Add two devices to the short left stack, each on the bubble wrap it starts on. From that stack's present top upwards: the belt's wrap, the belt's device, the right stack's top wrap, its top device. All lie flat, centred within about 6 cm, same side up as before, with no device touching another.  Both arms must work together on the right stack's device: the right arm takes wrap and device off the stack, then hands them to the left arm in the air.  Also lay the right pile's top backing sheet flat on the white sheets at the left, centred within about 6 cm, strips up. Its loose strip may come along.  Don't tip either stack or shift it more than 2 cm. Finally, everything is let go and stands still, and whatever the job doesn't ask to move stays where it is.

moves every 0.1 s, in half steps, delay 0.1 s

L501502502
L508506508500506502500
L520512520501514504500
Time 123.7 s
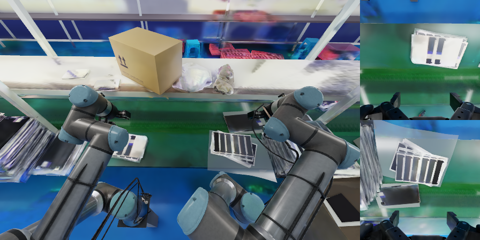C550 R603644372501588548400500503088 L418648374498589545400498500087

L535520532500526508500
L550528546499536510500
L566538556500546515500
L580546566500556516500
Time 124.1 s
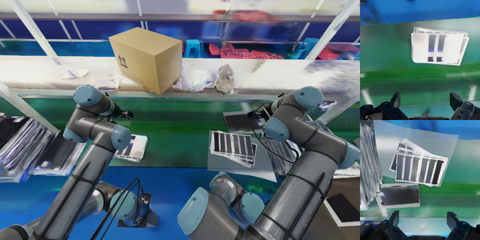C550 R603644372501588548400500503088 L421650378500589546401495509087

L595556574501566519500
L608564579503574521500
L620574580504582524500
L630582579506588526500
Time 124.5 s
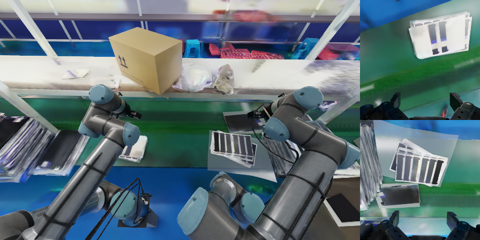C550 R603644372501588548400500503088 L432656386505589545407487535087

L642590576508594527500
L649598571509598529500
L657604563511602530500
L662610554513604530500
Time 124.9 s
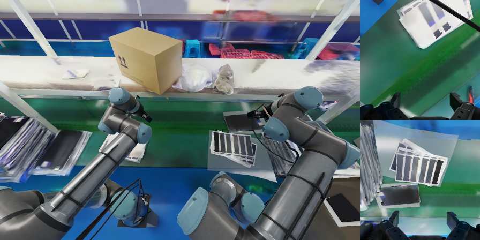C550 R603644372501588548400500503088 L448666396512589545429476566087

L664614544515606531500
L665616534515606529500
L661618523517606529500
L658618512518606527500
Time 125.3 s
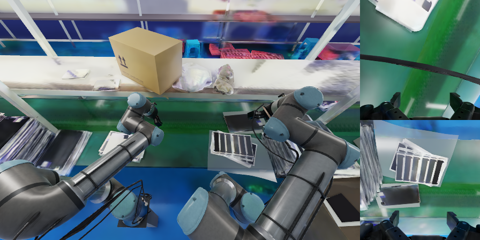C550 R603644372501588548400500503088 L468679402520588543467465588087

L652616502520604528500
L646614494520600526500
L638610486521596524500
L627606479521592522500
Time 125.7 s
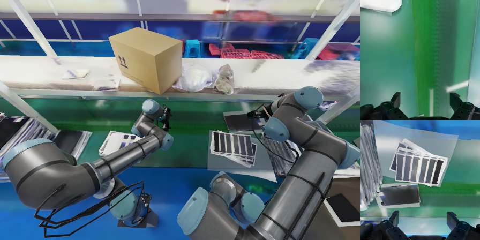C550 R603644372501588548400500503088 L486693403528588539511457590087

L616598474520586520500
L605590469520578518500
L593582468519570515500
L580572469517562513500
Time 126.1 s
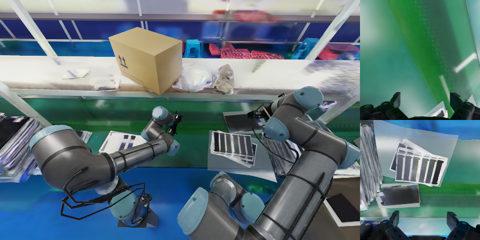C550 R603644372501588548400500503088 L501705400534587535545452575087

L565560471514552510500
L552548476511542507500
L536534482507530506500
L523522489505518503500
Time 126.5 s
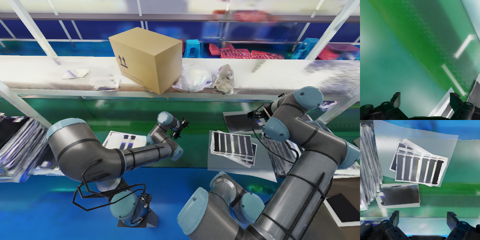C550 R603644372501588548400500503088 L509713397538587532563450559087

L512514493503510503500
L507508496
L502504499
hold
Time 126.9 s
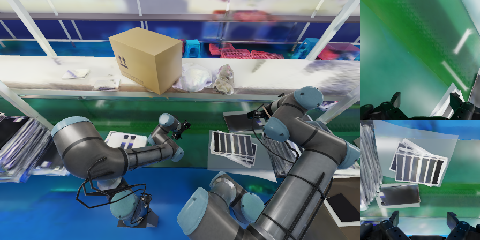C550 R603644372501588548400500503088 L511715396539587531567450555087

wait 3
L512502503499504498500
L542506515499514498500
L585512532498530493500
L633522553496548491500
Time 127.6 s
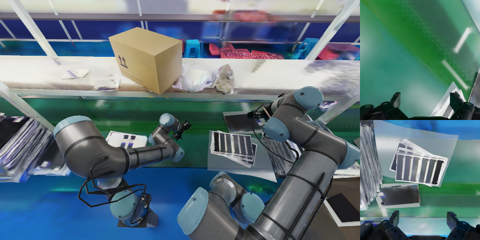C550 R603644372501588548400500503088 L513716396539587530569450553087

L676536570498564485500
L706552582499578479500
L721570590503586474500
L718584591506588469500
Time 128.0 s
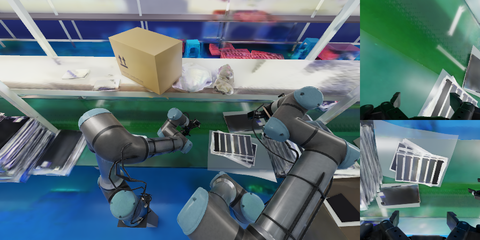C550 R603644372501588548400500503088 L532720403550585518577447536087

L703594587509584465500
L677596576511578466500
L641588563512564468500
L602570547511548474500
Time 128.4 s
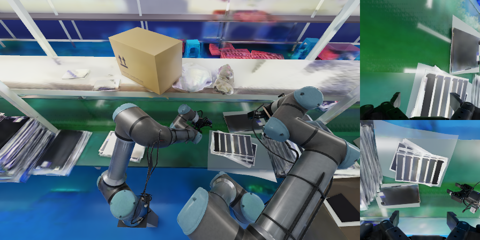C550 R603644372501588548400500503088 L557730414564577500577436506087

L564546531506532483500
L537526518503518488500
L518512509501510494500
L507506504
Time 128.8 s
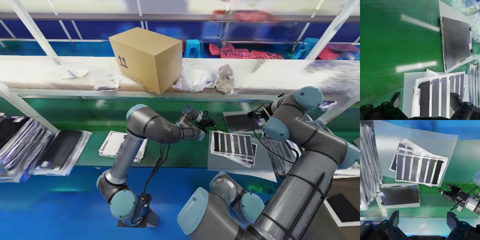C550 R603644372501588548400500503088 L567737418569571492571430492087

L503502503
hold
hold
hold
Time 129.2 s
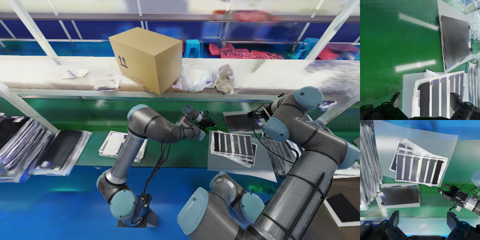C550 R603644372501588548400500503088 L568738418570571491570429491087

hold
hold
hold
L500506502499500496466
L500512502498500491466
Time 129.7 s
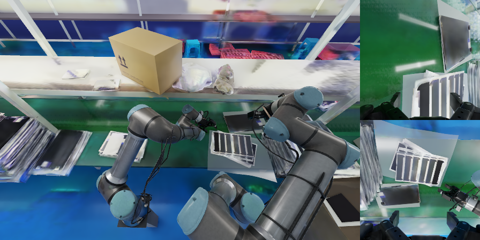C550 R603644372501588548400500503088 L568737418570571491570429491087

L501518504499500487466
L501520504498500485490
L501520502498500485479
L501520502497500487494
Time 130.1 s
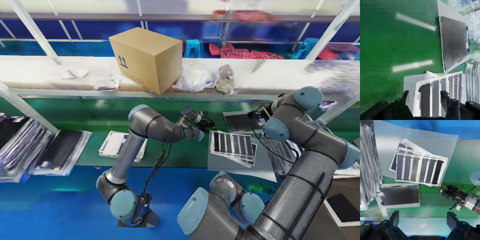C550 R603644372501588548400500503088 L568739419573567490567426491057

L501516502499500489500
L501516502499502489466
L501514502501502490466
L501512502500502492466
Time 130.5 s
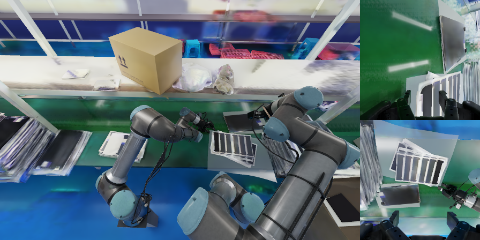C550 R603644372501588548400500503088 L568741419576564490563423492054

L501512502500500492490
L501510502500500492479
L501510502498500493495
L501508502498500493500
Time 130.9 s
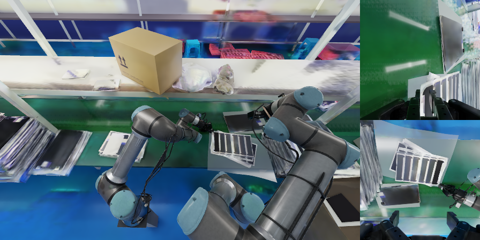C550 R603644372501588548400500503088 L568743420579561489560421492020

L501508502500500494500
L501508502500500494500
L501508502500500494500
L502508500500500494500
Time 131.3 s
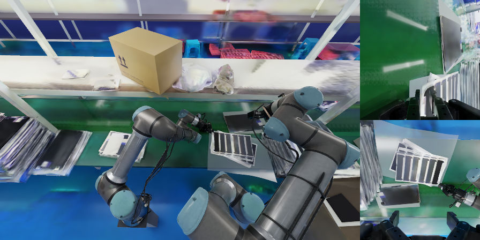C550 R603644372501588548400500503088 L568744420580559489558419492020

L502508500
L502508500500502494500
L501508502
L501508502500502494500
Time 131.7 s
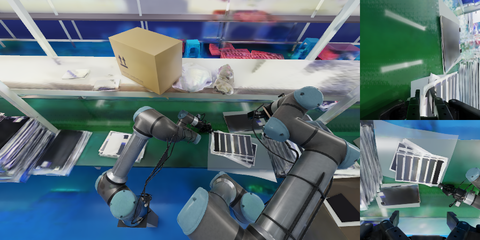C550 R603644372501588548400500503088 L569745420582557489556418492020

L501506502
L500506500
L500506500
L498506500
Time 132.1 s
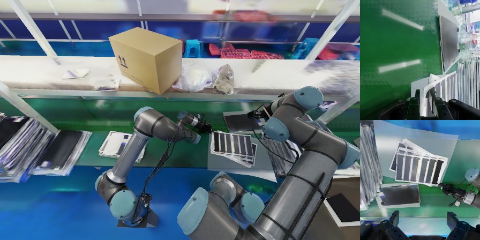C550 R603644372501588548400500503088 L569745420583555488554416492020

L498506500
L498506500
L498506500
L498506500
L498506500
L500506500
L500506500
L500506500
L498506500
L498506500
L502506499
L507506498
L509506498
L511506497
L513506497
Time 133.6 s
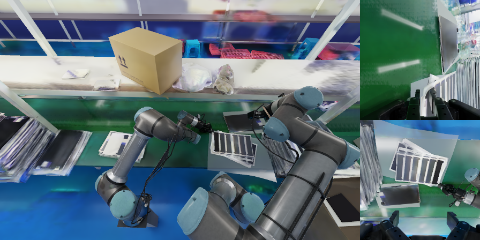C550 R603644372501588548400500503088 L569745420583554488554416492020

L512506495
L511506497
L511506497
L509506496
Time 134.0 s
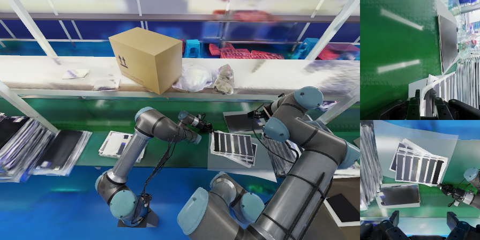C550 R603644372501588548400500503088 L571745420583554488554416492020

L509506496
L509506496
L509506496
L509506496
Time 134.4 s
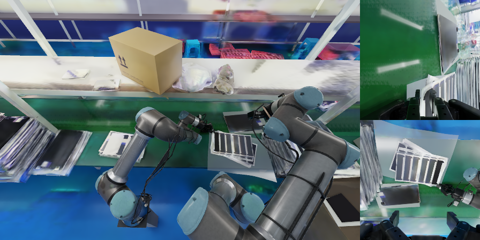C550 R603644372501588548400500503088 L572745420583554488554416492020

L509506496
L509506496
L509506496
L509506498
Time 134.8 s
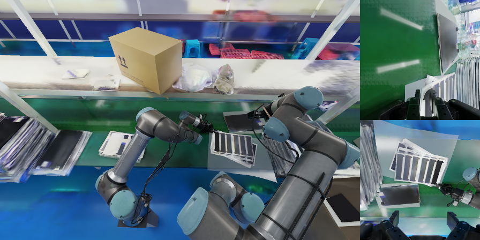C550 R603644372501588548400500503088 L573745420583554488554416492020

L507506498
L505506497
L502506499
L500506498
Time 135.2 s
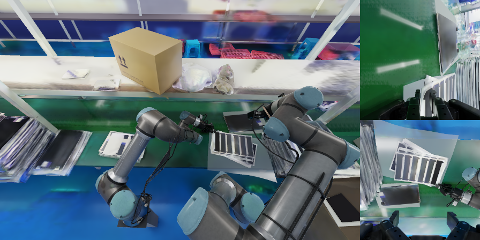C550 R603644372501588548400500503088 L573745420583554488554416492020

L500506498
L500506498
L500506498
L500506498
L500506498
L500506498
L500506498
L500506498
L500506498
L500506498500500502480
L500506498500500502480
L500506498500500502480
L500506498
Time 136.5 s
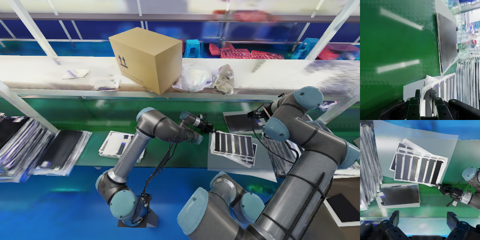C550 R603644372501588548400500503088 L574745420583555488554416492014

L500502498500500500492
hold
hold
hold
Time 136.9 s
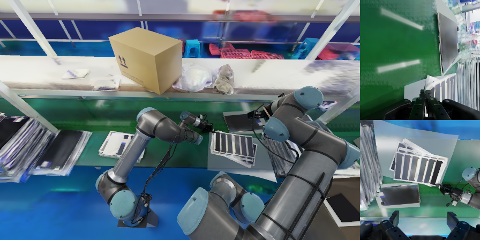C550 R603644372501588548400500503088 L574745420583555488554416492004

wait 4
L500490500
L500478500
L500466500
L500454500
L500444502
L500454502
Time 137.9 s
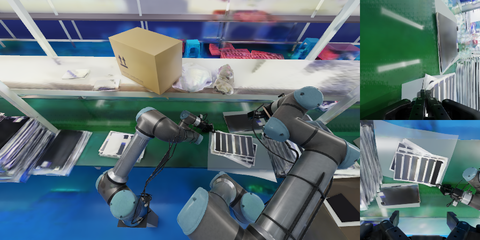C550 R603644372501588548400500503088 L574743419583555488555417492003

L501464502
L501476502
L501482502
L501488502
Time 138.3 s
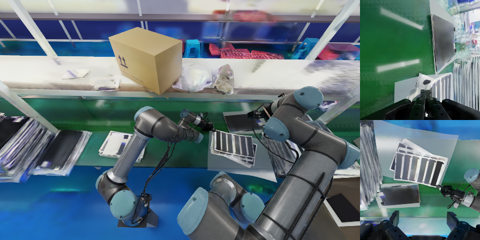C550 R603644372501588548400500503088 L574740419583555488555417492003

L500488502
L500490502
L500492502
L500496502
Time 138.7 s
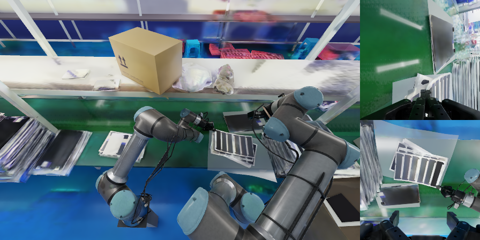C550 R603644372501588548400500503088 L574738419583555488554416492003

hold
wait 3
L492496498
L473476493
L443448481501500504498
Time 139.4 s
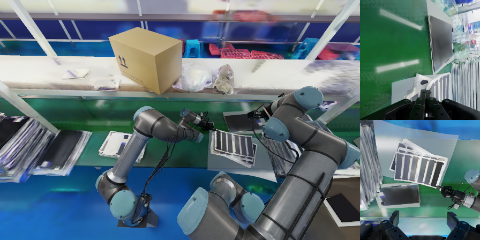C550 R603644372501588548400500503088 L573738420583555488554416492003

L406416465502500507498
L367390445503502511498
L330372421503502513498
L300366395503502513498
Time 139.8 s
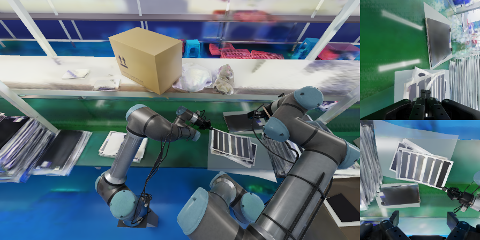C550 R603644372501588548400500503088 L564729416581557488556418491002

L337396411501502511498
L322404388501502511498
L311414367501504511498
L293424340501504513498
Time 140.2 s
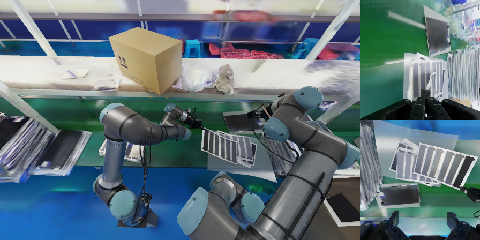C550 R603644372501588548400500503088 L542714405578561488560421490002

L334444367501504511498
L335458354501504511498
L342474352500504508498
L349486350500504508498
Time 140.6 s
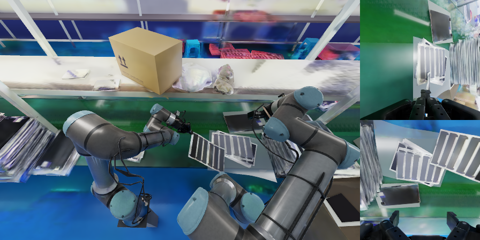C550 R603644372501588548400500503088 L520706388575564487563423488002

L365496360500504506498
L396502389499504506498
L433504425
L460504455
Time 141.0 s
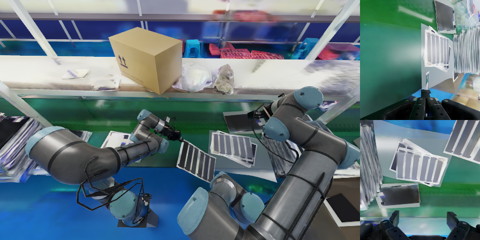C550 R603644372501588548400500503088 L504704371573566486565425487002

L479502476
L491502487
L496502493
L497502495
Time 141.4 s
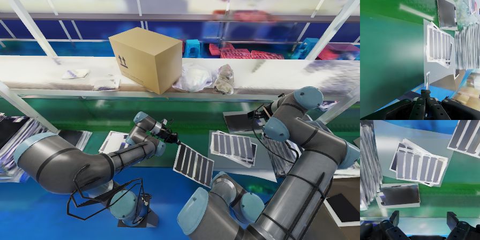C550 R603644372501588548400500503088 L500705367573567485566426487002

hold
hold
hold
hold
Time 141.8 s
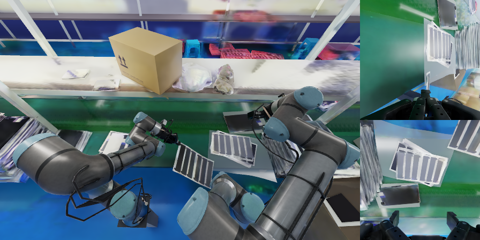C550 R603644372501588548400500503088 L500705367573567485566426487002

hold
L495500511502498500498
L475498533502496500498
L444496566501492502498
L401494603501486504498
L354490634501482504498
L306484655501478504498
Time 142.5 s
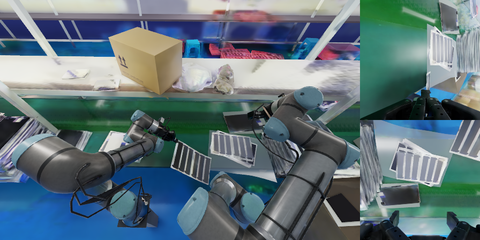C550 R603644372501588548400500503088 L494705374572568488567427489002

L336486623500482502498
L301482624500478502498
L268476616498476500499
L308480589498480500499
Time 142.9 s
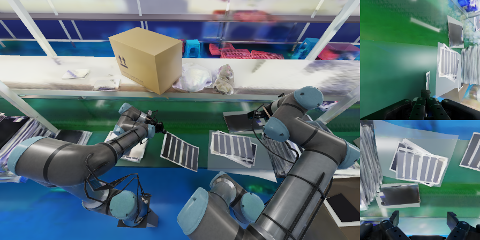C550 R603644372501588548400500503088 L472703390572569494569428495001

L272474582499478498499
L248470565499476496499
L296474547501482496499
L275470533501480494499
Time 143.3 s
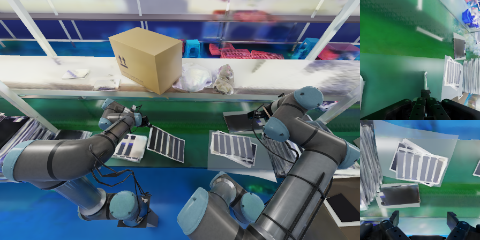C550 R603644372501588548400500503088 L445700401573569500568427502001

L270468518502480492499
L270466505502478490499
L289468493502480490499
L336474489502484492499
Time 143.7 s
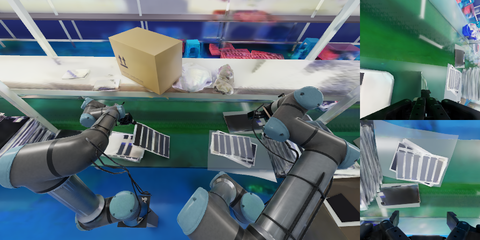C550 R603644372501588548400500503088 L418696404574566507566425507001

L391482489501490496499
L436490492500494498499
L468494496
L484498500
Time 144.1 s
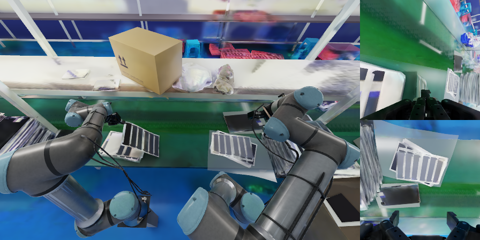C550 R603644372501588548400500503088 L403694403576565511564424510001

L492500500
L496500501
hold
hold
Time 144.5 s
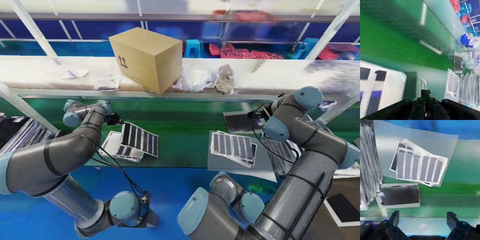C550 R603644372501588548400500503088 L401693402576564512564424510001

hold
hold
hold
hold
hold
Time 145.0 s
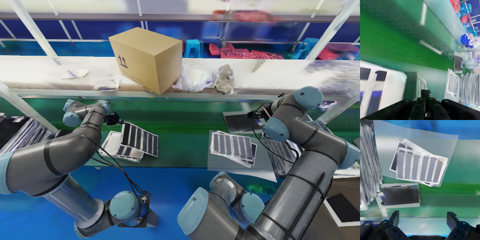C550 R603644372501588548400500503088 L401694402575565512564424510001

L480518507
L421566519500500506499
L342634530500498515499
L266704527499498520499
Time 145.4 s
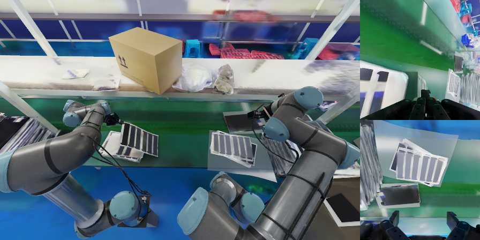C550 R603644372501588548400500503088 L398696403575565512564424510001

L295680518497498518499
L347636508499500512499
L331660492497500512499
L320678477497502512499
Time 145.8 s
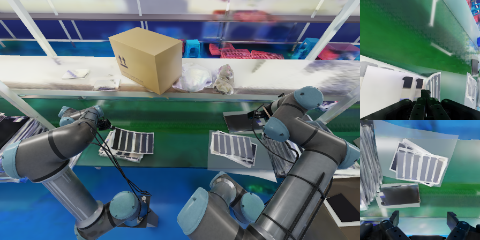C550 R603644372501588548400500503088 L375717406570570512569429511001

L349652478498502510499
L369636473498502510499
L414590480499500506499
L448556487
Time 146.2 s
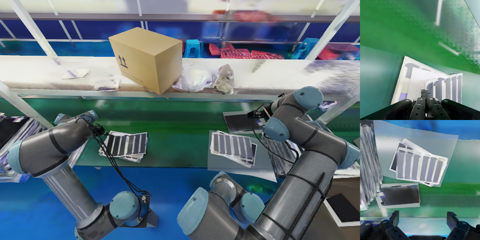C550 R603644372501588548400500503088 L356735404567573510573432511001

L471530493
L483516494
L491510496
L493506496
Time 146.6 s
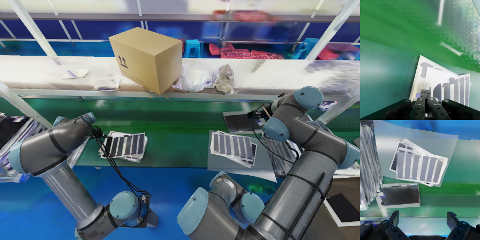C550 R603644372501588548400500503088 L352740403566574511573433512002

L495504497
L497504497
L497502497
L497502497
L497502497
L497502497
L497502497
L499502498
L499502498
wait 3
L495502497500500500516
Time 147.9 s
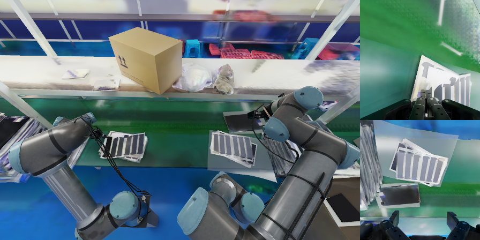C550 R603644372501588548400500503088 L351740403566574511573433512002

L490502498500500500516
L481502495500500500516
L470502494500500500516
L472486497500498498518
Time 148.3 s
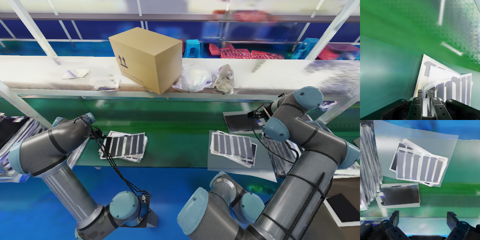C550 R603644372501588548400500503088 L350741402566574510573433512015

L476474498500496498513
L480464499501494496513
L484456500501492496513
L487450501501492496500
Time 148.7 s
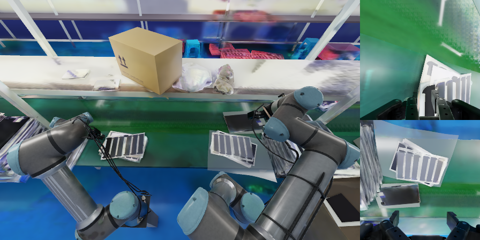C550 R603644372501588548400500503088 L347739402567574511573433513029

L491456502501494496500
L493456502501490496524
L495454503503488495524
L497450503504486493524
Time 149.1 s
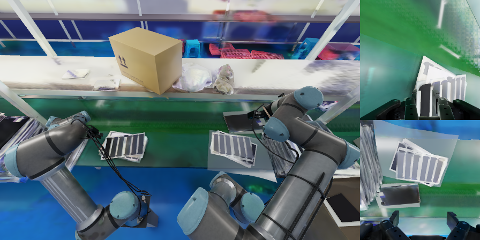C550 R603644372501588548400500503088 L345734401567573513571431515031

L497446503504484493524
L500450502502484492511
L500460502501488494500
L501472502501490496500
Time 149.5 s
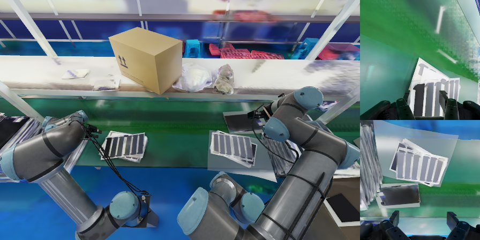C550 R603644372501588548400500503088 L345729402568571518568429519055

L501482502501494496500
L501488502
L501492502
L501494502
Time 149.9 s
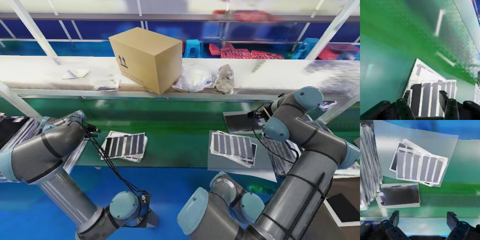C550 R603644372501588548400500503088 L345727402569570520567428521055

L501494502
L501496502
hold
hold
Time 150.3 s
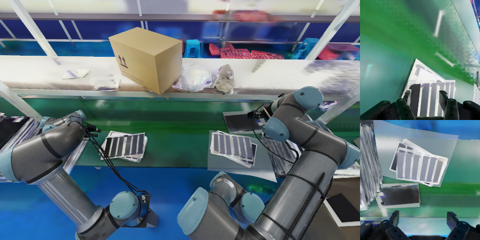C550 R603644372501588548400500503088 L345726402569569521566428521055

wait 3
R506506508
R522524526498500501500
R543554557493498502500
R566596589489498503500
R582640622487498503500
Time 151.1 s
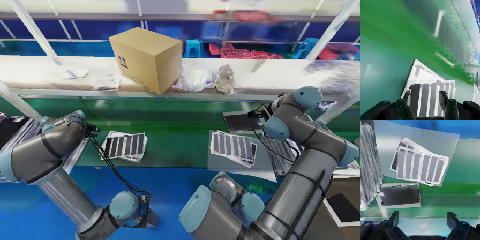C550 R606647375500588547400499502088 L345726402569569521566428521055

R588688647483496504500
R569660619487498503500
R560694627485496502500
R548728628483496502500
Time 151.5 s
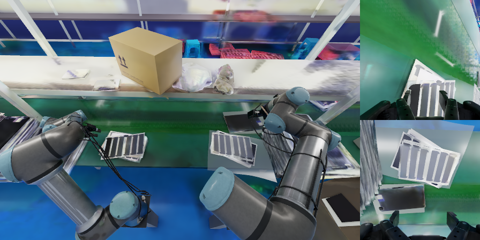C550 R616665390499591542400498501088 L345726402569569521566428521055

R534688600485498500500
R522724601484496500500
R507750593484496500500
R501704570485498500500
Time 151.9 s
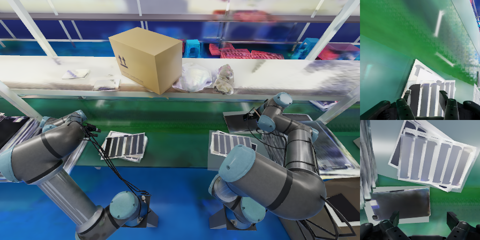C550 R621689404498593536400498500088 L345726402569569521566428521055

R488724563485498500500
R476726552485498500500
R469728542486496498500
R466710528486496498500
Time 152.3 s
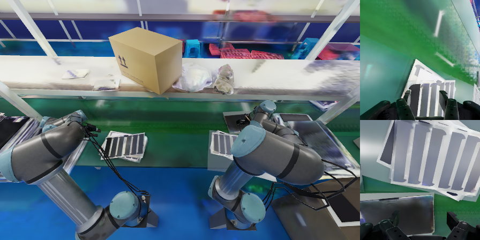C550 R620716412497595530400497499088 L345726402569569521566428520055

R469664517490496499500
R478610507492498500500
R485566502
R492534500
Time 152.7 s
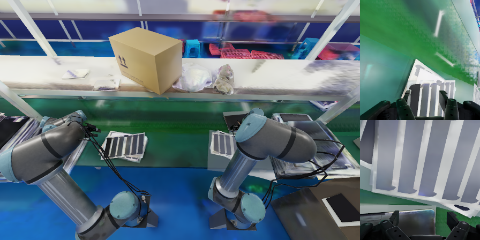C550 R616737415497597526400498498088 L345726402569569521566428521055

R496518499
R498508500
R498506500
hold
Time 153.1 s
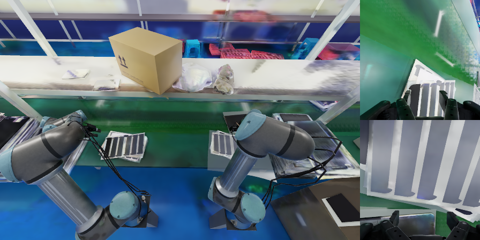C550 R616740415497597525400498498088 L345726402569569521566428521055

hold
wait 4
R498498514
R491498549496498499500
R478498593492498498500
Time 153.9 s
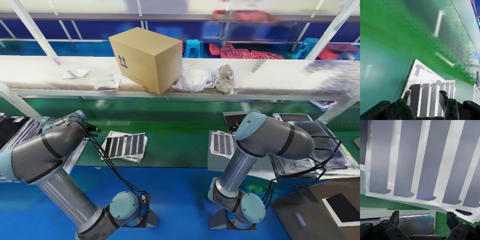C550 R615740415497597524400498498088 L345726402569569521566428521055

R462498633489496495500
R450500648487496495500
R450502630487496495500
R460502593491498496500
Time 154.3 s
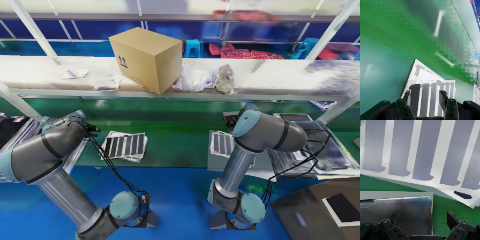C550 R612740429498598520400499496088 L345726402569569521566428521055

R473502557494498499500
R486500531
R494500515
R498500508
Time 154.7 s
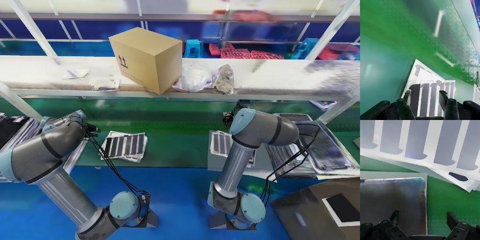C550 R608740437499598517400500495088 L345726402569569521566428521055

hold
hold
hold
hold
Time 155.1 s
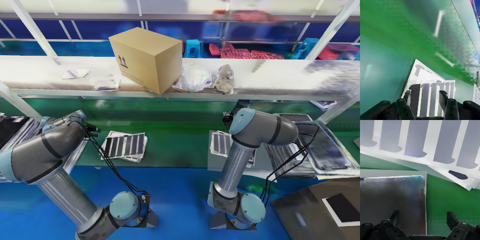C550 R608741438499599517400500495088 L345726402569569521566428521055

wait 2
R500504498496500499471
R500510498492500498471
R500514498490500499471
R500516500488500499490
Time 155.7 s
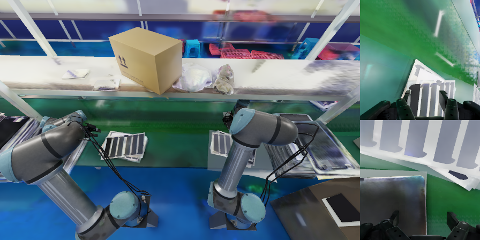C550 R608741438499599516400500495082 L345726402569569521566428521055

R500516500488500499482
R500514500488500499500
R500512500490500499500
R500510500492500500471
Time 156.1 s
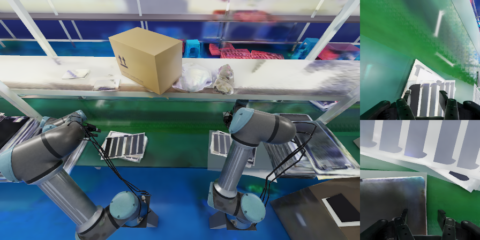C550 R608743438499599511400500495059 L345726402569569521566428521055

R500510500492500500471
R502510500492500498471
R502510500492500498490
R502508500492500498482
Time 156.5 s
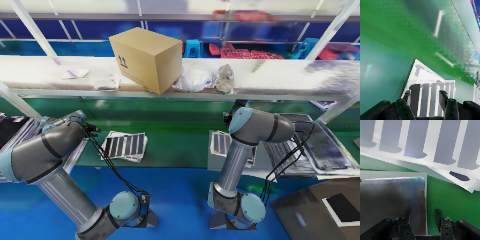C550 R608744438499600507400500495040 L345726402569569521566428521055

R500508500494500500500
R500508500494500500500
R500508498494500500500
R500508498494500500500
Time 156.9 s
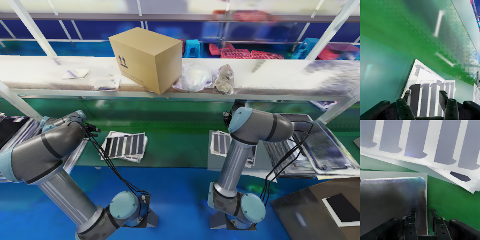C550 R608745438500600505400500495030 L345726402569569521566428521055

R500508498492500498500
R500508500492500498500
R500508500492500498500
R502508500
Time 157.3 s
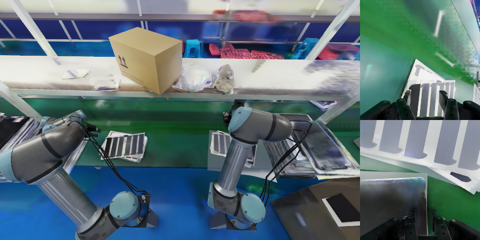C550 R608746438500600502400500495030 L345726402569569521566428521055

R502506500
hold
hold
hold
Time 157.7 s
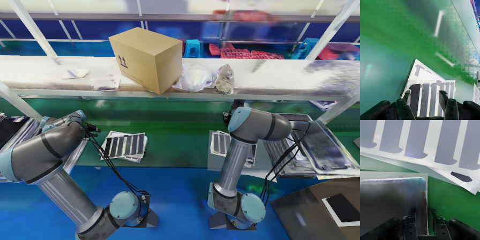C550 R608747438500600500400500495030 L345726402569569521566428521055

hold
R500500500500500500470
R500500500500500500470
R500498500500500500470
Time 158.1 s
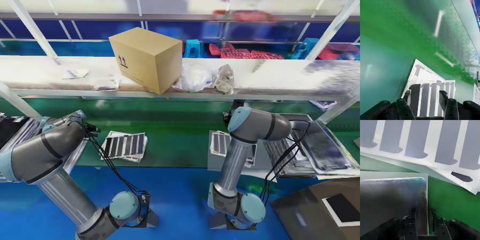C550 R608747438500600499400500495030 L345726402569569521566428521055

hold
R498500500500500500481
R500500500500500500492
R500500500500500500492
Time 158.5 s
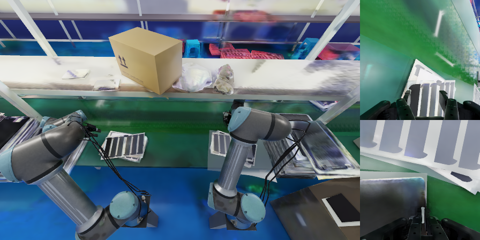C550 R608747438500600499400500495008 L345726402569569521566428521055

R500500500500500500492
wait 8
R494498499501500504492
R474496497498500514492
R441490495499498529492
R404478494497498545492
R372462492497498561492
R349442494496500573492
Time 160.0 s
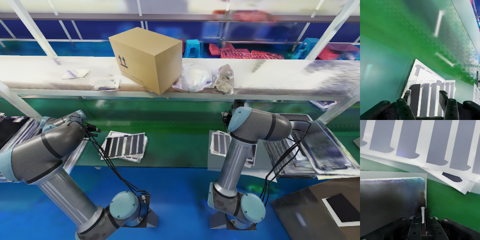C550 R602746437490600498401490495008 L345726402569569521566428521055

R338418498498504582492
R335398501499506584492
R343384507499510584492
R363380512501512577492
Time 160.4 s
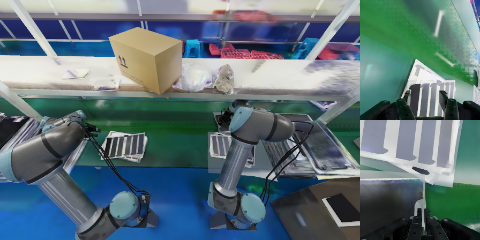C550 R583739437459591497409459496008 L345726402569569521566428521055

R389388515500512566492
R420408515502510550492
R449436512502508532492
R471458509501504519492
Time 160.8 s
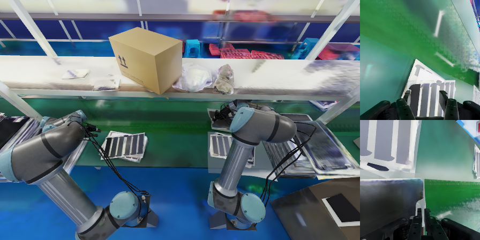C550 R569726438435576499424435500008 L345726402569569521566428521055

R484476504502502509492
R493486504
R497490503
R498492501
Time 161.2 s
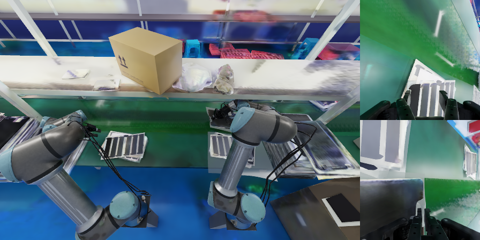C550 R566723438431572500428431501008 L345726402569569521566428521055

R500494502
R500496502
hold
hold
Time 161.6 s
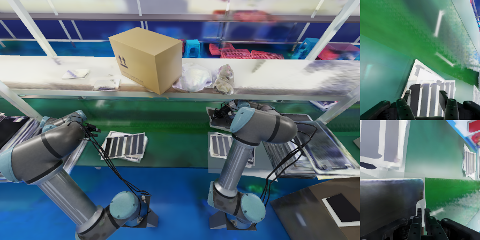C550 R566722439431572501428431500008 L345726402569569521566428521055

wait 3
L512498509500500502500
L546494537500500506500
L595490572501498511500
L643480601505498514500
L679474614507496514500
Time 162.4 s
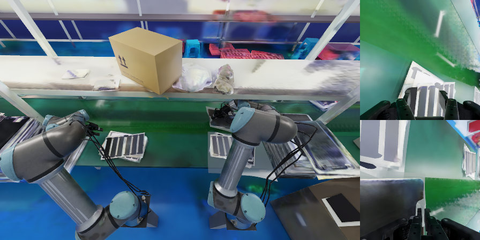C550 R566722439431572501428431500008 L350726406567571521568429521055

L689468608507496512500
L662470585508496510500
L616478556505498505500
L570484532
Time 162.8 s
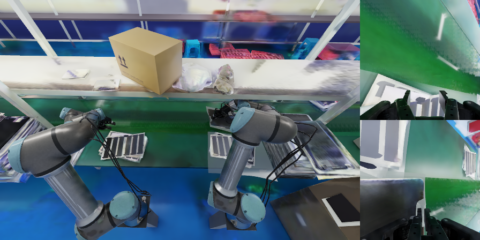C550 R566722439431572501428431500008 L370723419563574524571433520055

L539492516
L519494507
L510496502
L504498501
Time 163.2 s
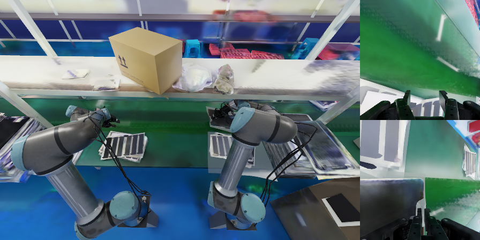C550 R566722439431572501428431500008 L377721422562574525572433520055

hold
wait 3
L504500507
L518504527501500502500
L543508558
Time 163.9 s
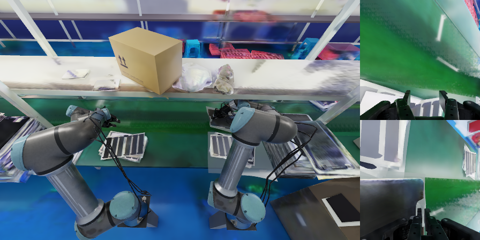C550 R566722439431572501428431500008 L377721422562574525572433519055

L575512596504498501500
L613518632506498501500
L654520663508498500500
L700520686511498497500
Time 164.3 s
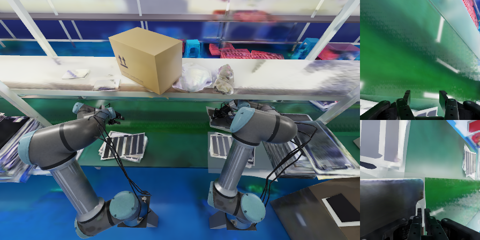C550 R566722439431572501428431500008 L385722432562574526572433519055

L666516648509498496500
L704516654510498492500
L744514653511498488500
L703512620509500490500
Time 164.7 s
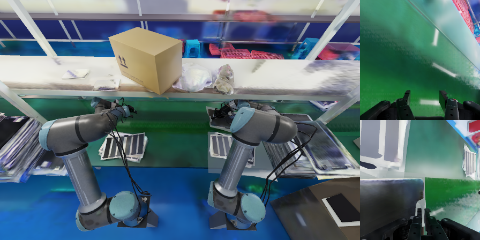C550 R566722439431572501428431500008 L407724452562572530571432516055

L752510620510500486500
L691508584507500487500
L747506584509502482500
L799504575508504475500
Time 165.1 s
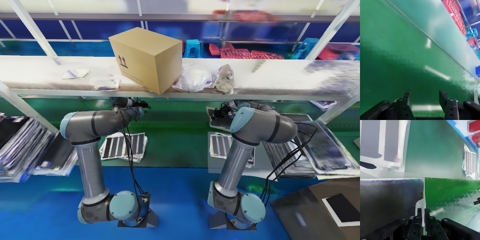C550 R566722439431572501428431500008 L434725467566568533568428514055

L752504556507504479500
L797502541506506475500
L722502522503506480500
L767500506503508474500
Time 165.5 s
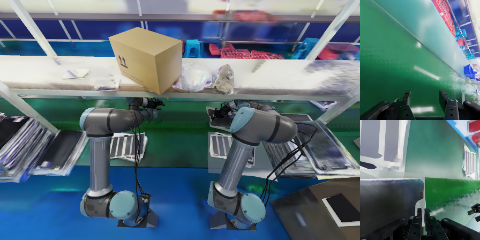C550 R566722439431572501428431500008 L466725474572560534561421510055

L703500498501506480500
L749500479501510473500
L782498455500512469500
L732500458498510475500
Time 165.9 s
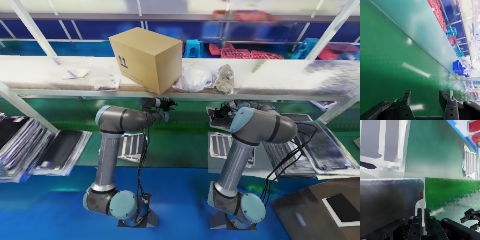C550 R566722439431572501428431500008 L495724475579552532553416507055

L752500437497512470500
L750500420495514470500
L695500432496512476500
L694500420494514476500
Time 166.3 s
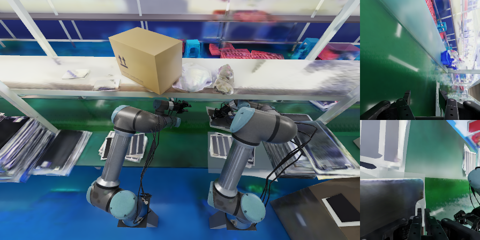C550 R566722439431572501428431500008 L525724468586543528543410506055

L674502417493514478500
L657502418493512480500
L625502433494510482500
L582504453495506488500
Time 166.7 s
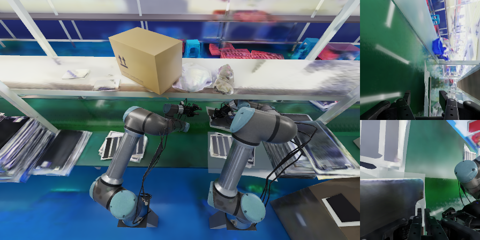C550 R566722439431572501428431500008 L547723458591535522534406506055

L549504471498504493500
L524504486
L512504493
L505504497
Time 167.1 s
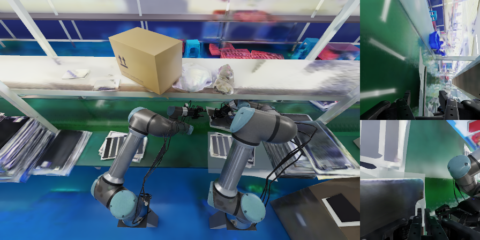C550 R566722439431572501428431500008 L555723454593531520531405506055

L502504499
L502504500
L500504500
hold
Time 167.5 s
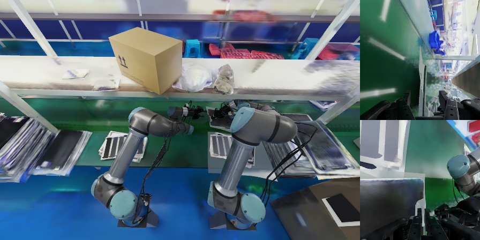C550 R566722439431572501428431500008 L555723453593531520531405506055

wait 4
L525508508
L572524516
L596532520
L585528516
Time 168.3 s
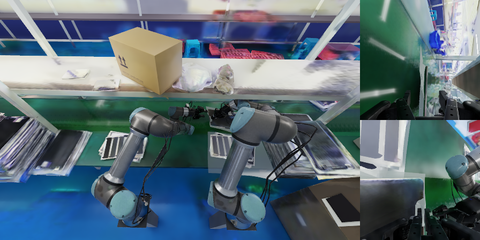C550 R566722439431572501428431500008 L558725454593531520531405506055

L561520512
L536512505
L518506503
L510502501
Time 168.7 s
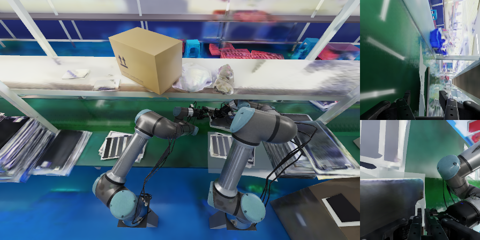C550 R566722439431572501428431500008 L566728456593531520531405506055

L504502501
hold
hold
hold
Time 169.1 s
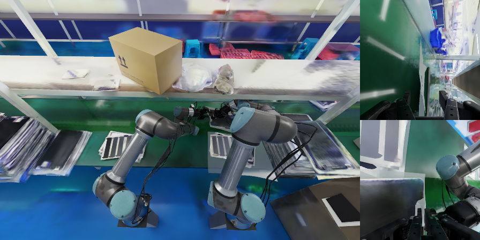C550 R566722439431572501428431500008 L567728456593531520531405506055

L500498500500500500460
L500498500500500500460
L500498500500500500460
hold
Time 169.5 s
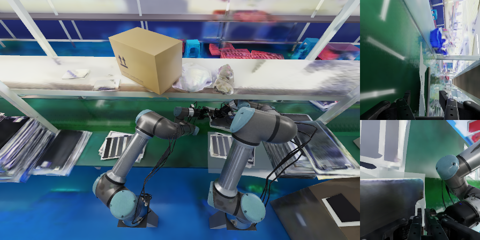C550 R566722439431572501428431500008 L567728456593531520531405506048

L500498500500500500460
L500498500500500500473
L500498500500500500485
L500498500500500500485
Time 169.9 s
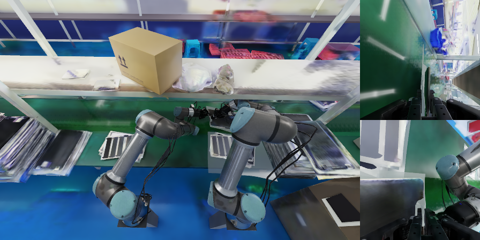C550 R566722439431572501428431500008 L567728456593531520531405506012

L498498500500500500491
L498498500500500500491
L498500500500500500490
hold
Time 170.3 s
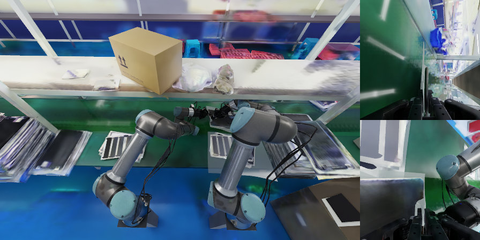C550 R566722439431572501428431500008 L567728456593531519531405506010

hold
hold
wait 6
R500500498500500500514
R500500498500500500514
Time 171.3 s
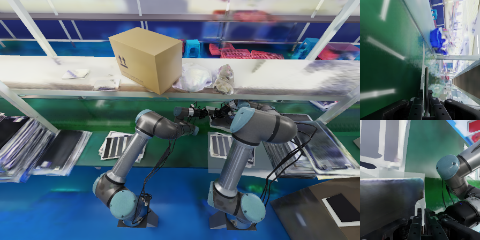C550 R566722439431572501428431500008 L567728456593531519531405506010

R500500498500500500514
R500500500500500500514
R500500500500500500510
hold
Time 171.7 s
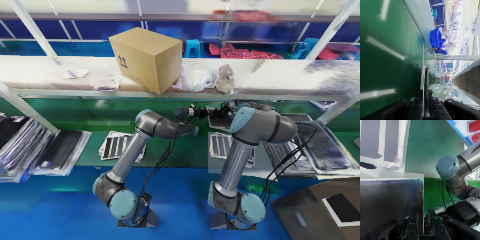C550 R566722439431572500428431500022 L567728456593531519531405506010

hold
hold
hold
hold
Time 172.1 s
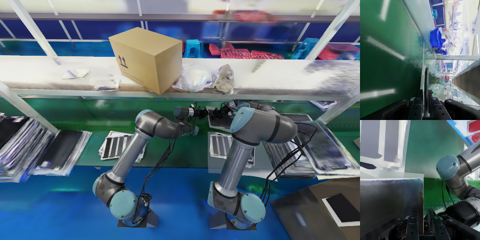C550 R566722439431572500428431500022 L567728456593531519531405506010

hold
hold
R500496498516502500506
R499492496531504500506
R498488491548504500512
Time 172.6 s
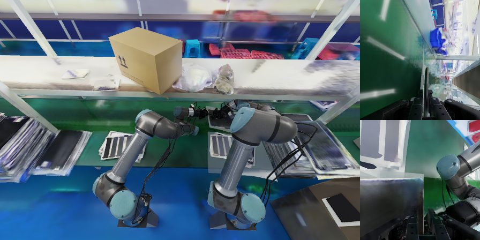C550 R566722439431572502428431499022 L567728456593531520531405506010

R499484489558506498512
R497486487558508492513
R497488487553510485511
R497490487544510482508
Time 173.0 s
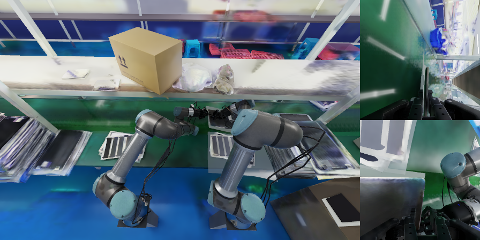C550 R566721438432571519427433486033 L567728456593531520531405506010

R497492489536510480511
R497494489532510479508
R496496491528510480506
R494496490525510482505
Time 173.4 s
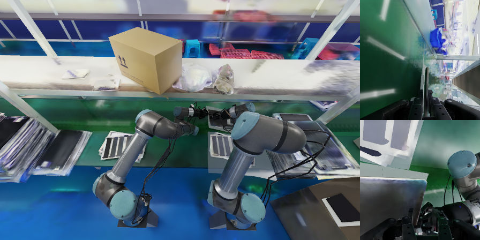C550 R566720437439571534421442479041 L567728456593531520531405506010

R496496493523510483507
R496496493523510483505
R496496493520508485505
R496496493520508485505
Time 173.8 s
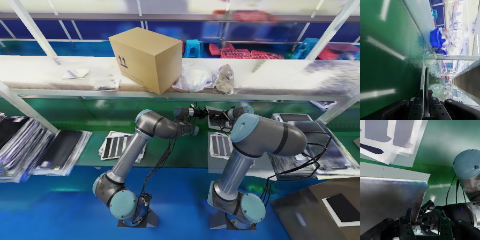C550 R566719436446572544416451477046 L567728456593531520531405506010

R496498493520508485500
R496498493516506487500
R498498493516506487506
R497498495516506487506
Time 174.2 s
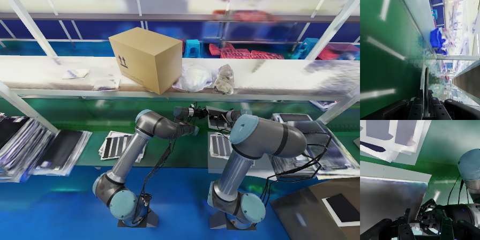C550 R565719435452571551413458476050 L567728456593531520531405506010

R497498495516508487506
R495498495518508486506
R496498493518508486500
R496498493516506487500
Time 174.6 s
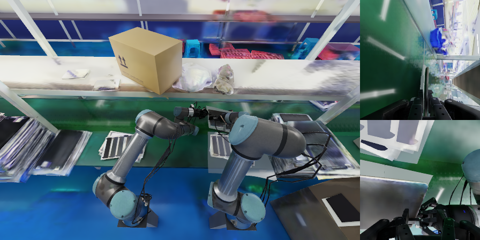C550 R565719435457570557410464476056 L567728456593531520531405506010

R497500495511504490500
R499500496507502496500
hold
hold
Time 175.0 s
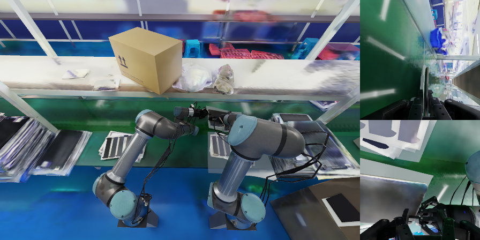C550 R565718434461568562408469476056 L567728456593531520531405506010

R498504500
hold
hold
hold
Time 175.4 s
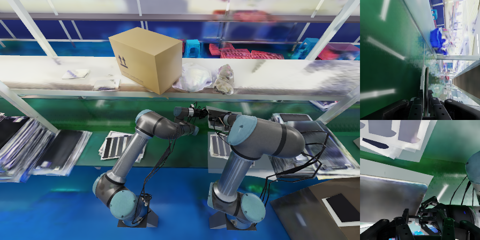C550 R565718434461568563408470476056 L567728456593531520531405506010

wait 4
R508496500500502500500
R531488500500506500500
R566476498500510500500
R611458495500516502500
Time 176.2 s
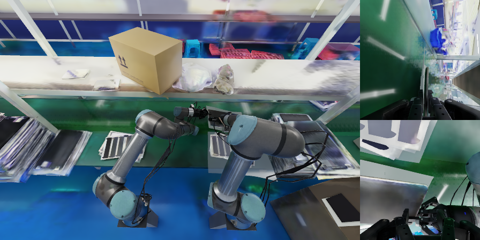C550 R566718434462568563408469477056 L567728456593531520531405506010

R654444488500522502500
R696428476501530504500
R733414461500536506500
R689430464501530504500
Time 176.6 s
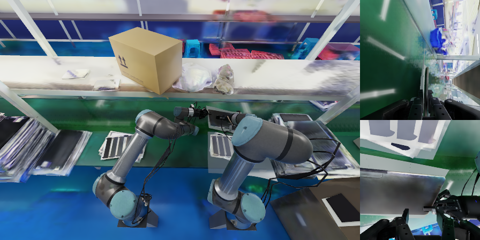C550 R582712433466568566406468485056 L567728456593531520531405506010

R710420445503534505500
R730410423503538505500
R687426432503532505500
R712414406505538505500
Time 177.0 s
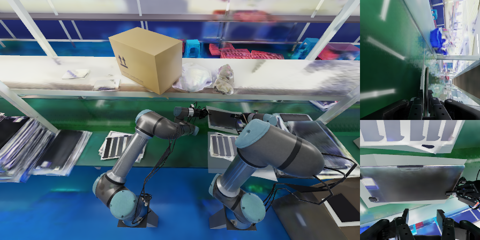C550 R608703427475567570406466498056 L567728456593531520531405506010

R728402377506544508500
R684420396505536505500
R702408366507544506500
R707400336509548506500
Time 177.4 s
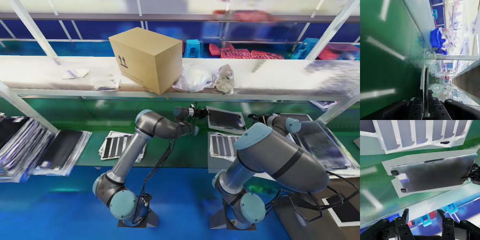C550 R634692415485565575408463513056 L567728456593531520531405506010

R663420364507540504500
R671410333509546504500
R669402310512552503500
R631422344510542502500
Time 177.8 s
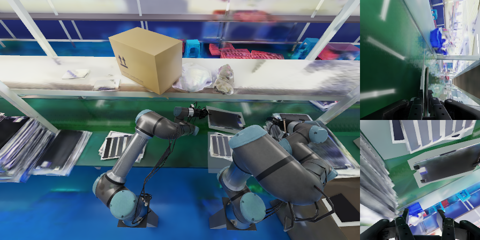C550 R656682397497562579412460528056 L567728456593531520531405506010

R631414319512548503500
R621410302512552501500
R618404280515558500500
R589424323511548499500
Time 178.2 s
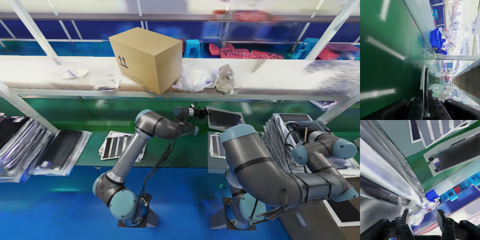C550 R673671375513558580420458543056 L567728456593531520531405506010

R575424319513550499500
R563426318513550497500
R555426312514554495500
R546426312514556495500
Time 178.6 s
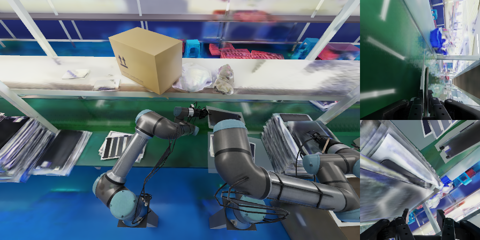C550 R683661353530554579431455557056 L567728456593531520531405506010

R536432321512556493500
R525440339512552493500
R517450360510546492500
R511460385508540494500
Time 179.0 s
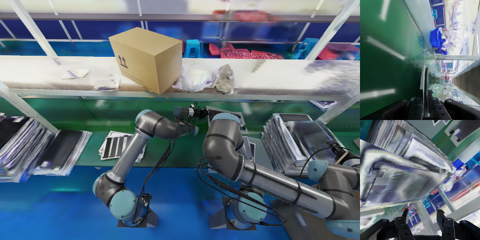C550 R688653331549549573444453569056 L567728456593531520531405506009

R507468409508532494500
R504478437505524495500
R502486459503514497500
R500492477500508498500
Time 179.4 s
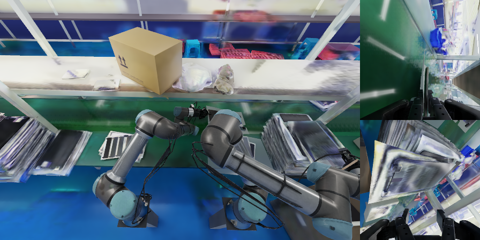C550 R689649319560545566453452574056 L567728456593531520531405506009

R499498487
R500498494
hold
hold
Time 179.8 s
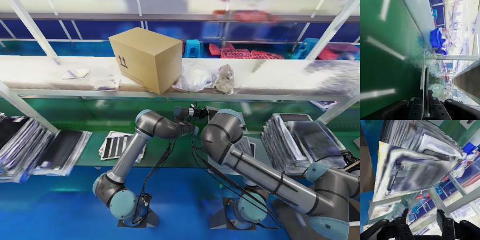C550 R689648317562545565455452575056 L567728456593531520531405506009

hold
hold
L487486503500498498491
L446450509504488493491
L385400514505478487491
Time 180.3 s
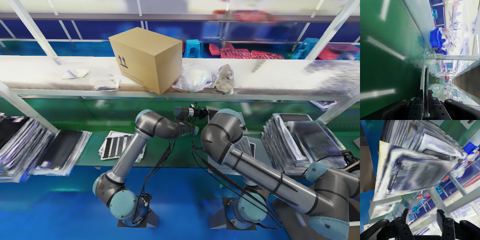C550 R689648317562545565455452576056 L567728456593531520531405507009

L315340514509464480491
L336358510509468482491
L290326496510462476491
L341368490509470482491
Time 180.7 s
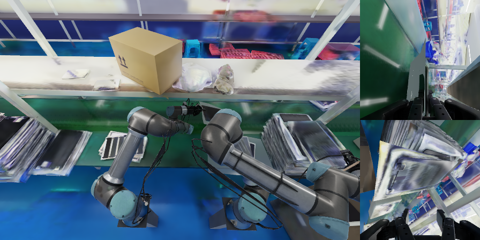C550 R689648317562545565455453576056 L550714458592525531524403507010

L299340471512464476491
L268322447513460472491
L308352451512468476491
L296346433513466474491
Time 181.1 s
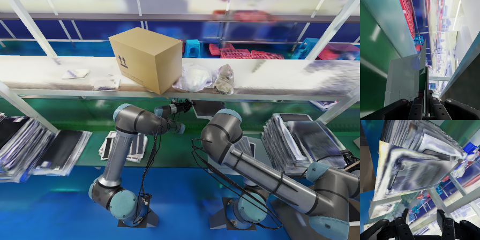C550 R689648317562545565455452576056 L527695455588515545514401506010

L313362425512468476491
L342384431511474480491
L387418448508480485491
L430448466504488491491
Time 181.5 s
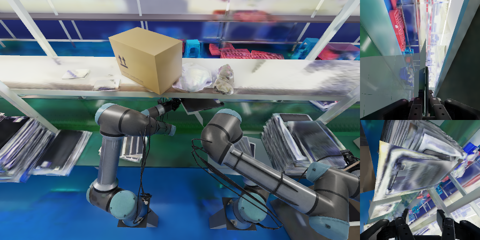C550 R689648317562545565455452576056 L504679447582504557503400502010

L462472480503494495491
L482484491
L491490496
L494494499
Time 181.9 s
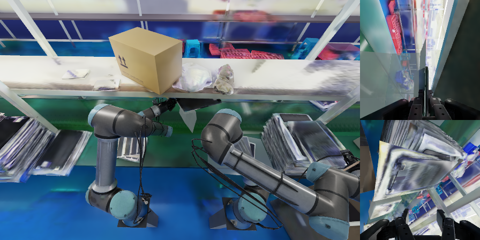C550 R689648317562545565455452576056 L498675444580501560501400500010

L498496500
hold
hold
hold
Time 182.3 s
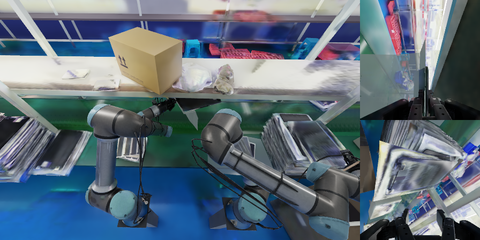C550 R689648317562545565455452576056 L498674444580500560500400500010

hold
L492500506
L461500523500494500491
L414502546500488502491
L353504574498478501491
L287508598497470503491
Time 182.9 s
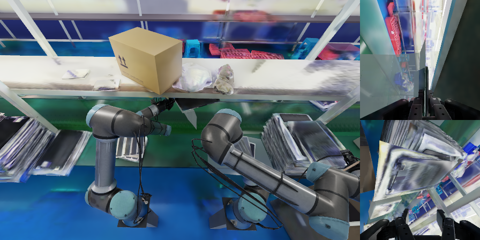C550 R689648317562545565455452576056 L493673446579500562500400500010

L219508612497462503491
L266506591497468503491
L215506588497464503491
L287506559498474501491
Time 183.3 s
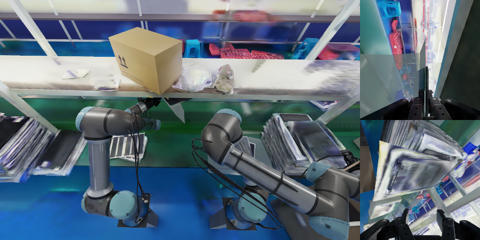C550 R689648317562545565455452576056 L466674459570501572501400501010

L221506557497466503491
L283506539498474501491
L207506532498464501491
L271506522498472501491
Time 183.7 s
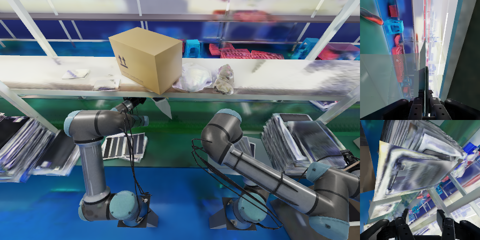C550 R689648317562545565455452576056 L436674466560503580502400502010

L190506507498464501491
L258504500498472501491
L178504475496464501491
L250504475498472501491
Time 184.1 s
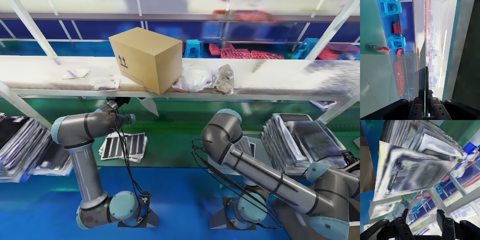C550 R689648317562545565455452576056 L403674467549503587502400503010

L178504444496462501491
L250504450498472501491
L185504415496462501491
L258504428498472500491
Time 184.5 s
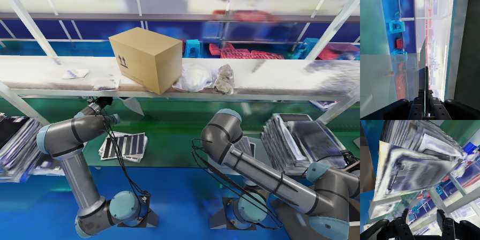C550 R689648317562545565455452576056 L369674463536505593503400504010

L200502388496464499491
L272502408498472500490
L224502367498466500490
L292502395498474500491
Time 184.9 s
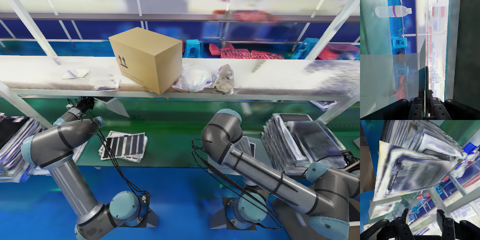C550 R689648317562545565455452576056 L337673452524506597502400505010

L252502356498470500491
L314502386498476500490
L286502352498472500490
L279502332498470500490
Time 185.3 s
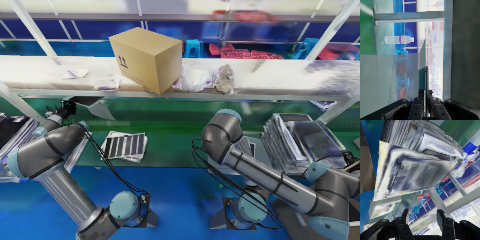C550 R689648317562545565455452576056 L309673437512506599501400506010

L323502362498476500490
L329502355498476500490
L356502368498480500490
L386504390499484498490
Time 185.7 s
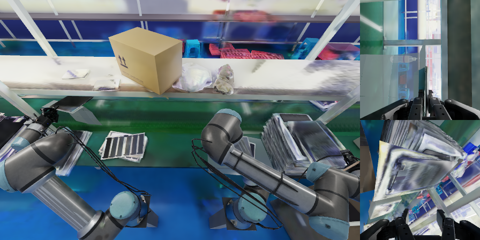C550 R689648317562545565455452576056 L286672419501507600501400507010

L421504422499488498490
L452504453499492498490
L475506475
L486506488
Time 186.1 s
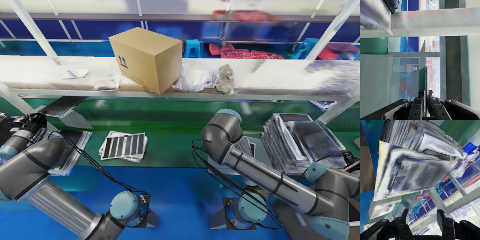C550 R689648317562545565455452576056 L275672409496507600500400507010

L493506494
L497506497
L498504500
L498504500
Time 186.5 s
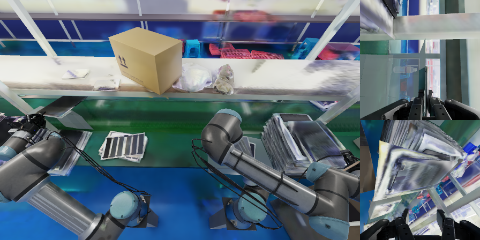C550 R689648317562545565455452576056 L274672407495507600499400507010

hold
hold
hold
L489530464500498502490
L467602370497490503490
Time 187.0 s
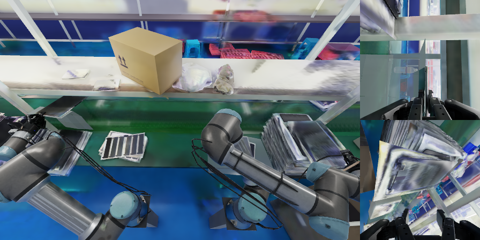C550 R689648317562545565455452576056 L274673407495507600499400507010

L457686247493480502490
L464672264493480502490
L478632313496484501490
L499658264494480500490
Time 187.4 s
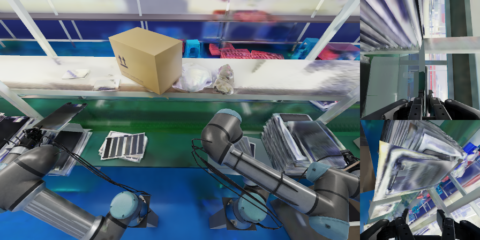C550 R689648317562545565455452576056 L269689386488509599499400509010

L505618320496484501490
L523646266496480501490
L523610322498484501490
L530598334498486501490
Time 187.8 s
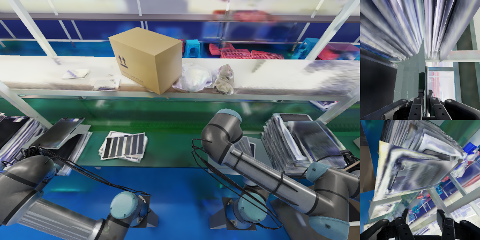C550 R689648317562545565455452576056 L269706361481512597499401512010

L524566389498490500490
L518540428
L512522462
L507510481
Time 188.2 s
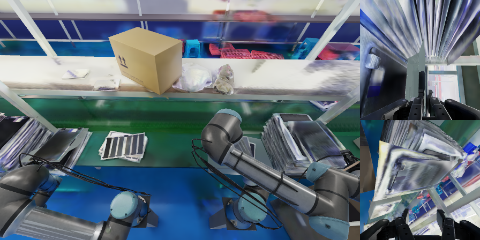C550 R689648317562545565455452576056 L272715346476512596498401512010

L504504493
L503500497
hold
hold
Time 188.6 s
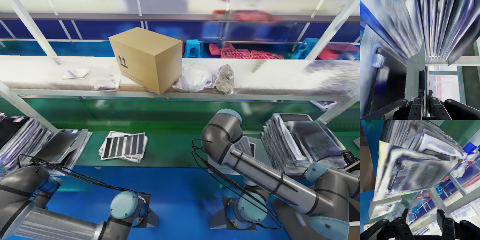C550 R689648317562545565455452576056 L272716344476513596498401513010

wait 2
L500510502498500501490
L500522502496500501490
L500534502494500500490
L500542502492500498490
L500546502492500498491
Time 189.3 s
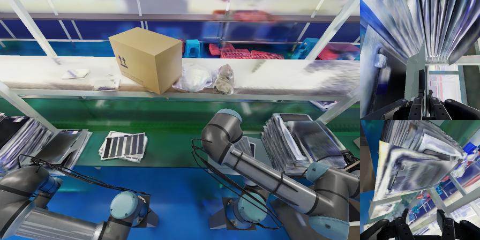C550 R689648317562545565455452576056 L273718344476514596499401514010

L500546502492500498490
L500542500492500498491
L500540502492500498491
L500536500492500498491
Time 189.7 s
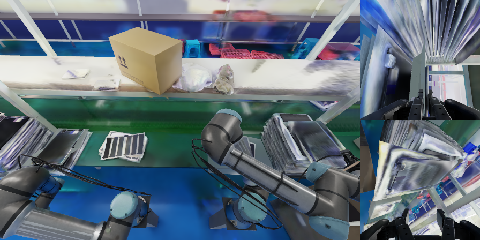C550 R689648317562545565455452576056 L273723344476517596498401517010

L500532502494500499491
L500530502
L500528502494500499491
L500526502
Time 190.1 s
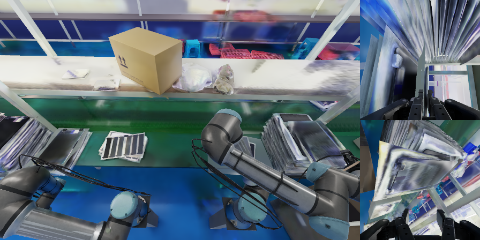C550 R689648317562545565455452576056 L273726344476519595498402519010

L500524500
L500522500
L500520500496500499491
L500518500
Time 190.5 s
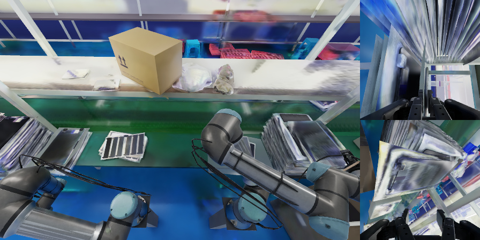C550 R689648317562545565455452576056 L273729344476521595498402521010

L500518502
L500516502
L500516502
L500514502496500499491
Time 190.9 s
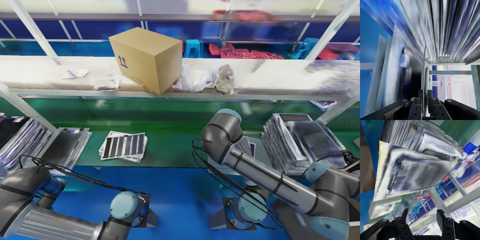C550 R689648317562545565455452576056 L273730344476522595498402522010

L500512502
L500512502
L500512500
L500510500
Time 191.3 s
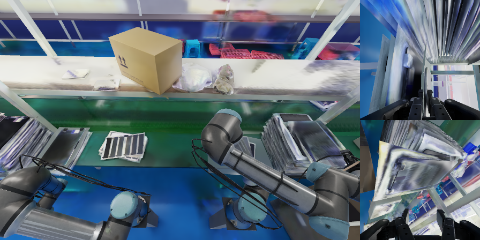C550 R689648317562545565455452576056 L273732344476523594497403523010

L500510500
L500512502
L500512502498500500491
L500512502
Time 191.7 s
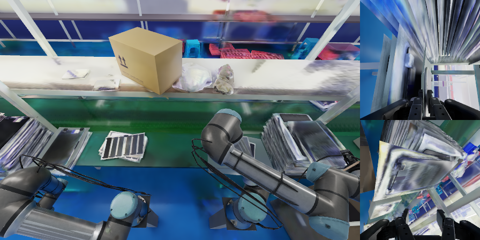C550 R689648317562545565455452576056 L273733344476523594497403523010

L500508502
L500508502
L500506500
L500506500
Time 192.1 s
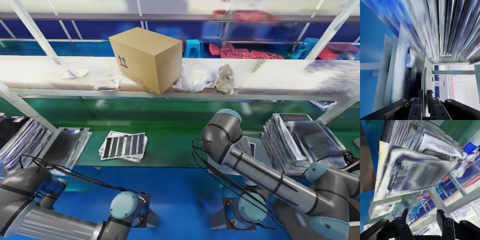C550 R689648317562545565455452576056 L273733344476524594498403524010

L500504500
hold
hold
hold
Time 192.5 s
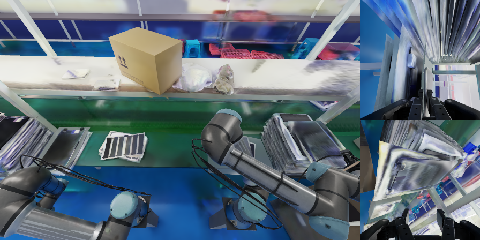C550 R689648317562545565455452576056 L273734344476524594497403524010

L500492502500500500519
L501484504500500500519
L502484492500500500525
L501482480500500500525
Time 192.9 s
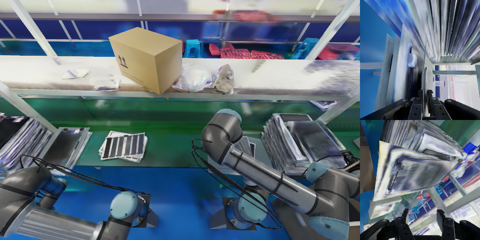C550 R689648317562545565455452576056 L273734344476524594497403524013

L502484468500500500517
L503486457500500500506
L504488453
L504488453
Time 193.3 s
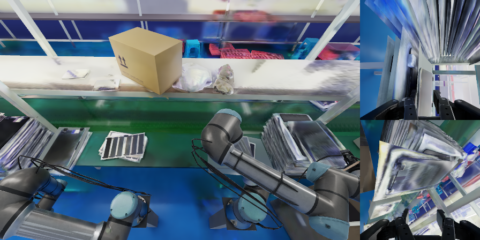C550 R689648317562545565455452576056 L273733341476525594497403524034

L503490455
L503490457
L501480463500500502521
L500472467500500502521
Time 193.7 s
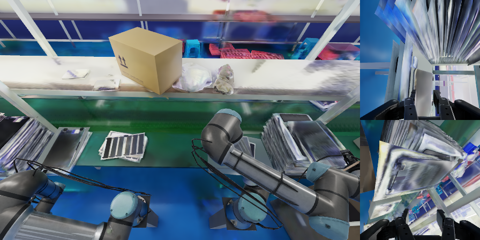C550 R689648317562545565455452576056 L274732336476525594496403524034

L502462469500500502521
L501456471500500500521
L501452471500500500508
L503452474
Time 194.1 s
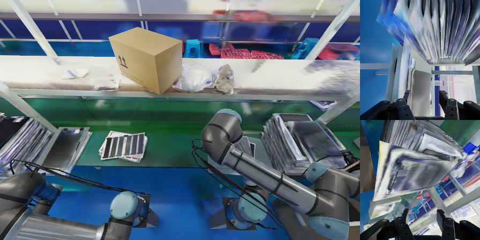C550 R689648317562545565455452576056 L274729332476525594497403525055

L502458478
L502468484
L501478490
L500486494
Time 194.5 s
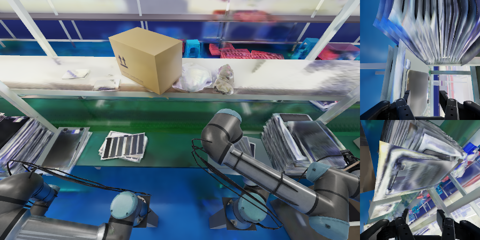C550 R689648317562545565455452576056 L274724330477525594496403525055

L499490496
L499492498
L499494498
L500494498
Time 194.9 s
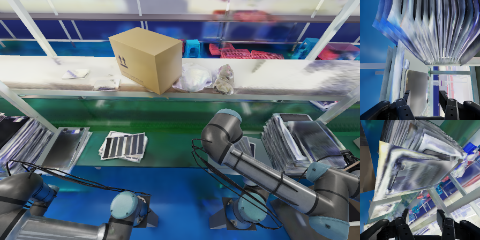C550 R689648317562545565455452576056 L274723329477525594496403525055

L500496498
hold
hold
hold
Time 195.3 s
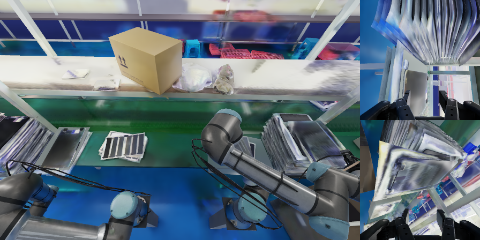C550 R689648317562545565455452576056 L274723329476525594497403525055

hold
R502504499501500502500
R510510492506498510500
R521522481510496519500
R537538470517492531500
R547554461523486541500
R555570454528482551500
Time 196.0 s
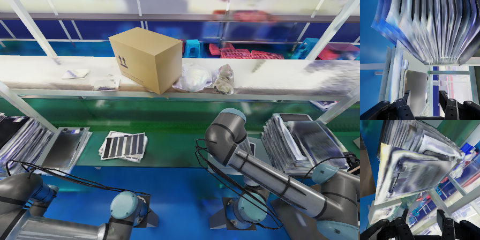C550 R692650315558546567458446573056 L274723329476525594497403525055

R559584449534478560500
R559596449539474566500
R556602450544472569500
R553606456549470568500
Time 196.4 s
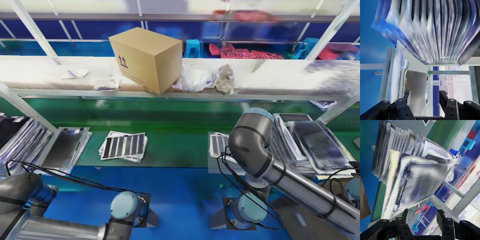C550 R699660309540548578467428561056 L274723329476525594497403525055

R548604459551470567500
R542598463552470563500
R537590468552474557500
R530578473547476549500
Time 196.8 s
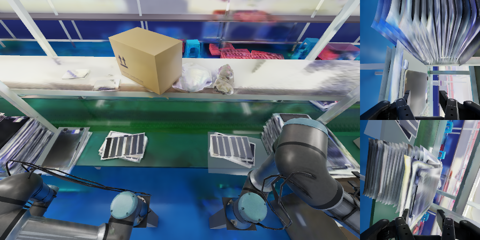C550 R705672304517539591483410541056 L274723329476525594497403525055

R524562479540482539500
R517546484530486528500
R511530490518492519500
R506518493512494511500
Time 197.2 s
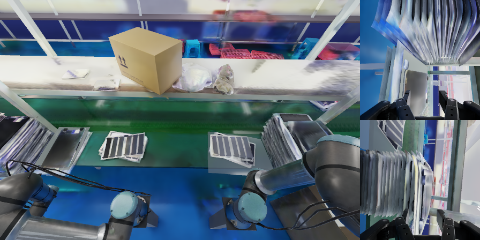C550 R708680301504524597497403524056 L274723329476525594497403525055

R503510497505498505500
R502504499
hold
hold
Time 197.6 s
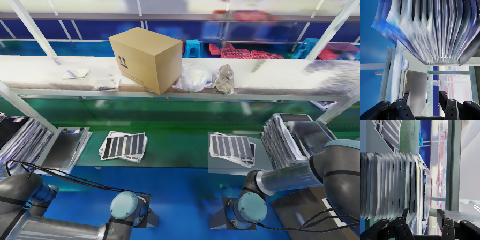C550 R708681301502521598500402521056 L274723329476525594497403525055

hold
R499504512506500500500
R498508524512500501500
R497510534518500501500
R495514542523500500500
R495514544525500500500
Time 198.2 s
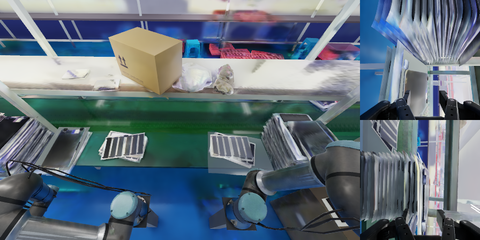C550 R708682303502517599500401517056 L274723329476525594497403525055

R497512536519500499500
R497510536515500500500
R498508539512500501500
R497506543510500501500
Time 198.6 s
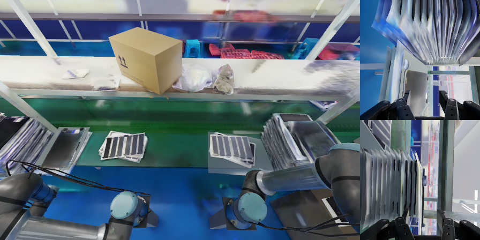C550 R708684308501509600500400509056 L274723329476525594497403525055

R498506547510500501500
R498504541508500500500
R498504541
R500502541
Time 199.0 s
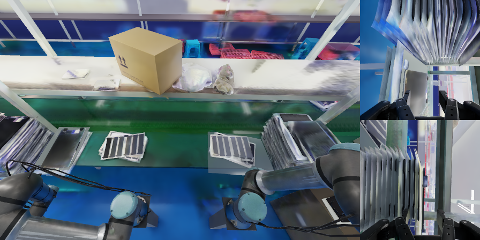C550 R708684313501505600500400505056 L274723329476525594497403525055

R499502545
R500502548
R499502537
R500500539
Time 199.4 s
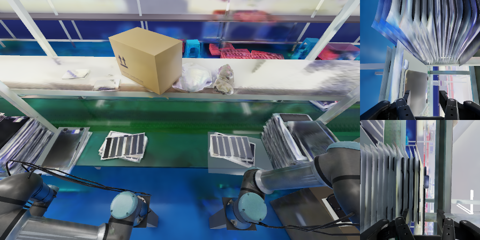C550 R708685318501503600501400503056 L274723329476525594497403525055

R500500539
R499498543
R500498548
R499498537
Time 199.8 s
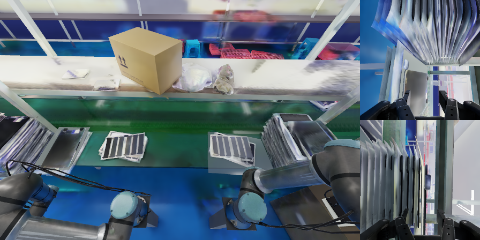C550 R708685322501503600500400503056 L274723329476525594497403525055

R499498527
R498500514
R498500508500502500460
R499500504500502500460
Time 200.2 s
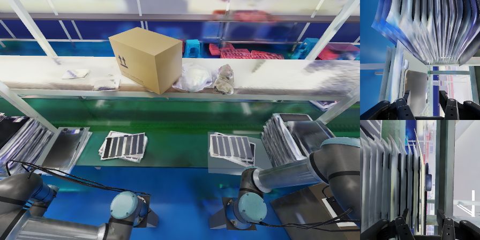C550 R708685326501503600500400503056 L274723329476525594497403525055

R500498502500502500460
hold
R500498500498500500460
R500500500498500500471
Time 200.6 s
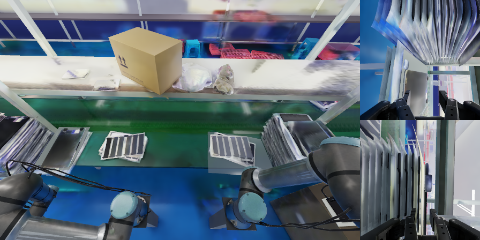C550 R708685327502503600501400503022 L274723329476525594497403525055

R500500498500500500485
R500500498500500500485
R500500498500498500491
R500502498500498500492
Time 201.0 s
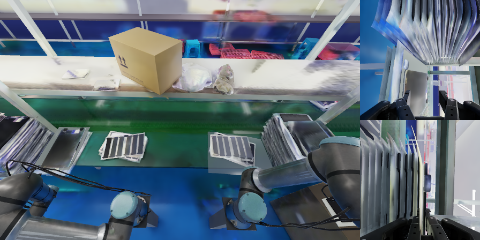C550 R708685327502504600500400504009 L274723329476525594497403525055

R500502500500498500492
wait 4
R500488500502500500492
R500476500504502499492
R500464500
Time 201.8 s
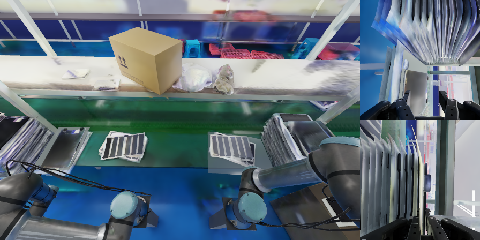C550 R708684326501503600500400503008 L274723329476525594497403525055

R500456500506502500492
R500452500506502500492
R500452500506500500492
R500452500506500500492
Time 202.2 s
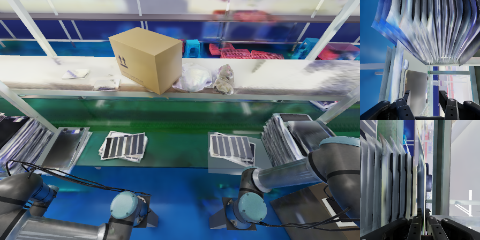C550 R708680326502501600500400501009 L274723329476525594497403525055

R502450500506500500492
R500450500506500500492
R500448500506500500492
R500448500508500500492
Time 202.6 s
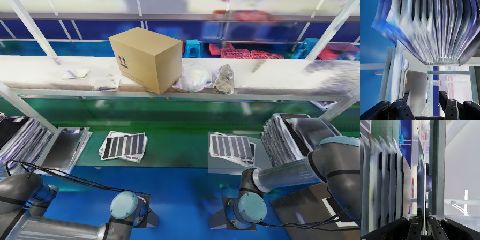C550 R708674326501498600500400498009 L274723329476525594497403525055

R500450500506500500492
R500462500
R500476500
R500486502
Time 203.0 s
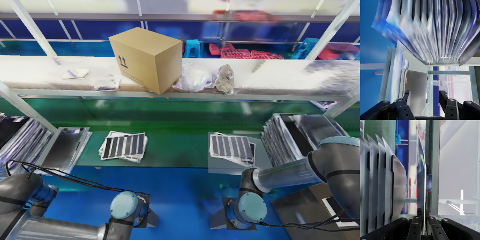C550 R708669326501496600500400496009 L274723329476525594497403525055

R500492502
R500496502
hold
hold
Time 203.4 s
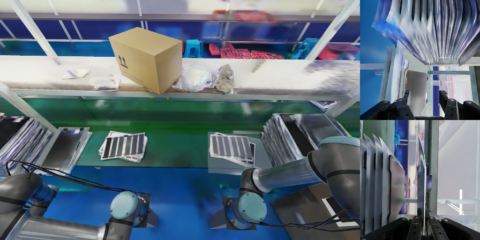C550 R708668326501495600500400495009 L274723329476525594497403525055

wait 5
R494500509
R479498534500492500492
R454496573500480500492
R422494620500466500492
R383492666500452500492
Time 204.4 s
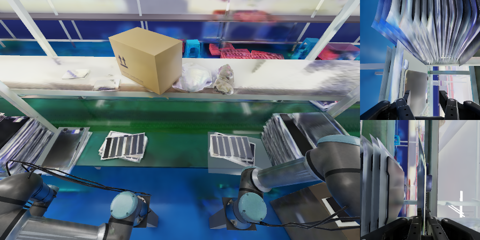C550 R706667330498495600500400495009 L274723329476525594497403525055

R339490702500438500492
R363490665500448500492
R326490678500440500492
R287488685500432500492
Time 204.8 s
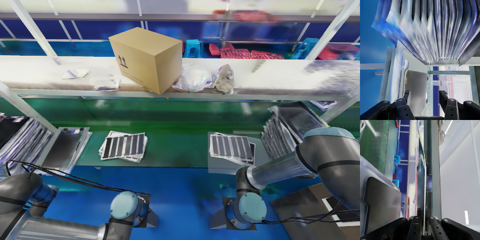C550 R690666351477495597501400495009 L274723329476525594497403525055

R322490648500444500492
R276488657500432500492
R329492611500450500492
R280490619500438500492
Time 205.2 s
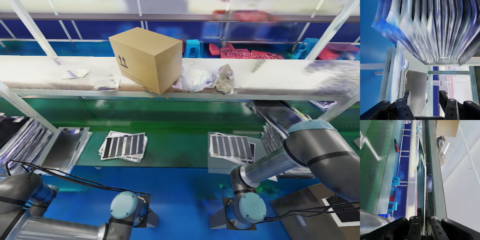C550 R667665371453495588502400496009 L274723329476525594497403525055

R228488618500426500492
R272490592500438500492
R229488583500428500492
R298492554500446500492
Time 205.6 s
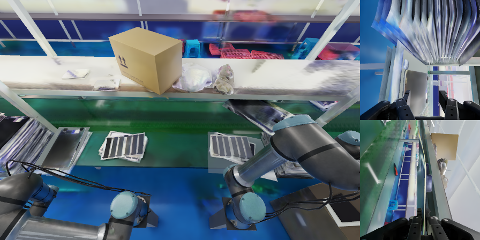C550 R640663386431495573503400496009 L274723329476525594497403525055

R256490543498436500492
R220488527498428500492
R271492516498440500492
R247490497500434500492
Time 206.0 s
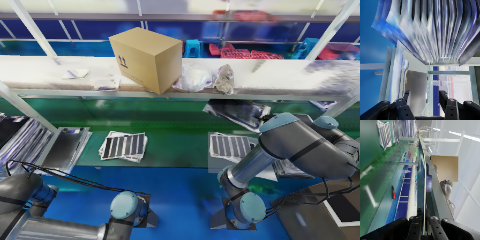C550 R611662392415496552503400498009 L274723329476525594497403525055

R242490477500432500492
R296492474500446500492
R289492460500444500492
R300494449498446500492
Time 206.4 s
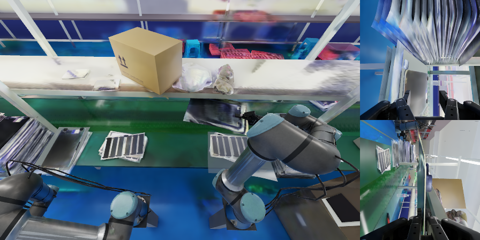C550 R582661391404496528504400498009 L274723329476525594497403525055

R309494441498446500492
R332494440498452500492
R373496449500462500492
R418498465500476500492
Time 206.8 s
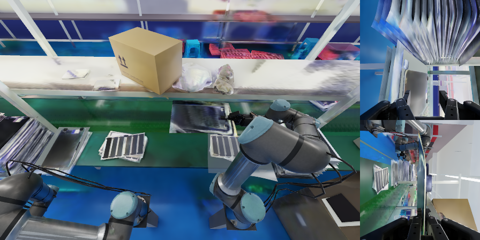C550 R559660385400496507504400500009 L274723329476525594497403525055

R454500478500486500492
R476500488500492500492
R489500493
R495500497
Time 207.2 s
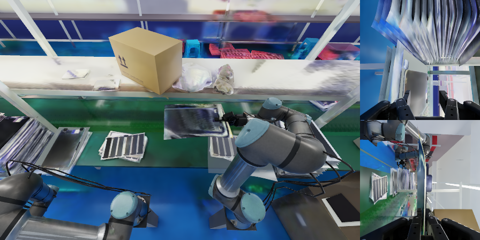C550 R551660382400497499503400500009 L274723329476525594497403525055

hold
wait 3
L504496509
L515484537500506500500
L538464578502512500500
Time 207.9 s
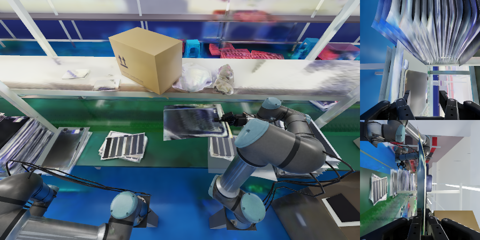C550 R551660381400497498503400500009 L274723329476525594497403525055

L569440627502520500500
L606416674502530500500
L647396715500538500500
L626414677500532500500
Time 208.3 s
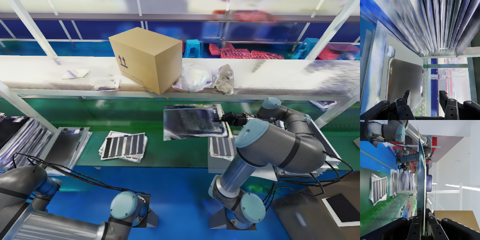C550 R551660381400497498503400500009 L281717343484524596499403524055

L662400696500538500500
L626426644500528500500
L675408671500536500500
L730392691500544500500
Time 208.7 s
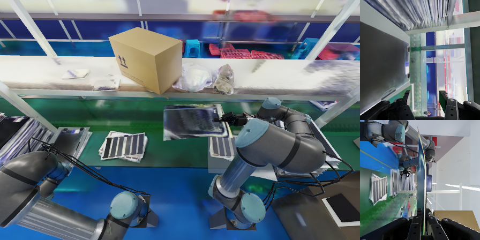C550 R551660381400497498503400500009 L298705365498524597502403524055

L697410656500536500500
L753394666502544499500
L693422618502534499500
L753406625502542499500
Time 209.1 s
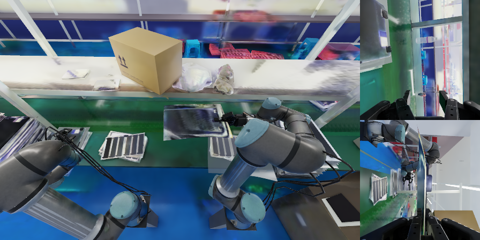C550 R551660381400497498503400500009 L323694386514524596506403523055

L696430589502532499500
L761412592500542498500
L702434564500532500500
L767418560500542498500
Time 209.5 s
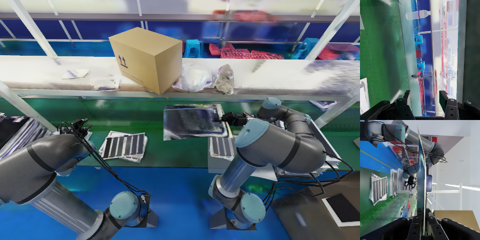C550 R551660381400497498503400500009 L350684399529523593509403521055

L707440539500534498500
L768426527502544499500
L705446513502534499500
L761434495502542499500
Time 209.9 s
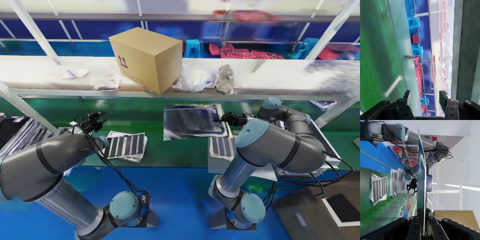C550 R551660381400497498503400500009 L379675405543522587512403519055

L699452489500532498500
L746442466500542498500
L776440439501548496500
L727452445501540496500
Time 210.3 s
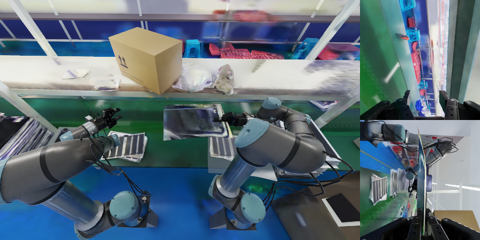C550 R551660381400497498503400500009 L407668404557521579514402516055

L742452418501544496500
L739456396501546496500
L686466411501538496500
L686468395501540496500
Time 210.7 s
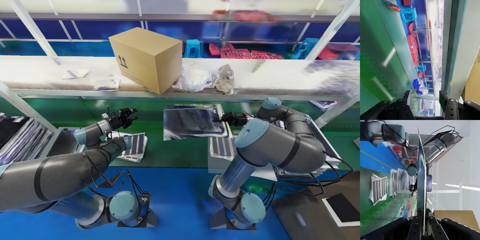C550 R551660381400497498503400500009 L437662396571520567515402513055

L672474385501540496500
L664476377501540496500
L647480377501536496500
L619486392500530498500
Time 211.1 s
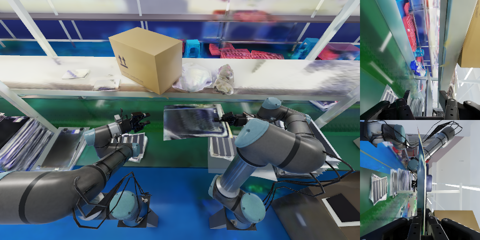C550 R551660381400497498503400500009 L458658383582519555516402510055

L585492417500522498500
L553496446500516498500
L529498468500510500500
L515500483
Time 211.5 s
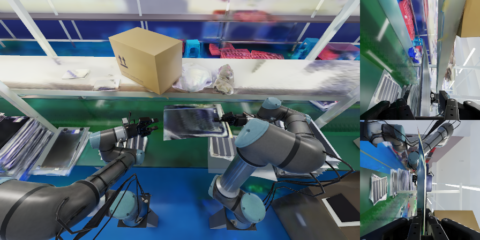C550 R551660381400497498503400500009 L470657372587518546516402508055

L506500491
L503500495
hold
hold
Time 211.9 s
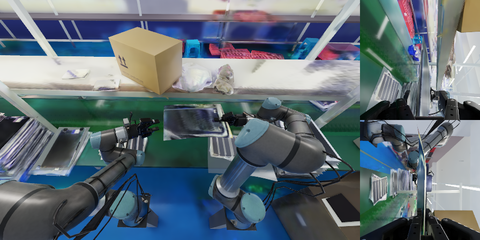C550 R551660381400497498503400500009 L471656370588518544516402508055

hold
hold
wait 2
L511504507501498496500
L520506511502498492500
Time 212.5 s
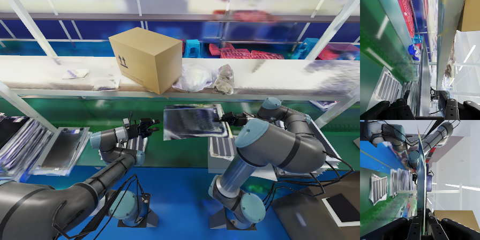C550 R551660381400497498503400500009 L471657370588518544516402508055

L527508515505498489500
L530510518505500489500
L530510518505500489500
L531510516505500489500
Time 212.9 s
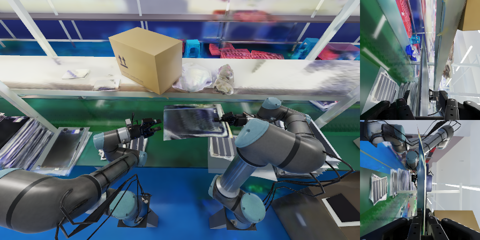C550 R551660381400497498503400500009 L474657372588514545512401506055

L525508515504500491500
L524506512504500491500
L522506512504500493500
L520506511504500493500
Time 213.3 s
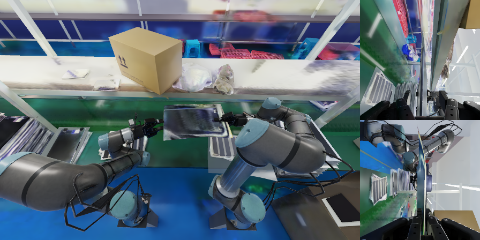C550 R551660381400497498503400500009 L477658373589509545508400504055

L520504511504500493500
L518504511503500495500
L516504510503500495500
L514502510
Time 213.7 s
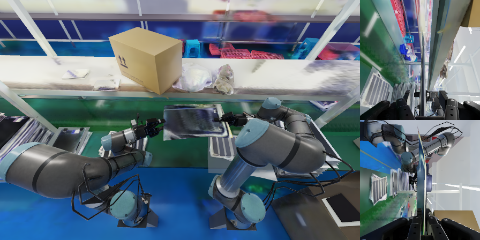C550 R551660381400497498503400500009 L480659374589506545506400503055

L512502509501500494500
L513502507
L511502507
L511502507501498496500
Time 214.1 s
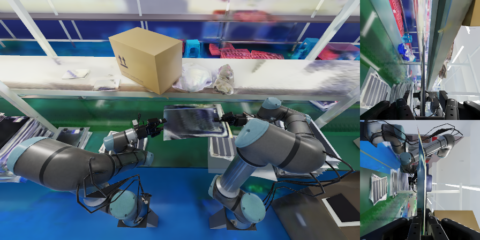C550 R551660381400497498503400500009 L481659375589504545504400502055

L509502506
L509502506
L507502506503500497500
L507502506
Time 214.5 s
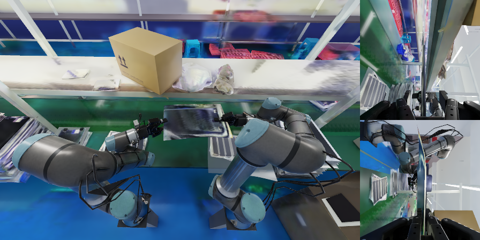C550 R551660381400497498503400500009 L483660376589503545502400501055

L507502506
L507502506
L507502506501500496500
L507502506
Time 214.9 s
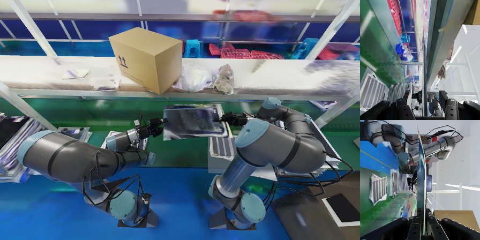C550 R551660381400497498503400500009 L483660376589502545501400501055

L507502506
L507500504
L505500503
L503500503
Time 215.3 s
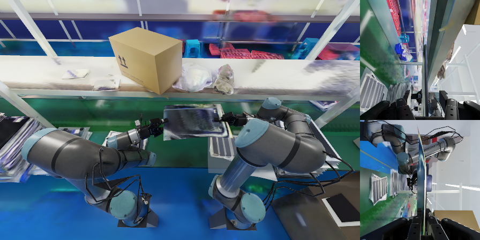C550 R551660381400497498503400500009 L484660377589500545500400500055

hold
hold
L500500502500500498460
L500500502500500498460
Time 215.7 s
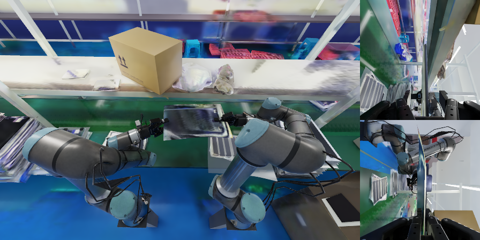C550 R551660381400497498503400500009 L484660377589500545500400500055

L500500502500500500460
hold
L500500500500500500460
L500500500502500500473
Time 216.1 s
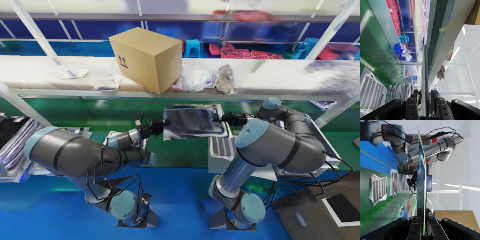C550 R551660381400497498503400500009 L484660377589500545500400500021

L500498500502500500485
L500498500502500500485
L500500500500500500492
L500500500500500500492
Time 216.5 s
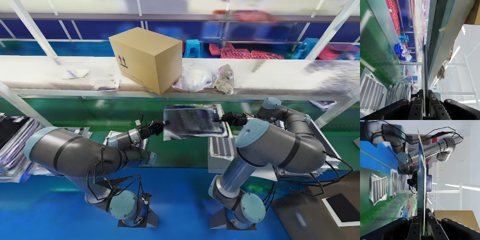C550 R551660381400497498503400500008 L484660377589500545500400500008

L500500500500500500492
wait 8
R500500500500500500536
R500500500500500500536
R500500500500500500536
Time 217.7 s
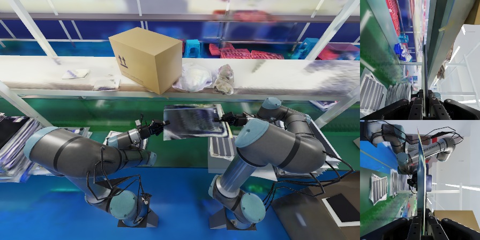C550 R551660381400497498503400500008 L484660377589500545500400500008

R500500500500500500536
R500500500500500500528
R500500500500500500512
hold
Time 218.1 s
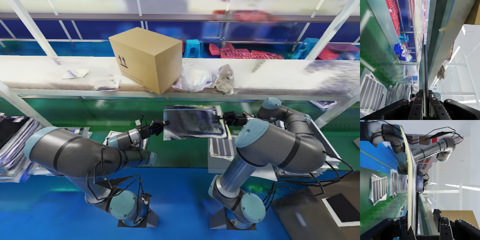C550 R551660381400497498503400500045 L484660377589500545500400500008

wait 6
R512500501
R525500500
R535500501
R543500501
R547502502
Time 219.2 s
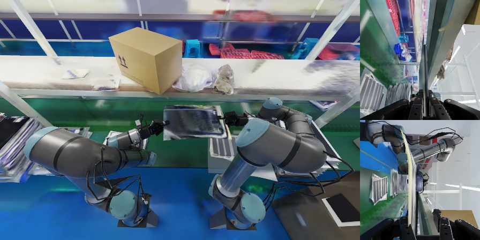C550 R553660381400497498503400500044 L484660377589500545500400500008

R549502500
R543502501
R543500501500500500507
R545500501500500500507
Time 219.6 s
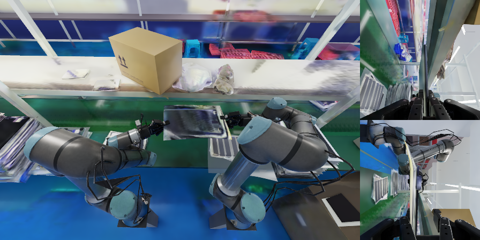C550 R558660381400497498503400500044 L484660377589500545500400500008

R547500502500500500507
R549500502500500500507
R549502502
R547502502
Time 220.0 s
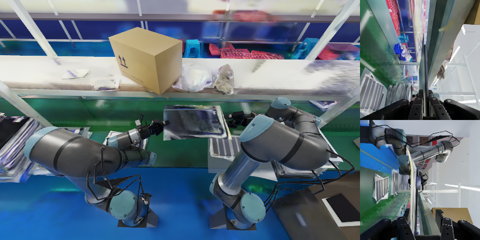C550 R564660382400497498503400500051 L484660377589500545500400500008

R543502501
R533502500
R529500501
R527500501
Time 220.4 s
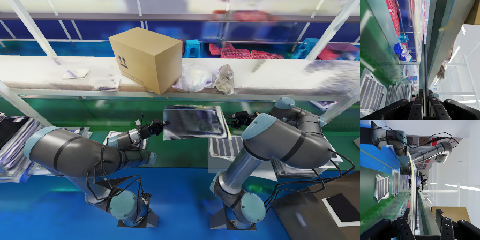C550 R569660382400497498503400500051 L484660377589500545500400500008

R527500501
R527500501
R527502501
R524502502
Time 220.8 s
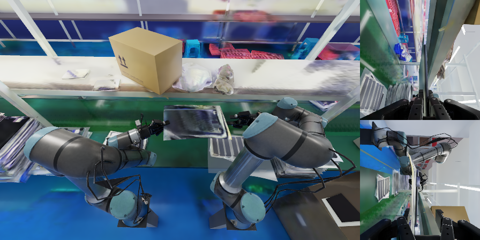C550 R572660382400497498503400500051 L484660377589500545500400500008

R522502502
R520502501
R518500501
R516500500
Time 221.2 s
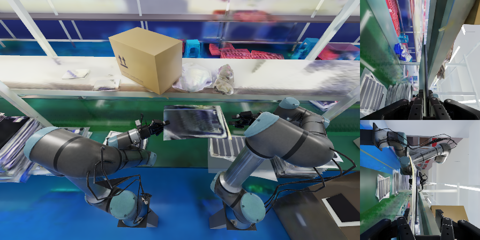C550 R574660382400497498503400500051 L484660377589500545500400500008

R515500500
R514500502
R512502501
R512502501
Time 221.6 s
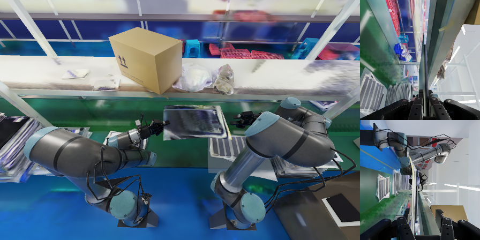C550 R576660382400497498503400500051 L484660377589500545500400500008

R510502501
R510502501
R510500501
R510500501
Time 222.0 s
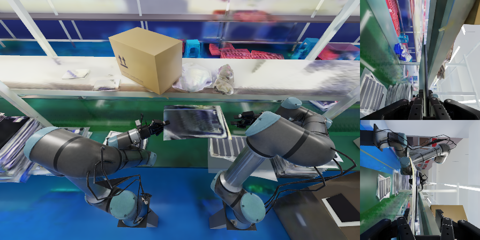C550 R577660382400497498503400500051 L484660377589500545500400500008

R510500501
R510502501
R510502501
R510502501
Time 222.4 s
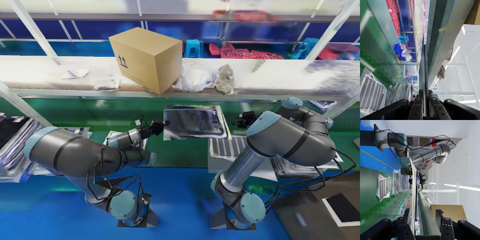C550 R578660382400497498503400500051 L484660377589500545500400500008

R510502501
R508500502
R506500501
hold
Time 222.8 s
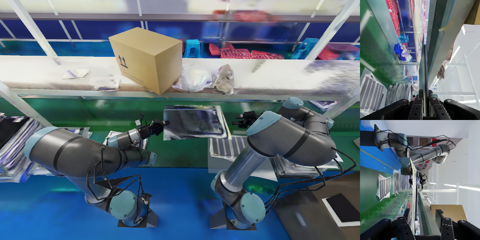C550 R579660382400497498503400500051 L484660377589500545500400500008

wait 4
L495500505500498500492
L480504520500494500492
L456508544500486502492
L423516573500476502492
L387522601500466502492
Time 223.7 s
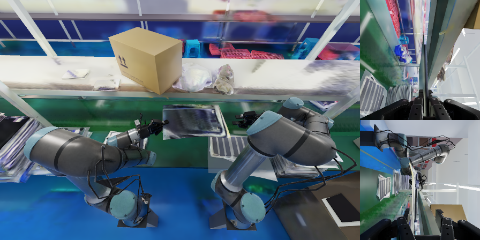C550 R580660382400497498503400500051 L482661379588500547500400500008

L345532623499458504492
L301540639499450504492
L254550645499442504492
L298540611499454504492
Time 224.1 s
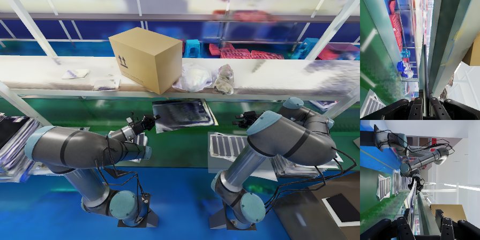C550 R580660382400497498503400500051 L465664393579501561501400500008

L263548604499448504492
L222556592497442503492
L272548569497454503492
L221558557497446503492
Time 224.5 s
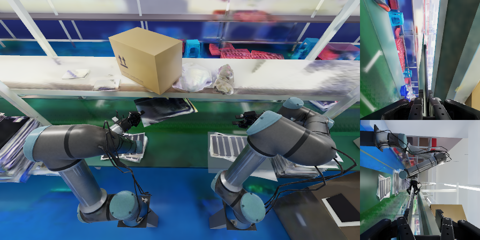C550 R580660382400497498503400500051 L437670407564503577503400502008

L291546535497460503492
L235558521497450503492
L298546508498462501492
L234562490498452501492
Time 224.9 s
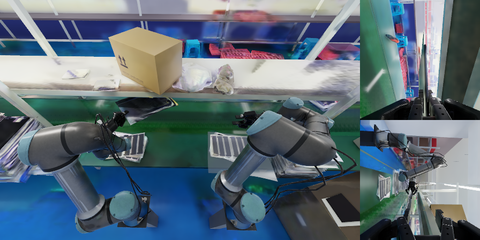C550 R580660382400497498503400500051 L407676413547505588504400503008

L295548485498464501492
L234564459498452501492
L295550462498464501492
L237568430498452501492
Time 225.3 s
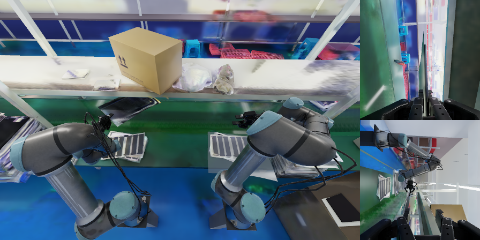C550 R580660382400497498503400500051 L379683411530506595503400505008

L299554440498464501492
L248570402498454501492
L308554418498466501492
L265570378498456501492
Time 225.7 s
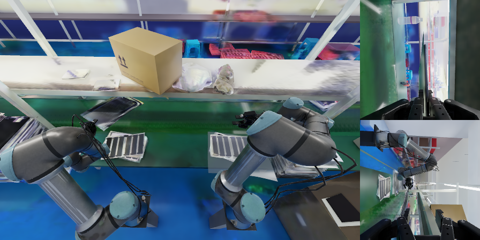C550 R580660382400497498503400500051 L351690404513507599503400507008

L323554401498466501492
L288570361498458501492
L270580325496452501492
L313568351498460501492
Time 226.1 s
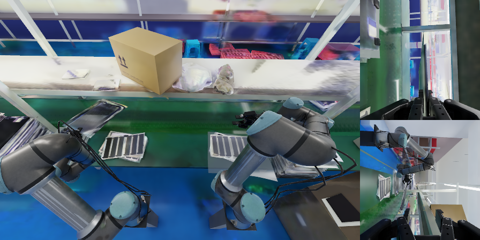C550 R580660382400497498503400500051 L326697390497508600502400508008

L306574324496456499492
L315576310498458500492
L360560346498466500492
L366562338498466500492
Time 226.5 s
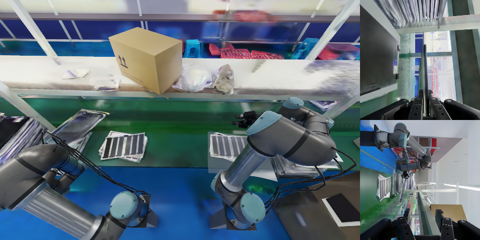C550 R580660382400497498503400500051 L302706370479509597501400510008

L385558345498470500492
L400552357498472500492
L423542383498478500492
L450528421498486500492
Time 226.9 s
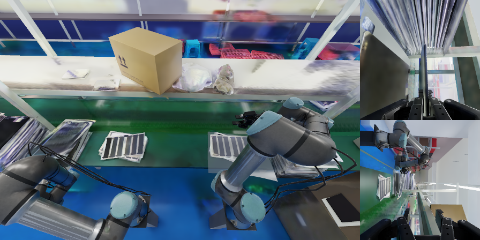C550 R580660382400497498503400500051 L287713351466510593499401511008

L471518453500492500492
L486510476
L495506488
L497502495
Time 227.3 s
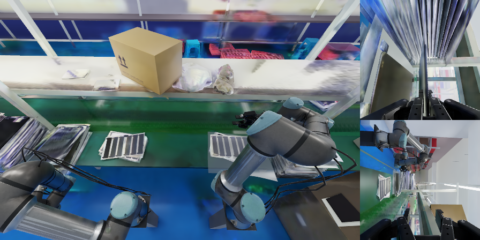C550 R580660382400497498503400500051 L283716344462511592499401511008

hold
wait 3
L498512500498500500492
L496524501496500499492
L494534500494500499492
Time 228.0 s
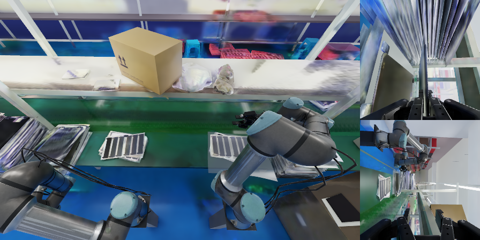C550 R580660382400497498503400500051 L282716343462510592499401511008

L494538500492500500492
L494538500492500500492
L494536500494500500492
L494532500
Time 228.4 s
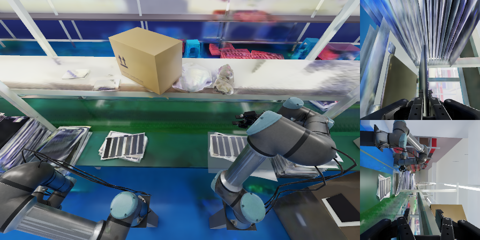C550 R580660382400497498503400500051 L282720343462513591498401513008

L494530500496500499492
L494528500
L494526500494500499492
L494524499
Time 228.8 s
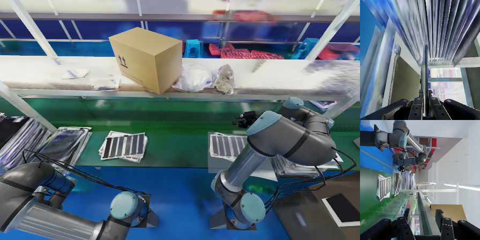C550 R580660382400497498503400500051 L281724343462514591498401515008

L496522499
L496520499
L496518499
L496518501496498499492
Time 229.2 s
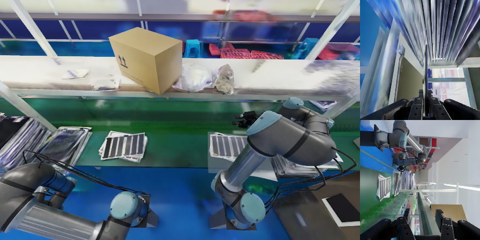C550 R580660382400497498503400500051 L280726343462516591498401517008

L498516501
L498516501
L498516501
L498514500
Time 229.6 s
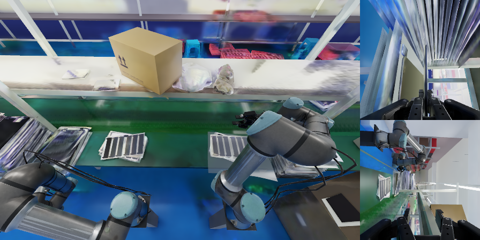C550 R580660382400497498503400500051 L280728343461517591498402518009

L498514500
L498512501
L498512501498500500491
L498510501
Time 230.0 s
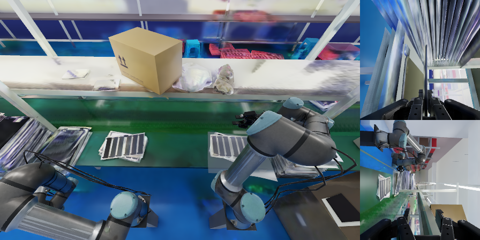C550 R580660382400497498503400500051 L280729343461517591498402518009

L498510500
L498512500
L500512500496500499491
L500512500
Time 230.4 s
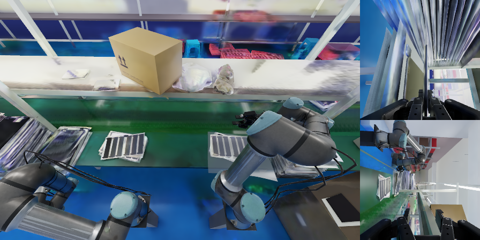C550 R580660382400497498503400500051 L280730343461518591498402518010

L498512500
L500510500
L500506500
L500506500
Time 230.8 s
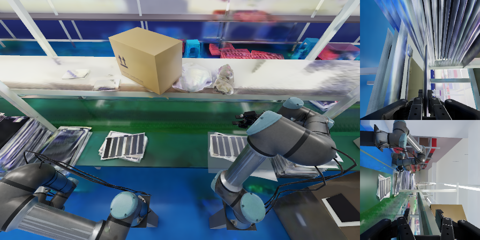C550 R580660382400497498503400500051 L279731343461519590498402519010

L500504500
L500504500
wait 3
L500494502500500500518
L499484504500500500518
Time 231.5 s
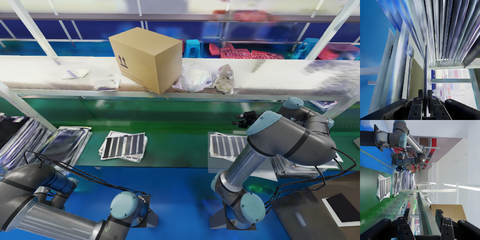C550 R580660382400497498503400500051 L279732343461519590498402520010

L500482492500500500524
L501482480500500500524
L502482468501500502518
L502484459501500502506
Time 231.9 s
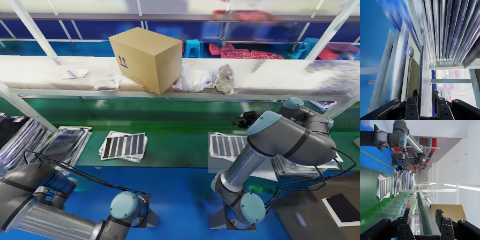C550 R580660382400497498503400500051 L279731342461520590497402520030

L501486455
L501488455
L501488455
L500488459
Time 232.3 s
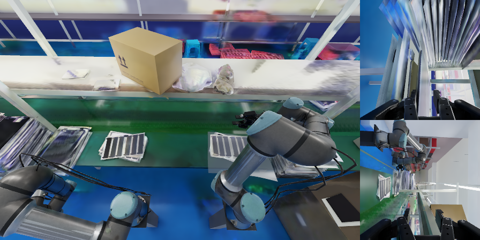C550 R580660382400497498503400500051 L280730337461520590497402520034

L501480463500502500521
L502470468500502500521
L501462471500502500521
L501456473500500502521
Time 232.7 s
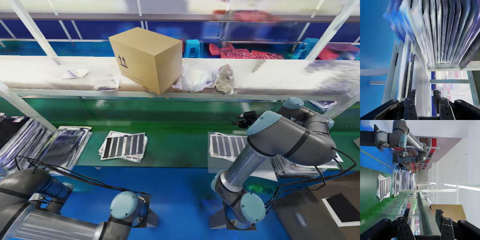C550 R580660382400497498503400500051 L280729333462520590497402520040

L501452473501500502508
L501450473
L502456478
L502466484
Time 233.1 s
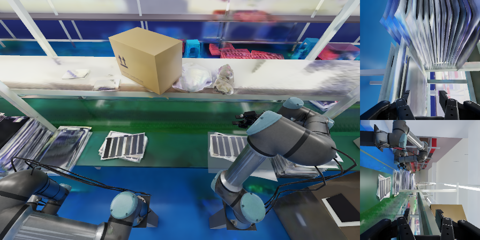C550 R580660382400497498503400500051 L280724330461520590497402520055

L501478490
L501484496
L500490498
L500492500
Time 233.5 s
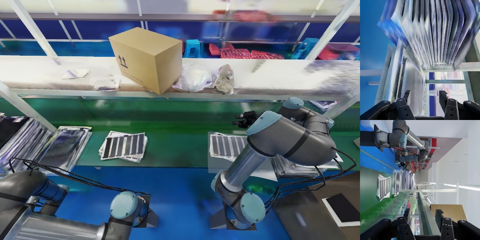C550 R580660382400497498503400500051 L280721328461519590497402520055

L500494500
hold
hold
hold
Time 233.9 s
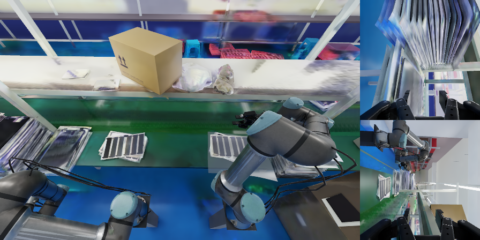C550 R580660382400497498503400500051 L280720328461519590498402520055

hold
hold
hold
hold
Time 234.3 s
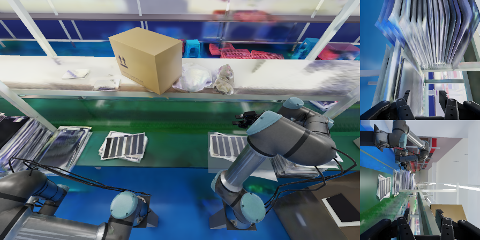C550 R580660382400497498503400500051 L280720328461519590498402519055

hold
hold
hold
hold
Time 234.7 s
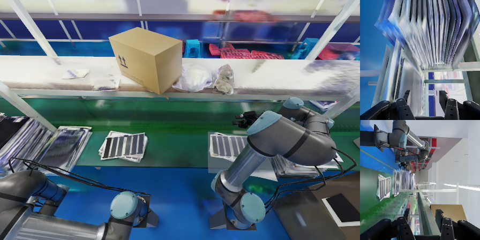C550 R580660382400497498503400500051 L280720328461519590498402519055

hold
hold
hold
hold
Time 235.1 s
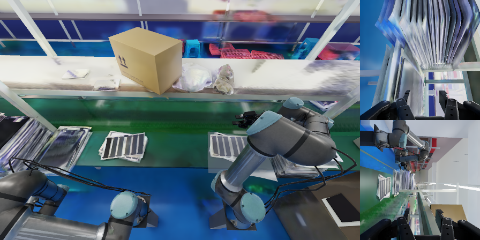C550 R580660382400497498503400500051 L280720328461519590498402520055

done
